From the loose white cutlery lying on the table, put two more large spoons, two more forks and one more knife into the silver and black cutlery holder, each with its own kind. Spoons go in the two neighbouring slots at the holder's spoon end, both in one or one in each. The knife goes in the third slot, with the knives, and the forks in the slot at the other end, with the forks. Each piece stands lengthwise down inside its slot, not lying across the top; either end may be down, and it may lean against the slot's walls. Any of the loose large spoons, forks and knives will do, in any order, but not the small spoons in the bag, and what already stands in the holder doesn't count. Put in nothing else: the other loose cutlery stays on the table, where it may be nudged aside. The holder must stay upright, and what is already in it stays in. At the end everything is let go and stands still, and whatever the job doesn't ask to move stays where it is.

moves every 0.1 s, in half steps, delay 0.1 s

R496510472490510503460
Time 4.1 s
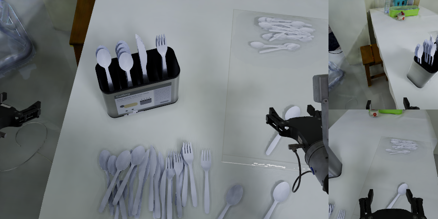C563 R562679334493559580600501507071e568670205 L424680340525561575595499469071e420667214

R491518443480520505460
R483524432477518507463
R479528432477514507482
R494534434474512501493e589480486
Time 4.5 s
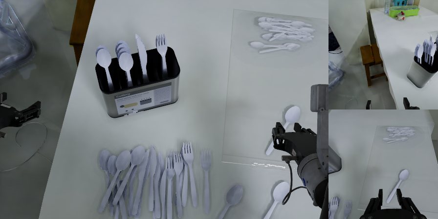C563 R560683323499568573600507494024e567670203 L424680340525561575595499469071e420667214

R491542427470502500500e591474488
R490548421467492498500e591468486
R495542432473488497500e577468486
R497536446479478495500
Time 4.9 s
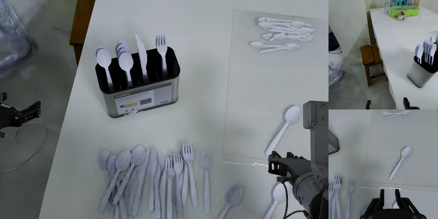C563 R558691310497581558600507495023e583665201 L424680340525561575595499469071e420667214

R493538446479470495500
R497544444477478493500e579454504
R501546447477488491500e551468505
R499540458481492492500
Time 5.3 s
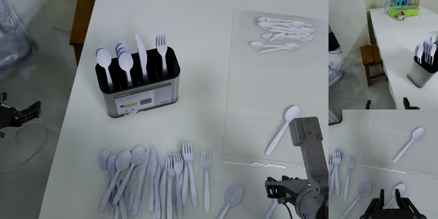C563 R556699299492589544599504509023e594659200 L424680340525561575595499469071e420667214

R498528470487512496500
R497524476490530497500e487510506
R488516483492522501500e510496513
R496512488494520497500
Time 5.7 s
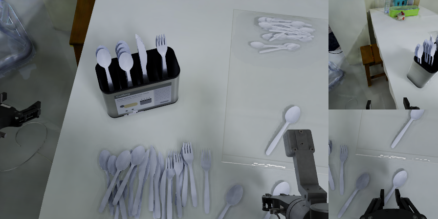C563 R555704294498593537600503497023e598655205 L424680340525561575595499469071e420667214

R503510492496532497500
R513512490495534493500
R522508495497536490500
R523500505499522492500e541412600
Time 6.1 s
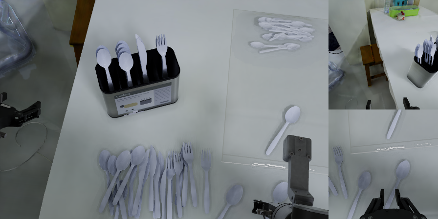C563 R553708290505595532596504473023e614640223 L424680340525561575595499469071e420667214

R521498507499526494500e521420596
R513502506499534496500
R507500511499536496500
R506500511499536496500e480444591
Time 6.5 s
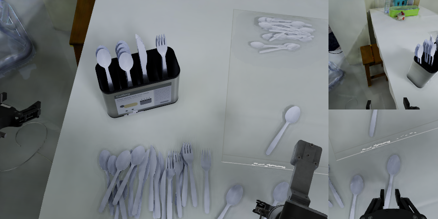C563 R555710288514596526587500451023e617626240 L424680340525561575595499469071e420667214

R504494516503520496500
R502494514504504498500
R501496506
hold
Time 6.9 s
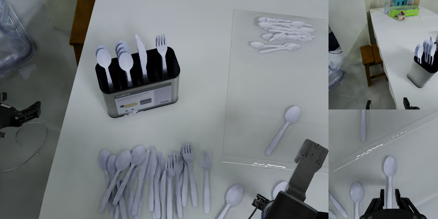C563 R555709290518595525583500444023e615621249 L424680340525561575595499469071e420667214

hold
R505502505
R509506509
R509506509
R509506507
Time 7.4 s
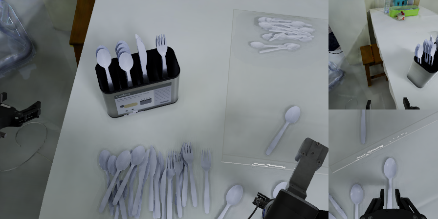C563 R556710291518595525583500444023e615620249 L424680340525561575595499469071e420667214

R509510507e501486508
R509510505e499484510
R507508507
R501510508
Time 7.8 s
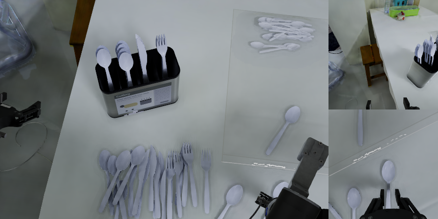C563 R558711292518595525583500444023e615619250 L424680340525561575595499469071e420667214

R502512504
R502514500
R500516498
R500514498
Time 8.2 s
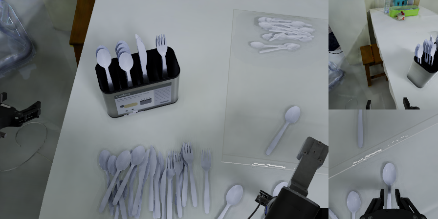C563 R558714292518595525583500444023e615619250 L424680340525561575595499469071e420667214

R500510498e495494511
R500510498e495492511
R500506502
R498506502
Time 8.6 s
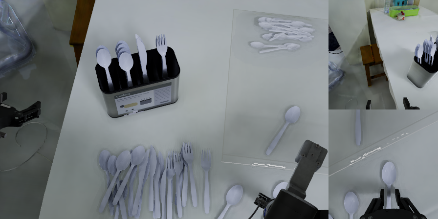C563 R558716292518595525583499444023e614619252 L424680340525561575595499469071e420667214

R498506502
R500508502
R500508498
R499508496
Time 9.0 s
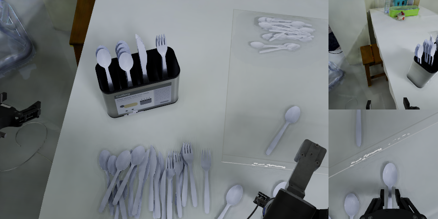C563 R558717292518595525582500443023e614619252 L424680340525561575595499469071e420667214

R500508498
R500510500
R500500500
R500500500
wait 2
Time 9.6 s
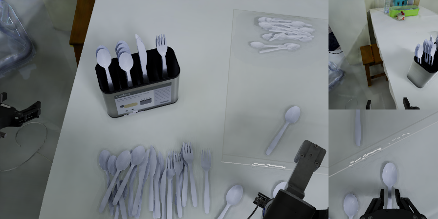C563 R558717292518595525583500444023e614619252 L424680340525561575595499469071e420667214

hold
R500502500500500500478
R500504500500500500478
R498504500500500500488
R500502500500500500493
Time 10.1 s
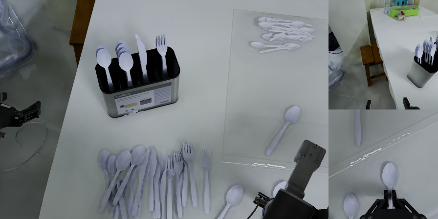C563 R558717293518595525582500443008e614619252 L424680340525561575595499469071e420667214

R500502498500500500493
R500502498500500500493
R500492498
R500482498
R502466504
R505454509
R503468510
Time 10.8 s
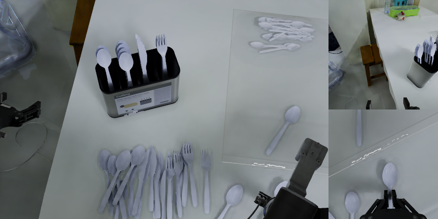C563 R558712293518595525583499444008e615618252 L424680340525561575595499469071e420667214

R501486506
hold
hold
R484470514510494499493
R468442530518488498493
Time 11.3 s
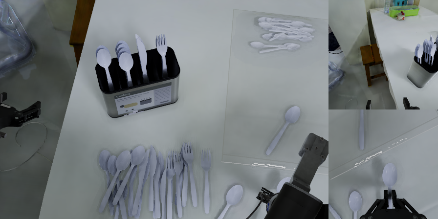C563 R558709294518594528583500444008e614616253 L424680340525561575595499469071e420667214

R444426548524484497493
R433424561528482496493
R422428567530480496493
R424428568531478494493
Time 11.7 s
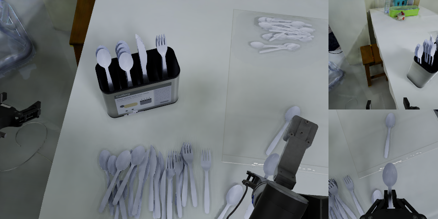C563 R546695305516587546589507454008e609611261 L424680340525561575595499469071e420667214

R420430571531476494493
R420434569531478494493
R433446559528482494493e432448553
R442456550524484495493
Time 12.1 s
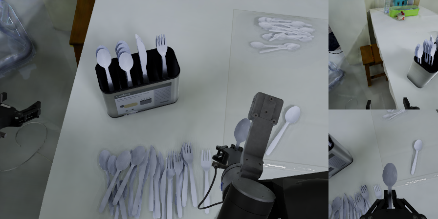C563 R531683317511576565595512470008e597601274 L424680340525561575595499469071e420667214

R448462547522486497493
R465476529512492498493
R467478526512492496493e452460522
R457472538518490496493e437450526
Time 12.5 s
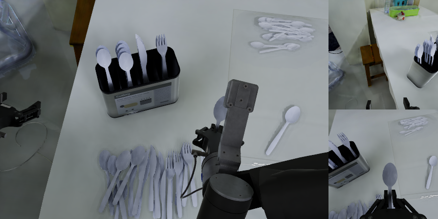C563 R523677324508569572596513477008e588596279 L424680340525561575595499469071e420667214

R444460548524486495493
R464476531516490498493
R463480529514490498493
R454476536518488496493e439466514
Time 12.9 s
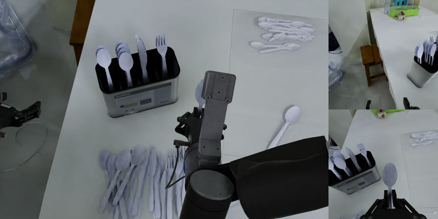C563 R515672330503560580598514486008e579590283 L424680340525561575595499469071e420667214

R441468542522486495493e427460513
R464474531516490496493
R464480531516492498493
R453478538520488497493e450490506
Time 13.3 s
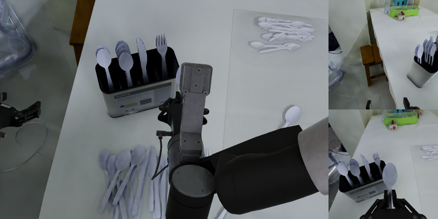C563 R506666338498548587599513496008e568586285 L424680340525561575595499469071e420667214

R441476540522486495493e444492507
R465484527514492496493
R463486527514492496493
R452484534518488496493
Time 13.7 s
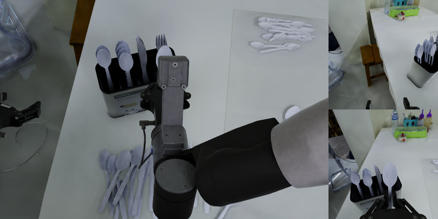C563 R497663343492539592599511504008e561585286 L424680340525561575595499469071e420667214

R440482538522484497493
R441488540522486497493e475538507
R441492540522486495493e483552508
R446496535520488497493
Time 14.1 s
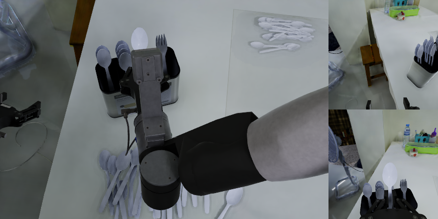C563 R486658352483524596599506516008e555589287 L424680340525561575595499469071e420667214

R442500536520488497493
R438502538522486495493e482566502
R450504531518488496493e500572502
R464524533508496501493
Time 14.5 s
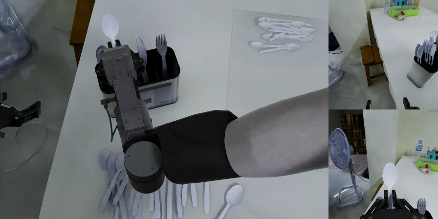C563 R472656359473509596596500527008e550601287 L424680340525561575595499469071e420667214

R457528540506496501493
R463538525e485574490
R479548509e498578488
R501566492494504501493
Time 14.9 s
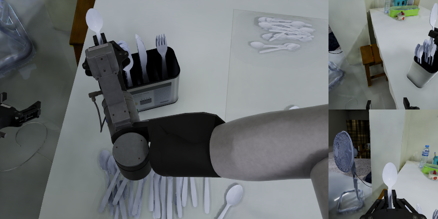C563 R466662365471505596596499529008e548612286 L424680340525561575595499469071e420667214

R508564483
R505554479e510558485
R506548481e516560482
R513546488
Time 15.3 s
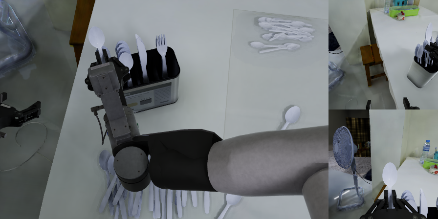C563 R466672362471506596596499529008e549622284 L424680340525561575595499469071e420667214

R507528493
R503520494
R503520494e512534486
R503522492e516540484
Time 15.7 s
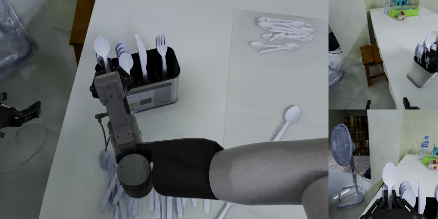C563 R466676360471506596596498529008e550627282 L424680340525561575595499469071e420667214

R509526495
R505520495
R501516494
R501516494e508528485
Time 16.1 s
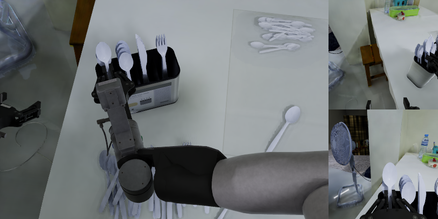C563 R468679359472507596596499528008e551632280 L424680340525561575595499469071e420667214

R501512494e508526487
R506512497
R502506500
hold
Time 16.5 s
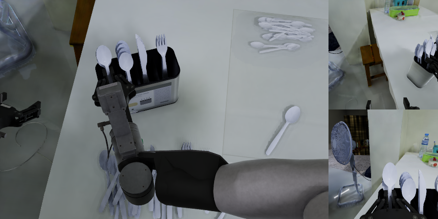C563 R468680359472507596596499528008e552635278 L424680340525561575595499469071e420667214

hold
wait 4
R500500500500500500515
R500500500500500500515
R500500500500500500513
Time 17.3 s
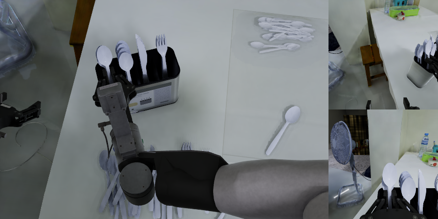C563 R468681359472507596596499528014e552635278 L424680340525561575595499469071e420667214

hold
hold
hold
hold
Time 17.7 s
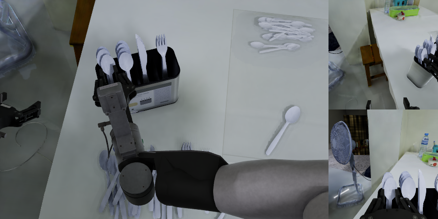C563 R468681359472507596596499528022e554635279 L424680340525561575595499469071e420667214

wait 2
R517492476
R532484453
R552490453494500501500
R564498462486502502500e583508487
R567500469484506502500e584514479
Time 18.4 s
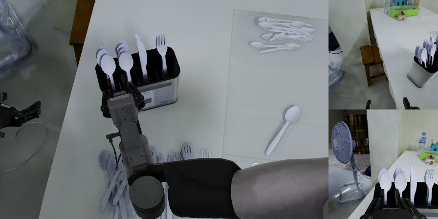C563 R476679350472510595596500528022e563634278 L424680340525561575595499469071e420667214

R571510473478510505500
R571514475474508503500
R572512481476508503500
R573506487478510503500e569502471
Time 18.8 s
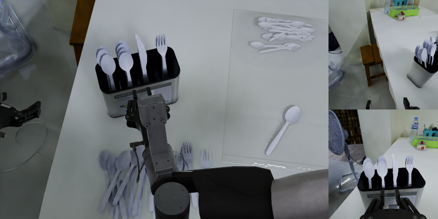C563 R490682345478526594597507521022e577634275 L424680340525561575595499469071e420667214

R573510487476510503500e568506465
R571518485474512505500
R571518487476512503500
R571516489476512501500
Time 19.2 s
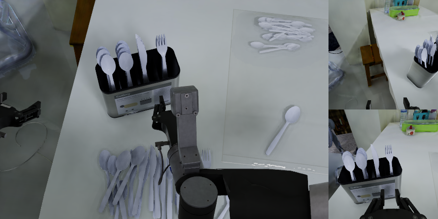C563 R503685342484542590599512512022e589633270 L424680340525561575595499469071e420667214

R567512491478510501500
R566510495478512503500e543496470
R570514495478516501500e538500469
R564518494480514501500
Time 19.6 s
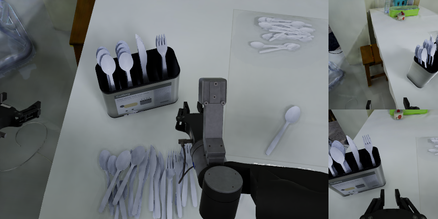C563 R515688341490554583599513503022e596631266 L424680340525561575595499469071e420667214

R561520492478514501500
R568518493476518501500
R558510499482516500500
R559510500482516500500
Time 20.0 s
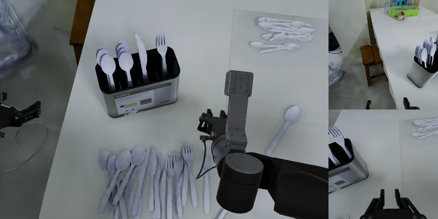C563 R529694338499569573598514489022e602629262 L424680340525561575595499469071e420667214

R568518497478518501500
R561512502484516500500
R561514504484518500500
R566520499478522501500
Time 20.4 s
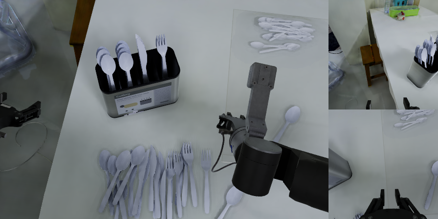C563 R538697337505577563597513478022e605627260 L424680340525561575595499469071e420667214

R559512502484518500500
R557512503484518500500
R564520500478522501500
R555512505486518500500
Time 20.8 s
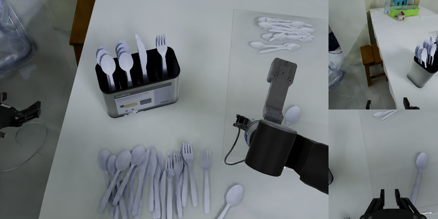C563 R551703336512587547592508461022e606626259 L424680340525561575595499469071e420667214

R549510504488516500500
R546516498484518502500
R549514502486518502500
R533508504490512499500
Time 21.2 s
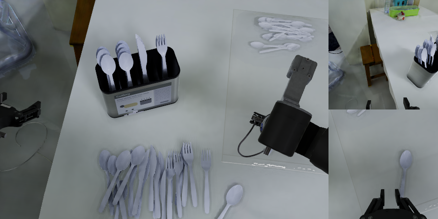C563 R559706336515591538587506452022e606625259 L424680340525561575595499469071e420667214

R528508500492510499500e499490506
R522506501492508501500e501490506
R522506501494506501500
R518506502496506501500
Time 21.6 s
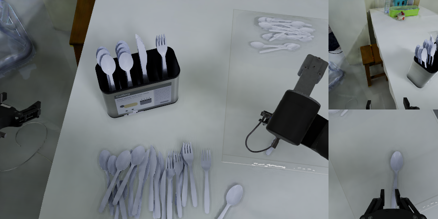C563 R564708336517594531584502446022e606624260 L424680340525561575595499469071e420667214

R516506500496506501500
R516506500494506501500
R516506498494506501500
R514504500496506501500
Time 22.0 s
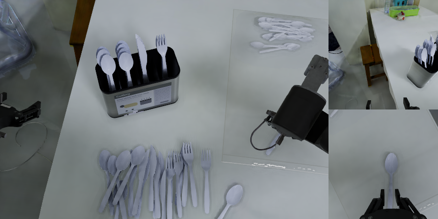C563 R567709335518595527582501442022e606624260 L424680340525561575595499469071e420667214

R508502501
hold
hold
hold
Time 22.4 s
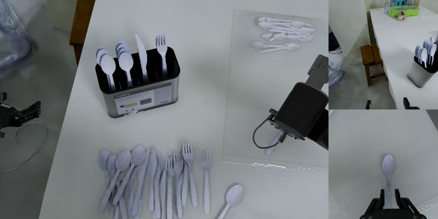C563 R568710336518595526581501441022e606625260 L424680340525561575595499469071e420667214

R502500504
R505502509
R506502511
R506502511
R506504513
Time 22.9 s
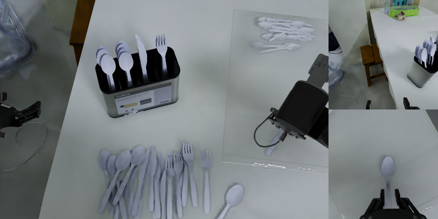C563 R569711337518595525581500441022e605625260 L424680340525561575595499469071e420667214

R506504513
R504506512
R503508510500498500500
R503510508
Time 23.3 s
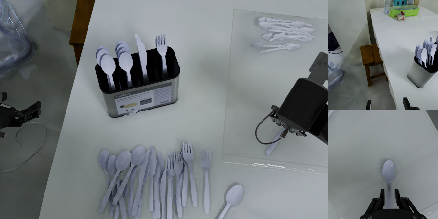C563 R570712339518595525581501441022e605626261 L424680340525561575595499469071e420667214

R502512504e494516497
R500514500e493520495
R498516496
R499516496
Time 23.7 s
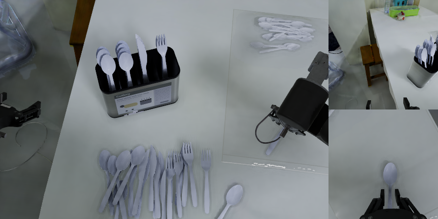C563 R571714339518595525581500441022e604627261 L424680340525561575595499469071e420667214

R500514500
R500512500
R500510498
R500508498
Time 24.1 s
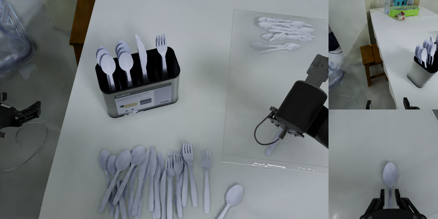C563 R570716340518595525581501441022e603628261 L424680340525561575595499469071e420667214

R500510498
R500510500
R500510498
R500500500
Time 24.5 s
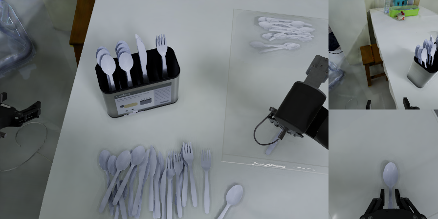C563 R570717340518595526581501441022e603629261 L424680340525561575595499469071e420667214

hold
R500498500
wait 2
R500502500500500500478
R500504500500500500478
R500504500500500500488
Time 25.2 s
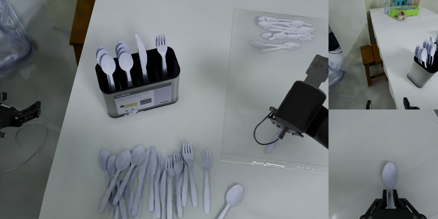C563 R570717340518595526581501441010e603629261 L424680340525561575595499469071e420667214

R500502500500500500493
R500502500500500500493
R500502500500500500493
R500492498
R500482498
R502466504
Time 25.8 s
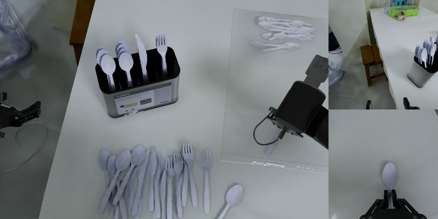C563 R570717340518595525581500441008e603628261 L424680340525561575595499469071e420667214

R506452511
R506464511
R503484508e503504496
Re501508494
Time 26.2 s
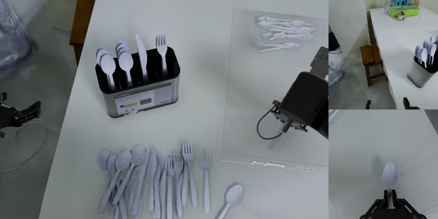C563 R571710341518595526581500441008e604627261 L424680340525561575595499469071e420667214

hold
hold
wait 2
R479468509512494498493
R458438516522486497493
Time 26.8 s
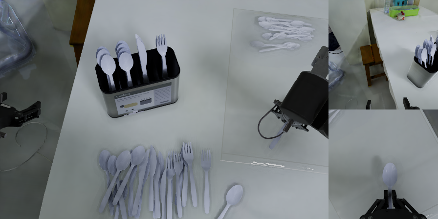C563 R570709342518594528582501442008e604627261 L424680340525561575595499469071e420667214

R433420525528480496493
R423416532531480494493
R409420532531478494493
R401426527531476494493
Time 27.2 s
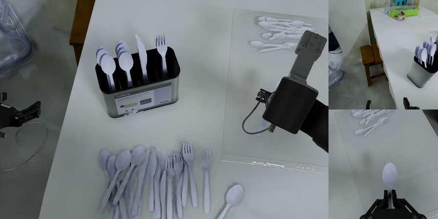C563 R556693347517585550589509455008e604626262 L424680340525561575595499469071e420667214

R397430527532476496493
R396434526532476496493
R410446522528480496493
R423458516524482497493
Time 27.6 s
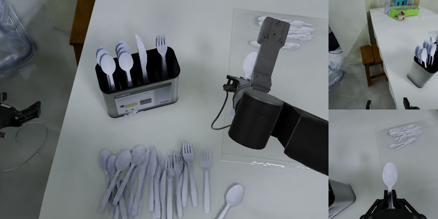C563 R539681352511573567594513470008e600625266 L424680340525561575595499469071e420667214

R431464515522484495493e475488525
R453476508514490496493e482484520
R451472510514488496493
R444468515518486498493
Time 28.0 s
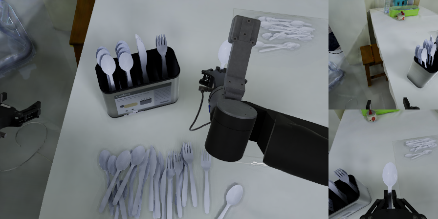C563 R527674355506562578597513481008e594624271 L424680340525561575595499469071e420667214

R429466515522484497493
R455480508514490498493
R455482508512490498493
R445474513518488496493
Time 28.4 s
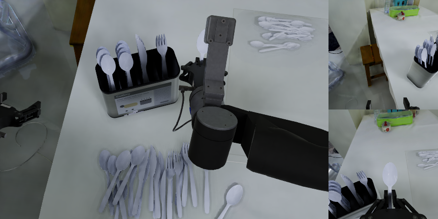C563 R516669358500552585599513491008e589625274 L424680340525561575595499469071e420667214

R429470513522486495493
R455484508514492498493
R455486508514490498493
R445480511520486495493
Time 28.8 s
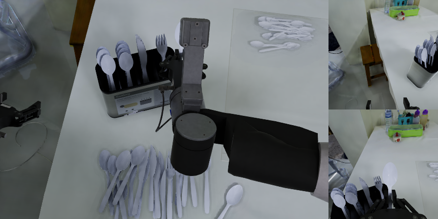C563 R505664360495541591599512501008e584625276 L424680340525561575595499469071e420667214

R431480509522484495493
R429480511522486495493e461520507
R427482511522484495493e458524505
R430492507518486498493
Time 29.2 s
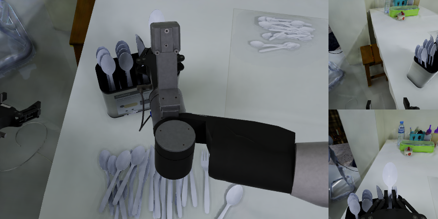C563 R491659362485526595599507514008e577627278 L424680340525561575595499469071e420667214

R432496507520486495493
R426498508522484495493
R434502506520486495493e459524497
R436512506516490496493e453532494
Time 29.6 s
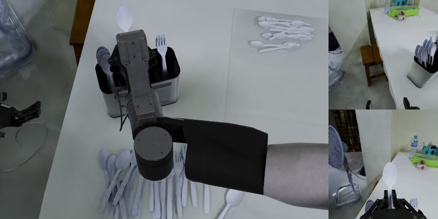C563 R477656364475512596597501525008e568630279 L424680340525561575595499469071e420667214

R435524508512492498493
R454518506508494499493
R476530499
R484544498
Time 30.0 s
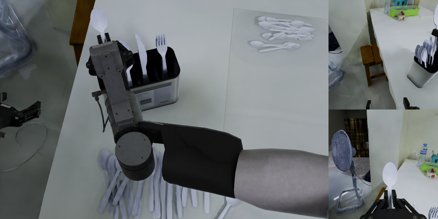C563 R468659365472506596596499528008e560635278 L424680340525561575595499469071e420667214

R488558487
R499560480e495540474
R507558479e503540473
R510554483
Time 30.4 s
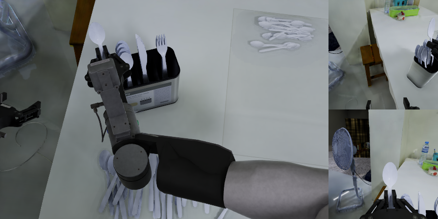C563 R466670361471506596596498529008e557640275 L424680340525561575595499469071e420667214

R509542489
R505526493
R503522494
R501520494
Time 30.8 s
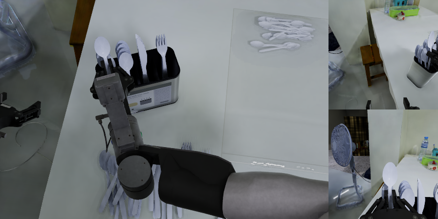C563 R468675360472506596596499528008e557644273 L424680340525561575595499469071e420667214

R503522492
R501518492e502516488
R503518494e502518486
R505522495
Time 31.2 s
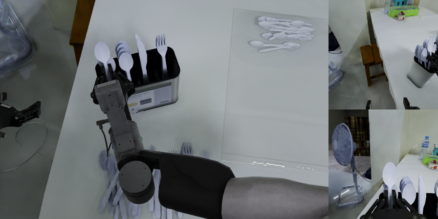C563 R467678358471506596596499529008e557645271 L424680340525561575595499469071e420667214

R506520497
R504512499
R502506498
hold
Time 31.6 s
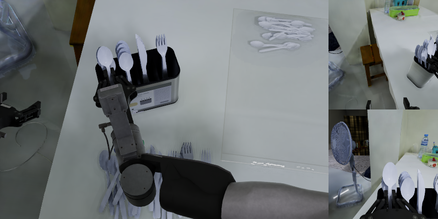C563 R468680358472506596596499528008e557647270 L424680340525561575595499469071e420667214

hold
hold
R500502500500500500517 L500500500500500500460
R500502500500500500517 L500500500500500500460
R500502500500500500514 L500500500500500500465
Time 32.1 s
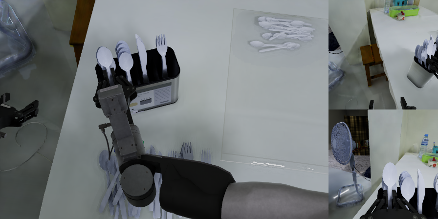C563 R468681358472506596596499528020e557647270 L424680340525561575595499469039e420667214

L500500500500500500485
L500500500500500500494
hold
hold
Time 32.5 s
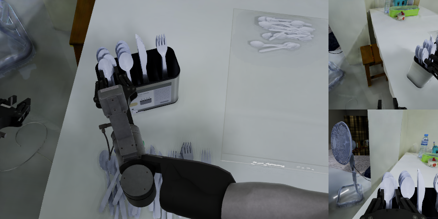C563 R468681358472506596596499528023e558647270 L424680340525561575595499469024e420667214

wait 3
R513494476498500498500
R526490454496502499500
R543486446 L515502492493504493500
R554486451496502501500 L532506482486508484500
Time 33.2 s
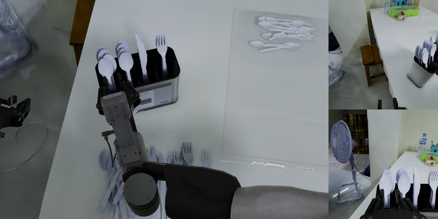C563 R472679351473508596596499528023e564647269 L426680339527562574595496469024e419666215

R555492457e565514471 L534504481484508484500
R558490462496502501500e564518464 L536508479482506486500
R566496463492504501500 L543510476480508488500
R570492465494506499500 L549510473480508488500
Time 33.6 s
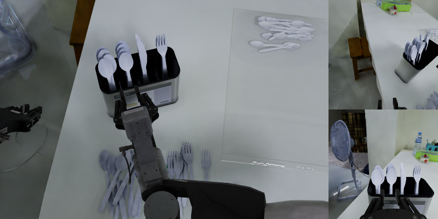C563 R482677343473510596596499527023e575648265 L432682335536567565592483466024e417665216

R571490469496504501500 L553512471481506490500
R571492469496502501500e566506451 L558516466477504495500
R573494472496504499500e565508443 L557528458470504502500e365410513
R573496472494506501500 L568536449467502506500e394424524
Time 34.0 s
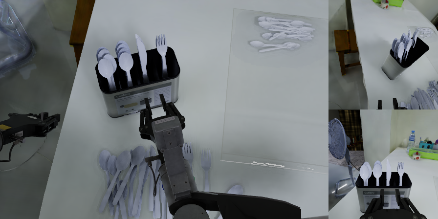C563 R497676336476514596597499524023e589647258 L443683331544570557589473464024e407660217

R571494475496504501500 L577546438465502509500e427442528
R574490478496504499500 L580548433467502510500e458466532
R547494488e537494461 L554536451479502509500e471474524
R547494488e537496457 L551528461487502512500
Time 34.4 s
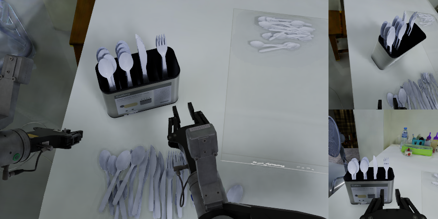C563 R509674333478516596597499522023e600644250 L455690322542580544590470469024e399654221

R560496482496504501500 L552526467490498513500
R578496480494506499500 L572524464489498509500e527522525
R547492488 L546512480495500505500e495494523
R547492492 L540514479495500509500
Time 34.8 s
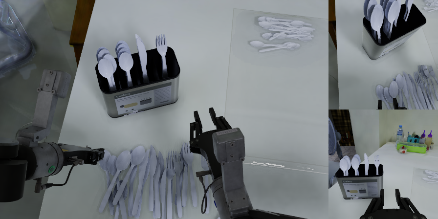C563 R519674329480519596598499521023e607642243 L463694316534585539593475473024e402657224

R559492488498502500500e541472456 L545524474494496513500
R579494486496504499500e547462445 L570528463491498511500e523512537
R549496490 L546516478495500507500e494492535
R549496492498504500500 L538516481497502508500
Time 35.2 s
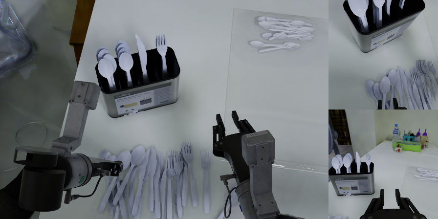C563 R530673327481520596598500520023e614636236 L472699311527590536595481477024e404658230

R559492490496502501500 L542526478494498513500
R577494490 L560534466491498511500e523504553
R576490492498504498500 L551530473493498509500e492474576
R570494493498506498500 L530526482493500511500
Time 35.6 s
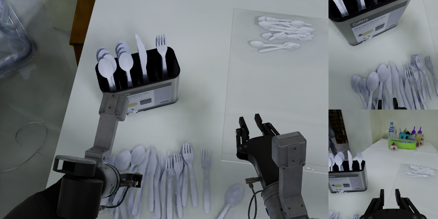C563 R543672325482523596598500518023e620626229 L483705305519593531597487479024e407658239

R556492497498504498500 L519520491495500509500
R544496498 L515514494497500506500
R526494499 L508510497e493474539
R522494501 L498504502
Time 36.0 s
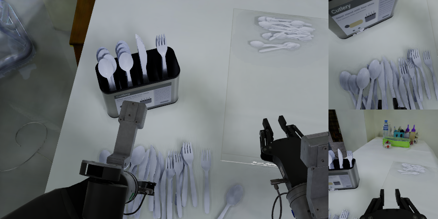C563 R552672324484524596599500516023e624619225 L486708303515595528598490480024e406653249

R522496501498502500500 L496500502
R523496503
R516494502 Le489476524
R517494504 Le486470530
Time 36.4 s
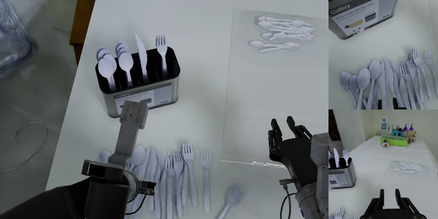C563 R555672324485526595599500516023e625617223 L486708303515595528598491480024e405651251

R517494504 L497498504
R519494504
R517494504
R513496504 Le491476521
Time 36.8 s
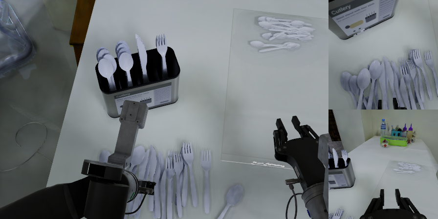C563 R558672324484526595599501516023e625615222 L486708303514595529598491480024e403647254

R506496503 Le491476521
R504496503 L497498504
R502496504
R502496504
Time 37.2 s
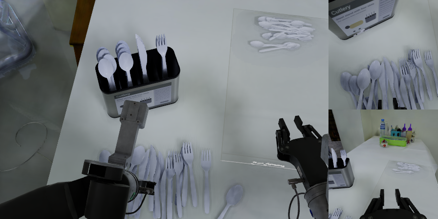C563 R558672324485525595599500516023e625615222 L486708303514595529598491480024e403646256

R502496504
R502496502
hold
hold
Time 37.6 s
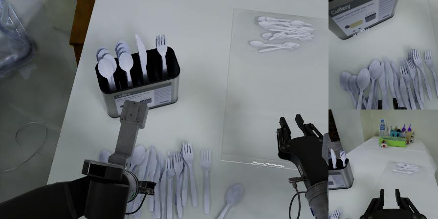C563 R559671325485525596599500516023e625614222 L486708303514595529598491480024e402645257

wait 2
L499502504
L499504510500498500500
L498506512
L498506512500496500500e499482520
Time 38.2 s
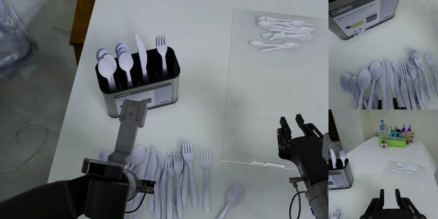C563 R559671325485525596599500516023e625614222 L485709304514595528598491481024e402645257

L500506514e499478524
L494506517502496502500
L496508513
L499512508500496502500
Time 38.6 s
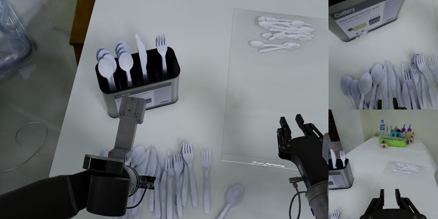C563 R559671325485525596599500516023e625614222 L485710307514595529598491484024e403642260

L501512506500496502500e504488518
L501512504e500484518
L497512506500498500500
L495512505
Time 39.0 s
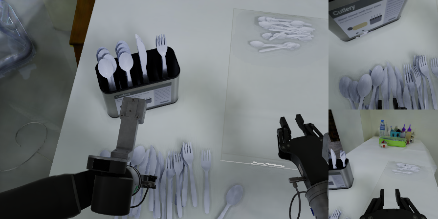C563 R559671325485525596599500516023e625614222 L486712307513595529598491485024e403641262

L496514502
L498516500e501490510
L498512498e500486514
L498506502
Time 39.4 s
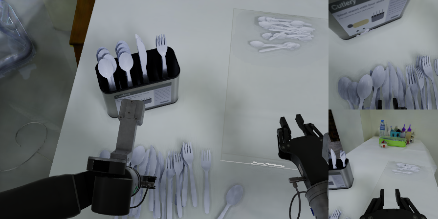C563 R559671325485525596599500516023e625614222 L485715307513595529599490486024e403640263

L499504504
L498506502
L500508500
L500508500e502490512
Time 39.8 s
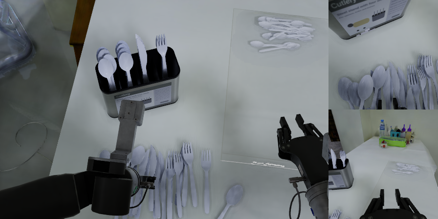C563 R559671325485525596599500516023e625614222 L485715308513595529599491486024e403639264

L500510500e502486514
L500500500
L500500500
hold
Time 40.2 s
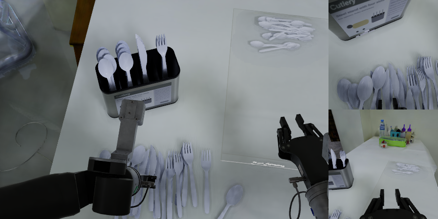C563 R559671325485525596599500516023e625614222 L486715308513595530599491486023e403637266

hold
hold
L500504500
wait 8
L498504498502500500495
L498506498502500500495
L499506496500500500494
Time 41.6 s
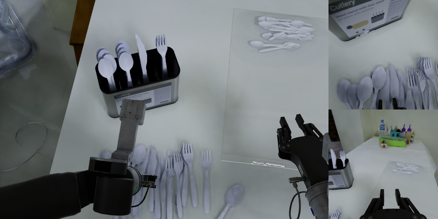C563 R559671325485525596599500516023e625614222 L485716309513594531599491486019e403637266

L501504496498500500494
L501504496498500500494
L501504496498500498494
L502494498500500498495
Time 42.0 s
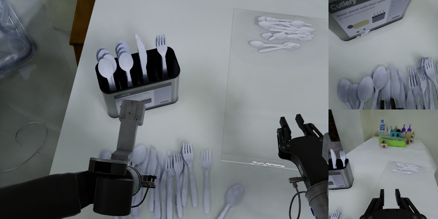C563 R559671325485525596599500516023e625614222 L486716308513594530599490486012e403637266

L500482498500500500495
L499466504500500500495e496476515
L502454514502500500495e494468519
L500466516504500501507
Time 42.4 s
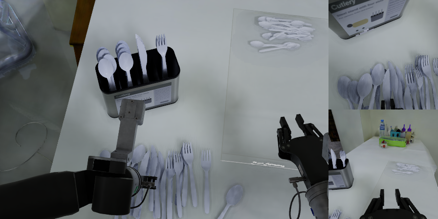C563 R559671325485525596599500516023e625614222 L486711308513595529599490487011e403635267

L501484508
L500496502
hold
hold
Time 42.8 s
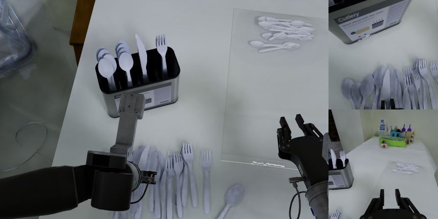C563 R559671325485525596599500516023e625614222 L486710309513595530599491486011e402633268

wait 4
L502464514512502498500
L504430528526504499500
L508410547536506497500
L509410557538506495500
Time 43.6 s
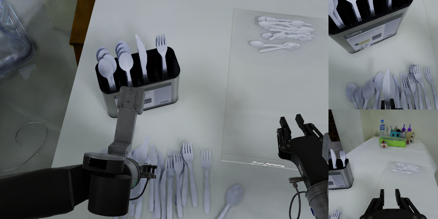C563 R559671325485525596599500516023e625614222 L487699314515589544598492483011e401631268

L506414566540502495500
L505418566540500495500
L504424564539500493500
L503430566539498493500
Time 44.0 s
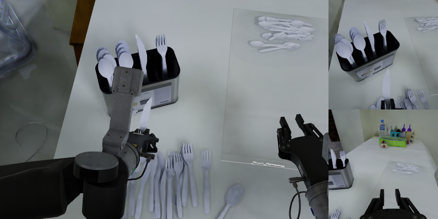C563 R559671325485525596599500516023e625614222 L488681328518572567598494480011e399628268

L498438565537496493500
L498444565537494493500
L494450565538490495500
L496456563536488495500
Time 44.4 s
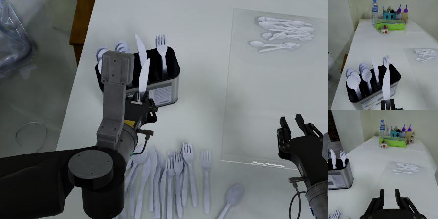C563 R559671325485525596599500516023e625614222 L487668342517549586598494483011e400628269

L498466561534486496500
L496470561534484496500
L496478559534484496500e539544503
L496484559534482498500e546552500
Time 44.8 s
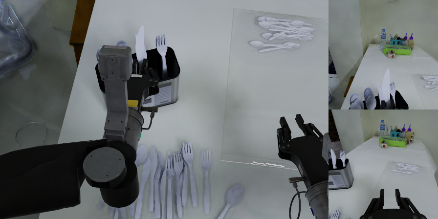C563 R559671325485525596599500516023e625614222 L487659355509524597600494492011e406633271

L497500557532480498500
L499506555532480498500
L502526548522486499500
L506544544510492501500e549550486
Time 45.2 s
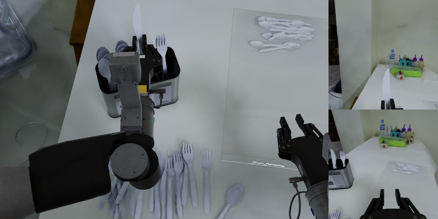C563 R559671325485525596599500516023e625614222 L486658364498504600600492502011e415640272

L505554520e535552471
L499564496
L502560486
L506548485
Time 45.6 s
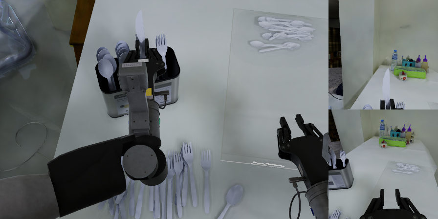C563 R559671325485525596599500516023e625614222 L487669367495500600600492505011e422649268

L504540487e512534468
L503524492e510532468
L499526492
L501522494
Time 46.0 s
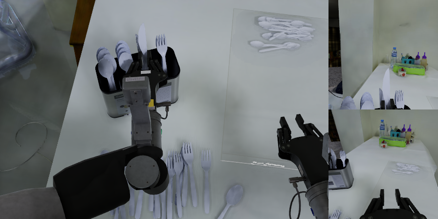C563 R559671325485525596599500516023e625614222 L487674365495501600600493505011e424653264

L503522494
L503518494e507518479
L503518496e509522475
L499522494
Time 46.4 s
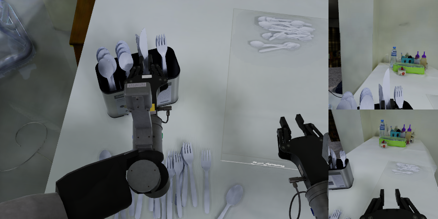C563 R559671325485525596599500516023e625614222 L488677364496500600600492504011e425655262

L499520494
L501512496
L502506498
L502504500e503508490
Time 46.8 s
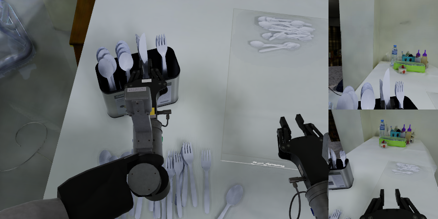C563 R559671325485525596599500516023e625614222 L488679364495501600600492505011e426657260

Le503508490
L500506498
hold
hold
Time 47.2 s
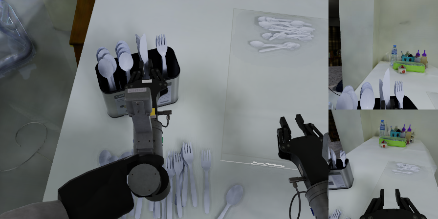C563 R559671325485525596599500516023e625614222 L488680364496501600600492505011e427658259

hold
hold
hold
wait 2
L500500500500500500514
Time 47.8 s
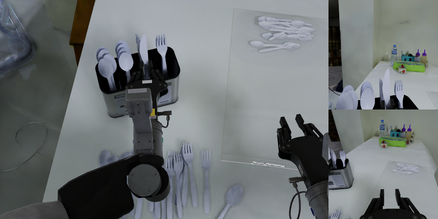C563 R559671325485525596599500516023e625614222 L488680364495501600600493505011e427658259

L500500500500500500514
L500500500500500500510
hold
hold
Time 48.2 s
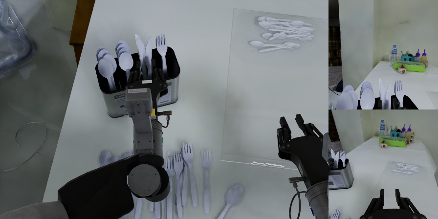C563 R559671325485525596599500516023e625614222 L488680364495501600600493505024e427658259

hold
hold
hold
hold
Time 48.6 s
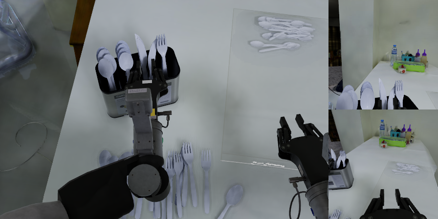C563 R559671325485525596599500516023e625614222 L488680364495501600600493505024e425657258

L497496474498506502500
L493490446494510503500
R485508492488502500500 L475490435492512503500
R470516484480504499500 L463488434492514503500e420492444
R460510485482502500500 L460490443492512503500e426490443
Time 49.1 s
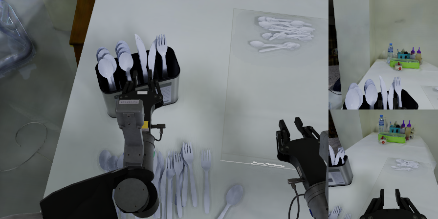C563 R557674323487533594599500513023e625615223 L485677353504505600600496496024e414655253

R458514485480502501500 L449492450492510501500
R460520485478504499500 L444488455492512501500
R458518485480502501500 L436488458492512503500
R460522485480502501500 L435486464495512505500
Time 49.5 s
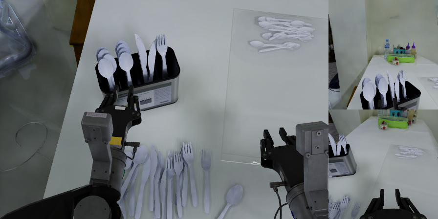C563 R551678320490546588599501511023e624619226 L476676344511510599599496489024e401650245

R462524485478504501500 L430488471495512505500
R460524485478504501500 L428488473492512503500
R460524487480502501500 L427488479492512503500e436422456
R460528489480502501500 L423486484493512505500e444418457
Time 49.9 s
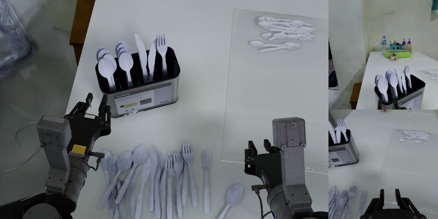C563 R543684316493562578600502508023e620626233 L462674338522516596598498478024e385634237

R464530488478504499500 L422490486493512505500
R464530488478504499500 L422490492495512505500
R464530488478504499500 L421490498495512505500
R468530490478504501500e465540527 L428490501495510505500
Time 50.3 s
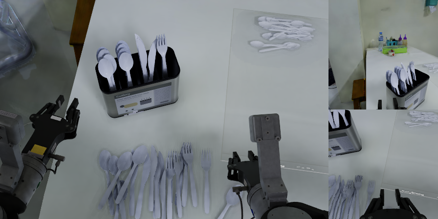C563 R537692312496574567600502504023e614633240 L448672336531521593595498469024e377618231

R462536489474506499500e458544532 L429494509495508505500
R459548483469506498500 L431494515495508505500
R466532490482502500500 L453494512499504504500
R475524497484504500500 L479494507
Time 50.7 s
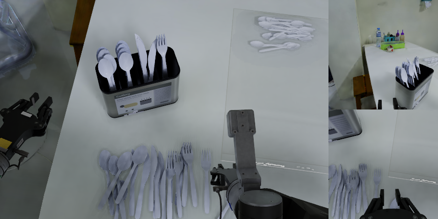C563 R530699309498585553600502501023e607639247 L435672338535525590593500464024e374608228

R479532491480506499500
R477526497484502498500
R486516502490500497500
R490516499492502499500e486484530
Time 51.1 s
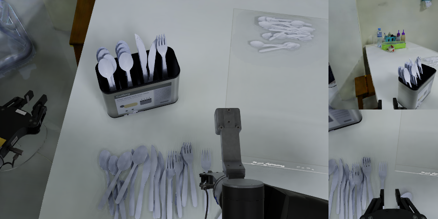C563 R526704307499591541600502498023e603637255 L436671338535525590593500464024e374607228

R490516497492502499500
R490514499492502497500
R492514499492502499500
R494512501494500499500
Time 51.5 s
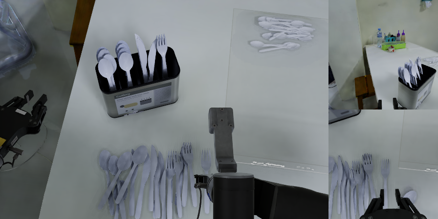C563 R524707306500593536600501496023e600635259 L436671338535525590593500464024e374607228

R494512497494500499500e491480525
R492512497494502499500e488472530
R494508503496500499500
R497504504
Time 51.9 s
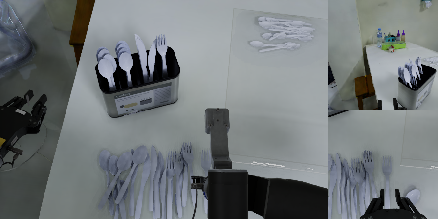C563 R523710305501595532600500496023e598632263 L436671338535525590593500464024e374607228

hold
hold
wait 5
R499502504
R499504510
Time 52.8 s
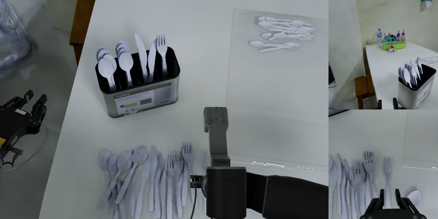C563 R523710306501595531600500496023e598631264 L436671338535525590593500464024e374607228

R499504510
R500506512e495474521
R498508512500498500500e495468523
R504502516
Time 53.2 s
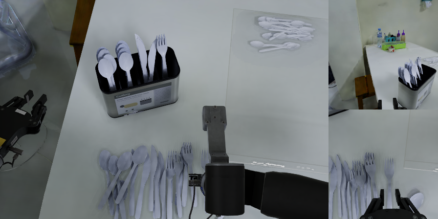C563 R522712307500595530600501496023e597630265 L436671338535525590593500464024e374607228

R501504510
R501510506500498500500
R501510504e495484511
R502512502e496482513
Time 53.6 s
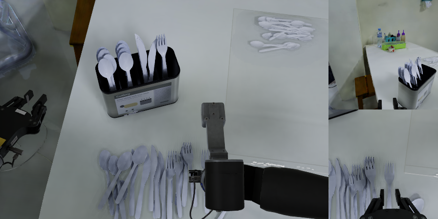C563 R522713309500595530600501498023e596628268 L436671338535525590593500464024e374607228

R503512506
R501510504
R500510500
R500512498
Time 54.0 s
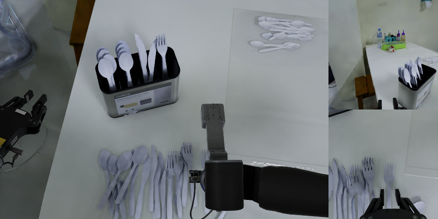C563 R522715310500595531600500498023e595626269 L436671338535525590593500464024e374607228

R501514496e495492507
R500510498e495488509
R500504502
R500506502
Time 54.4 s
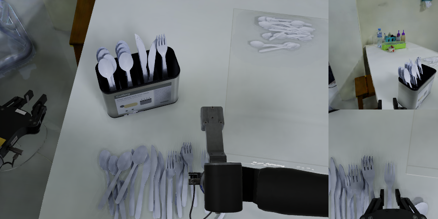C563 R522717309500595531600500498023e595625270 L436671338535525590593500464024e374607228

R500500500
R500500500
hold
hold
R500502500500500500477
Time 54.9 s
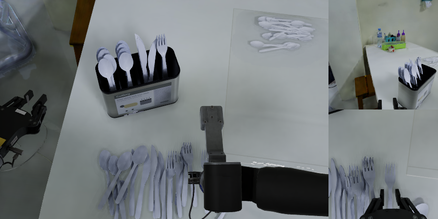C563 R522717310500595531600500498023e594625270 L436671338535525590593500464024e374607228

R500504500500500500477
R500504500500500500487
R500504498500500500494
R500502498500500500494
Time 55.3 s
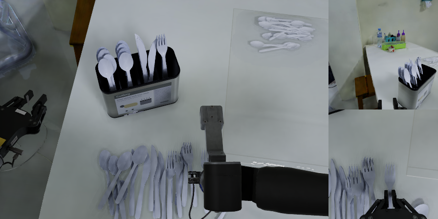C563 R522717310500595531600500498007e595625270 L436671338535525590593500464024e374607228

R500502498500500500494
R502494498
R502484498
R500466502
R499452510
R498466512
R499486508e501486506
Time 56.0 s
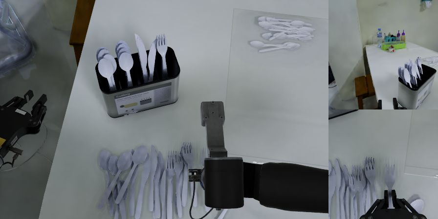C563 R522711310500595531600500498007e595623271 L436671338535525590593500464024e374607228

hold
R500496502
R498496502
hold
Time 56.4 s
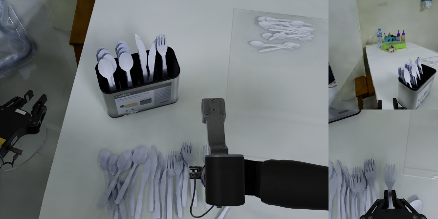C563 R523711311501595531600500498007e596621271 L436671338535525590593500464024e374607228

hold
R494466515510498503494
R489432528523496505494
R484410550533494506494
R480406563537494505494
R479408571539494507494
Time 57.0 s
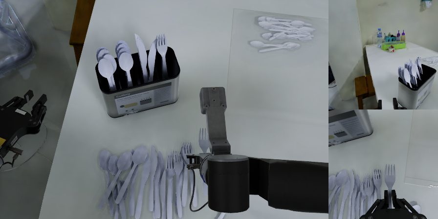C563 R519695319496587550600504502007e598617271 L436671338535525590593500464024e374607228

R479414573537494507494
R479422573537494507494
R478424576539494507494
R477434572537494507494e493482509
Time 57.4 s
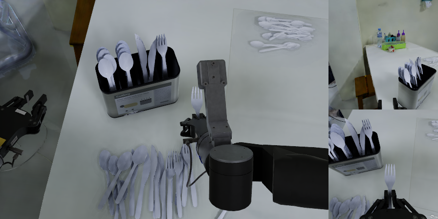C563 R514678335488569572599508509007e598614272 L436671338535525590593500464024e374607228

R477440572537494507494e491488509
R479444575537494505494
R481450573537494505494
R483460571535494506494
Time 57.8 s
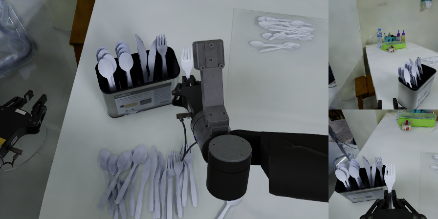C563 R509667348482549585598510515007e596612273 L436671338535525590593500464024e374607228

R484470565531496504494
R490486544521498503494
R488490546523496503494e484530502
R483488559531494504494e476540503
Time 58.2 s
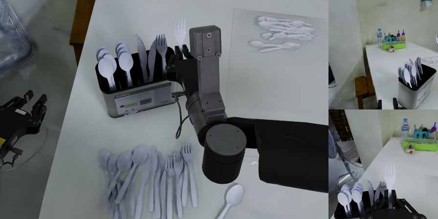C563 R506660359477529593597509521007e593614275 L436671338535525590593500464024e374607228

R492500543521498503494
R492512543517498504494
R483512557525496505494
R490538546514500502494
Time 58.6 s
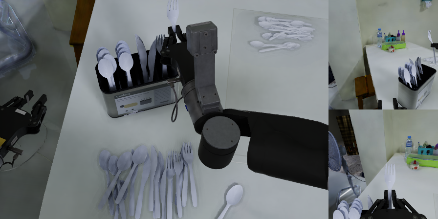C563 R502657372472507596596509527007e587621276 L436671338535525590593500464024e374607228

R493558525
R498560500
R502560486
R503560477e494540485
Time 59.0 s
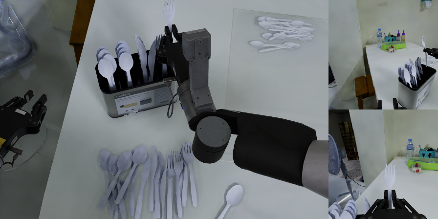C563 R501666374473506596596509527007e582626277 L436671338535525590593500464024e374607228

R504552481e496538484
R506544485
R503526494
R501520494
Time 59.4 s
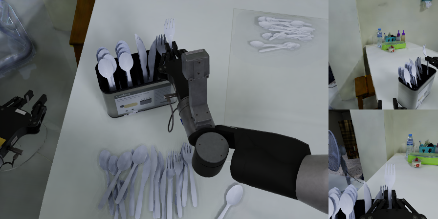C563 R501674370473507596596508527007e581632274 L436671338535525590593500464024e374607228

R503520494
R503524492
R503522494
R501520494
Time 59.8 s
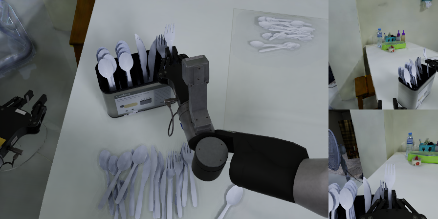C563 R501677369473507596596509527007e581633274 L436671338535525590593500464024e374607228

R503520494
R503520494
R503514496
R502508498
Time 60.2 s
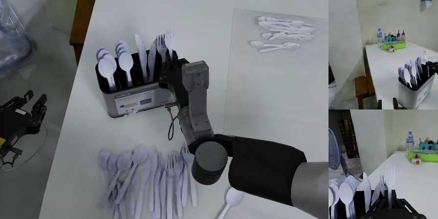C563 R502680368473507596596509527007e580635273 L436671338535525590593500464024e374607228

R502504498
R502504498
R502504500
hold
hold
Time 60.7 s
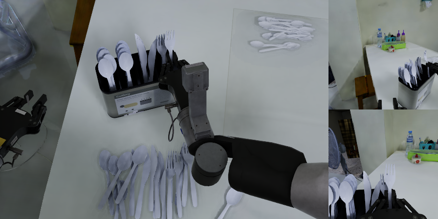C563 R502680368473507596596508526007e580635273 L435671338535525590593500464024e374607228

hold
hold
R500500500500500500516
R500500500500500500516
R500500500500500500513
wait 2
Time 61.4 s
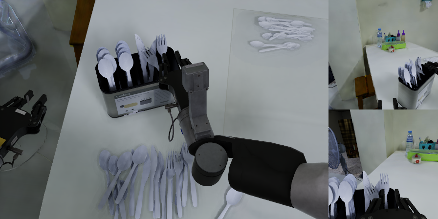C563 R502680368473507596596508526021e580635273 L435671338535525590593500464024e374607228

hold
hold
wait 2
R507492475
R513484448
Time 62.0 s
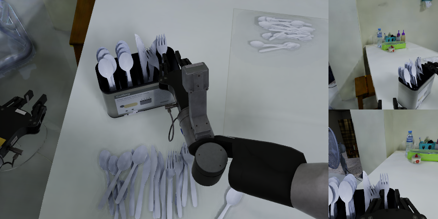C563 R502680367473507596596508526021e582634273 L435671338535525590593500464024e374607228

R516488433485500496500
R516494435471500492500
R514492436466500490500
R514494438467500492500e548476482
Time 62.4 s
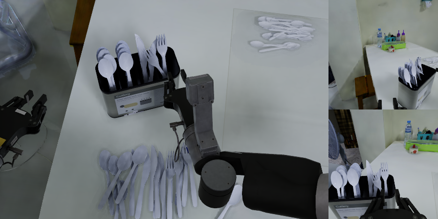C563 R506681353475525593597507524022e590630270 L435671338535525590593500464024e374607228

R512500438467500492500e540486479
R514508440467502492500
R510516438467500492500
R509512442469500492500
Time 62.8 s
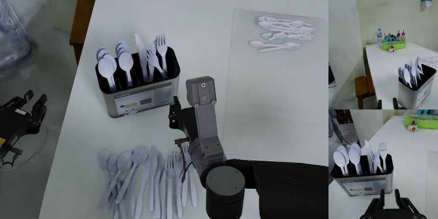C563 R508685340478550584597506521022e596626268 L435671338535525590593500464024e374607228

R511516444469502492500
R509520444469502492500
R509524446466500490500
R507524449466500490500
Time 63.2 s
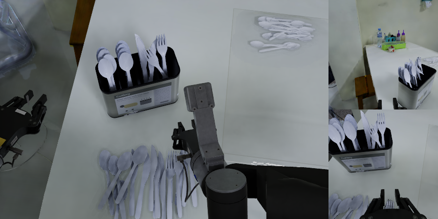C563 R511692327484571568598504519022e598624268 L435671338535525590593500464024e374607228

R508526451469502492500e496504501
R506528451469500492500e494504503
R500518470481500496500
R501516480485500496500
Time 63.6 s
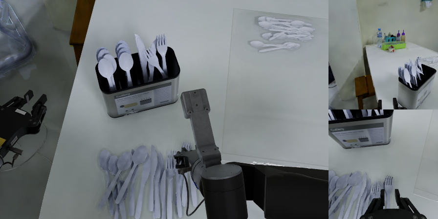C563 R512697317489584552598503517022e597624268 L435671338535525590593500464024e374607228

R505522473479502495500
R505522475481502494500
R500510488490500497500e492478515
R500510488490500497500e492474517
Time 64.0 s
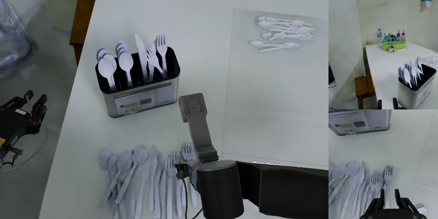C563 R513702312492591541599502516022e595624270 L435671338535525590593500464024e374607228

R503508494492500497500
R501508494494500497500
R501508492494500497500
R501508492492500497500e491482511
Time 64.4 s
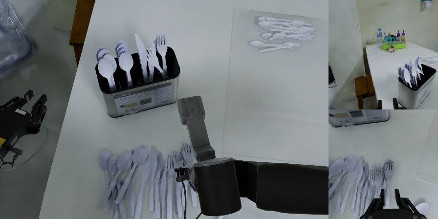C563 R514704310494593535599500516022e594621272 L435671338535525590593500464024e374607228

R503510494492500499500e494480513
R502506498496500499500
R502504498
hold
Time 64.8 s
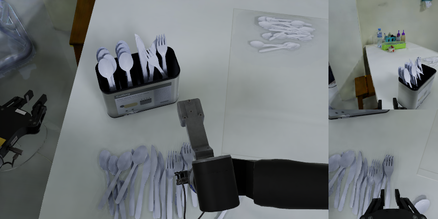C563 R514706308495595531599500516022e593620273 L435671338535525590593500464024e374607228

hold
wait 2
R501500506
R500502512498502500500
R498502512
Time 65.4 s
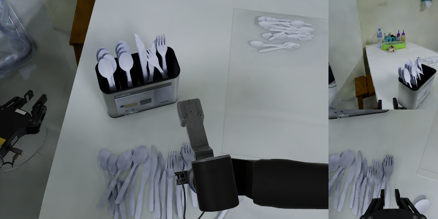C563 R515707308496595530599500515022e593620273 L435671338535525590593500464024e374607228

R496502515
R498504514500502500500
R497502510
R497506508
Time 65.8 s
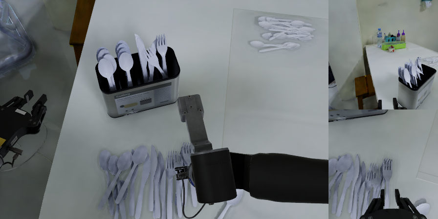C563 R514708311496595530599500514022e592620274 L435671338535525590593500464024e374607228

R497508508500502502500e493494507
R497508506e493494507
R499508504502502500500
R499512504
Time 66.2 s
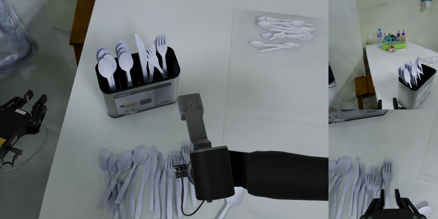C563 R514709312496595531599500512022e591620275 L435671338535525590593500464024e374607228

R500512500
R500514498
R498514498
R498512498
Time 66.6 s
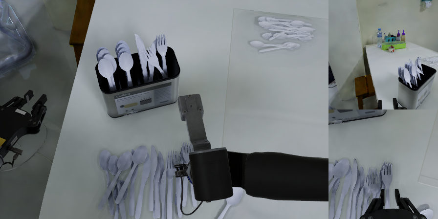C563 R514711313497595531599500512022e590620275 L435671338535525590593500464024e374607228

R498512498
R498512498
R498510496
R498508496
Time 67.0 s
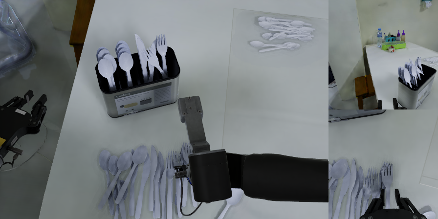C563 R514713313497595531599500512022e589621275 L435671338535525590593500464024e374607228

R498506496
R500500500
hold
hold
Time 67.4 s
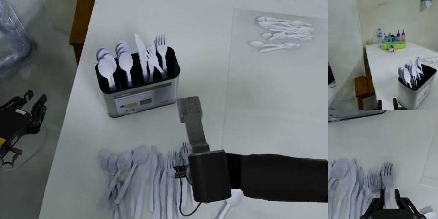C563 R514713313496595531599500512022e589621275 L435671338535525590593500464024e374607228

hold
hold
R500502500500500500478
R500504500500500500478
R500504500500500500488
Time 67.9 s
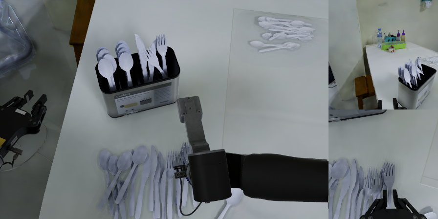C563 R514713313496595531599500512007e589621275 L435671338535525590593500464024e374607228

R500502498500500500494
R500502498500500500494
R500502498500500500494
R500492498
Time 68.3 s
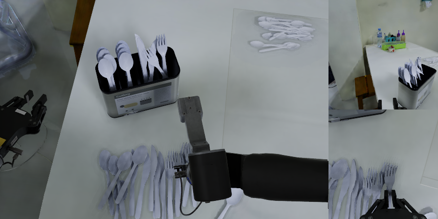C563 R514713313496595531599500512007e589621275 L435671338535525590593500464024e374607228

R500482498
R499466504
R498452514
R498464514
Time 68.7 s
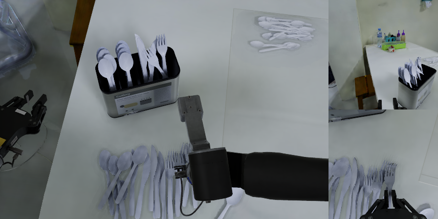C563 R514709313497595530599500512007e590620275 L435671338535525590593500464024e374607228

R497482508
R498494502
R498496502
R500496502
R500496502
R498496502
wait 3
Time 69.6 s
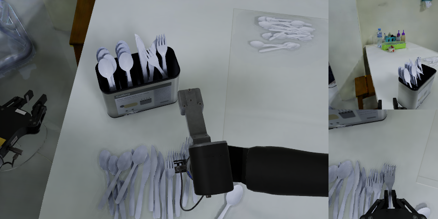C563 R514707314496595531599500512007e591618275 L435671338535525590593500464024e374607228

hold
R498466512512498502494
R493434525523498505494
R490412546531496508494
R488406560535494508494
R487410568537494509494
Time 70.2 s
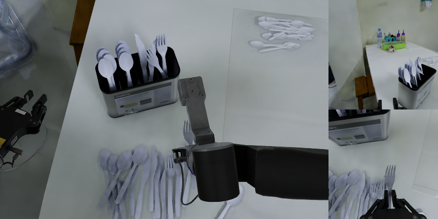C563 R512692322492586550599501515007e593614275 L435671338535525590593500464024e374607228

R483416569537494509494
R487424570536496510494
R485428571536496510494
R487436572535496508494
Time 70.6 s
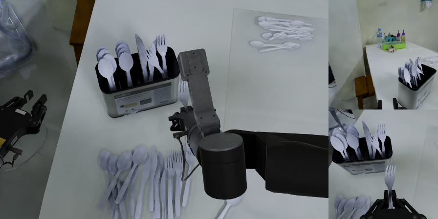C563 R509677335485572568598503519007e595611274 L435671338535525590593500464024e374607228

R489442572537496507494
R491450574537496507494
R489456570535494508494
R489466570533496508494
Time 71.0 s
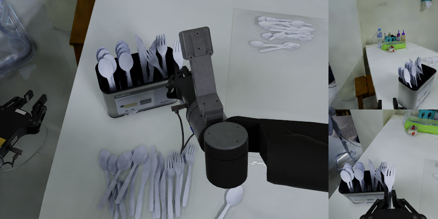C563 R506664350478549584597504523007e595610274 L435671338535525590593500464024e374607228

R490478566531496506494
R493494541519498504494
R496500545521498503494e488532502
R490496560531494506494e478544503
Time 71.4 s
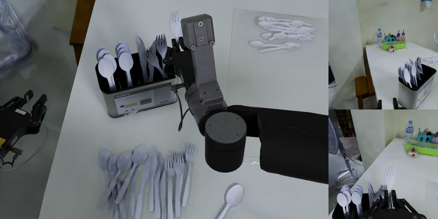C563 R504656364473527593596502527007e592613276 L435671338535525590593500464024e374607228

R497510541517498506494
R496528535508500503494
R490530544512498502494
R496550529508498501494
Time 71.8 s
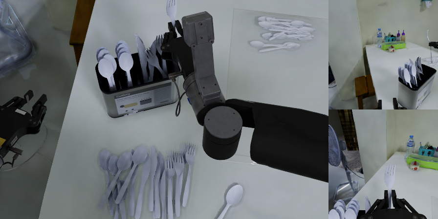C563 R503657372471515595596503529007e589618276 L435671338535525590593500464024e374607228

R500562502
R502566484
R501564478
R501560478e496540484
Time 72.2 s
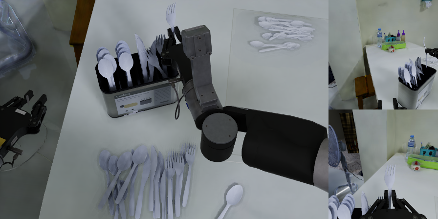C563 R503668372471512595596503529007e585625276 L435671338535525590593500464024e374607228

R504552481e496536484
R504544485
R503526490
R499524490
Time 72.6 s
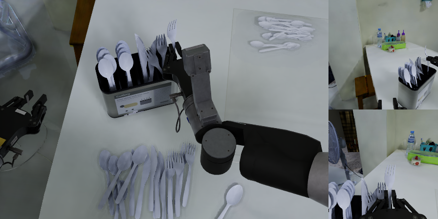C563 R503675370471513595596502529007e585629274 L435671338535525590593500464024e374607228

R501522492
R501526490
R501522492
R501522492
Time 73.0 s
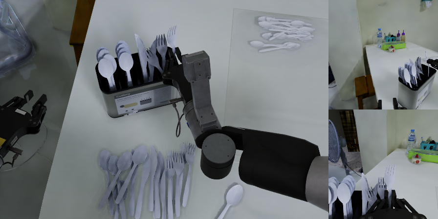C563 R503678369471513595596503529007e584631273 L435671338535525590593500464024e374607228

R501522492
R501522492
R499516494
R499510496
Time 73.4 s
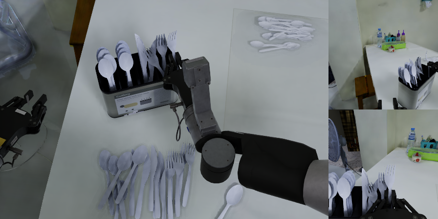C563 R503681368471513595596502529007e584632273 L435671338535525590593500464024e374607228

R500506498
R500506498
R500506498
R500504498
hold
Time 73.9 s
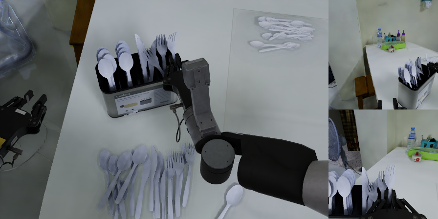C563 R503681367471513595596502529007e584632273 L435671338535525590593500464024e374607228

hold
hold
R500500500500500498520
R500500500500502500519
R500500500500502500516
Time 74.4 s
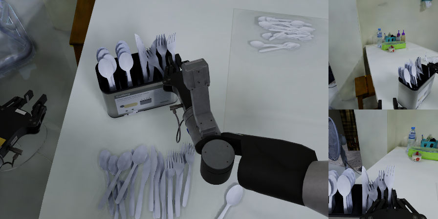C563 R504682367471513595596502529022e584632273 L435671338535525590593500464024e374607228

hold
hold
hold
hold
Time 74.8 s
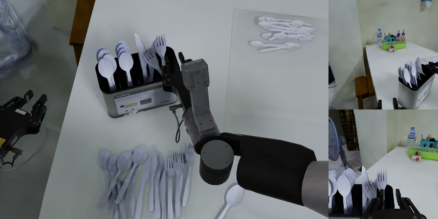C563 R503681367471513595596502529025e584632273 L435671338535525590593500464024e374607228

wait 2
R511494474
R523490447
R534488435
R541484440
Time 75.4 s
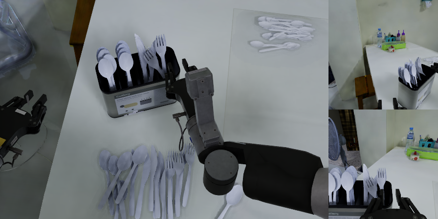C563 R507680359472513595596502528025e589631271 L435671338535525590593500464024e374607228

R526486466
R527488472e535496477
R526484470e537494473
R534490467
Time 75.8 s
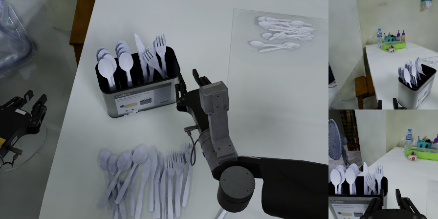C563 R512677352471513595596502529025e596629267 L435671338535525590593500464024e374607228

R520494479
R516496484
R516494484
R518494484
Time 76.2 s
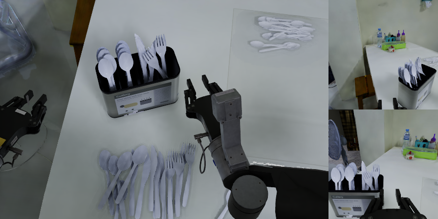C563 R516676348471513595596502529025e601628263 L435671338535525590593500464024e374607228

R515492488
R513492490
R511492491
R511494491
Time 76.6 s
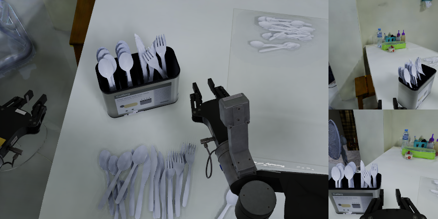C563 R518675346471513595596502529025e603627262 L435671338535525590593500464024e374607228

R511494491
R507496495
R504496498
hold
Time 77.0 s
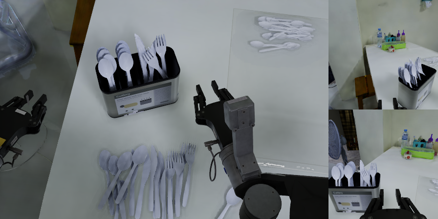C563 R520674345471513595596502529025e604626261 L435671338535525590593500464024e374607228

hold
hold
hold
hold
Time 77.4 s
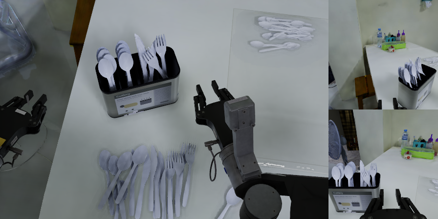C563 R520674345471513595596502529025e605626261 L435671338535525590593500464024e374607228

hold
hold
hold
hold
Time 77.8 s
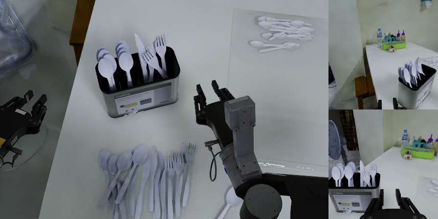C563 R520674345471513595596502529025e605626261 L435671338535525590593500464024e374607228

hold
hold
hold
hold
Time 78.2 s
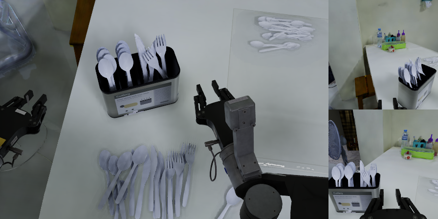C563 R520674345471513595596502529025e605626261 L435671338535525590593500464024e374607228

done
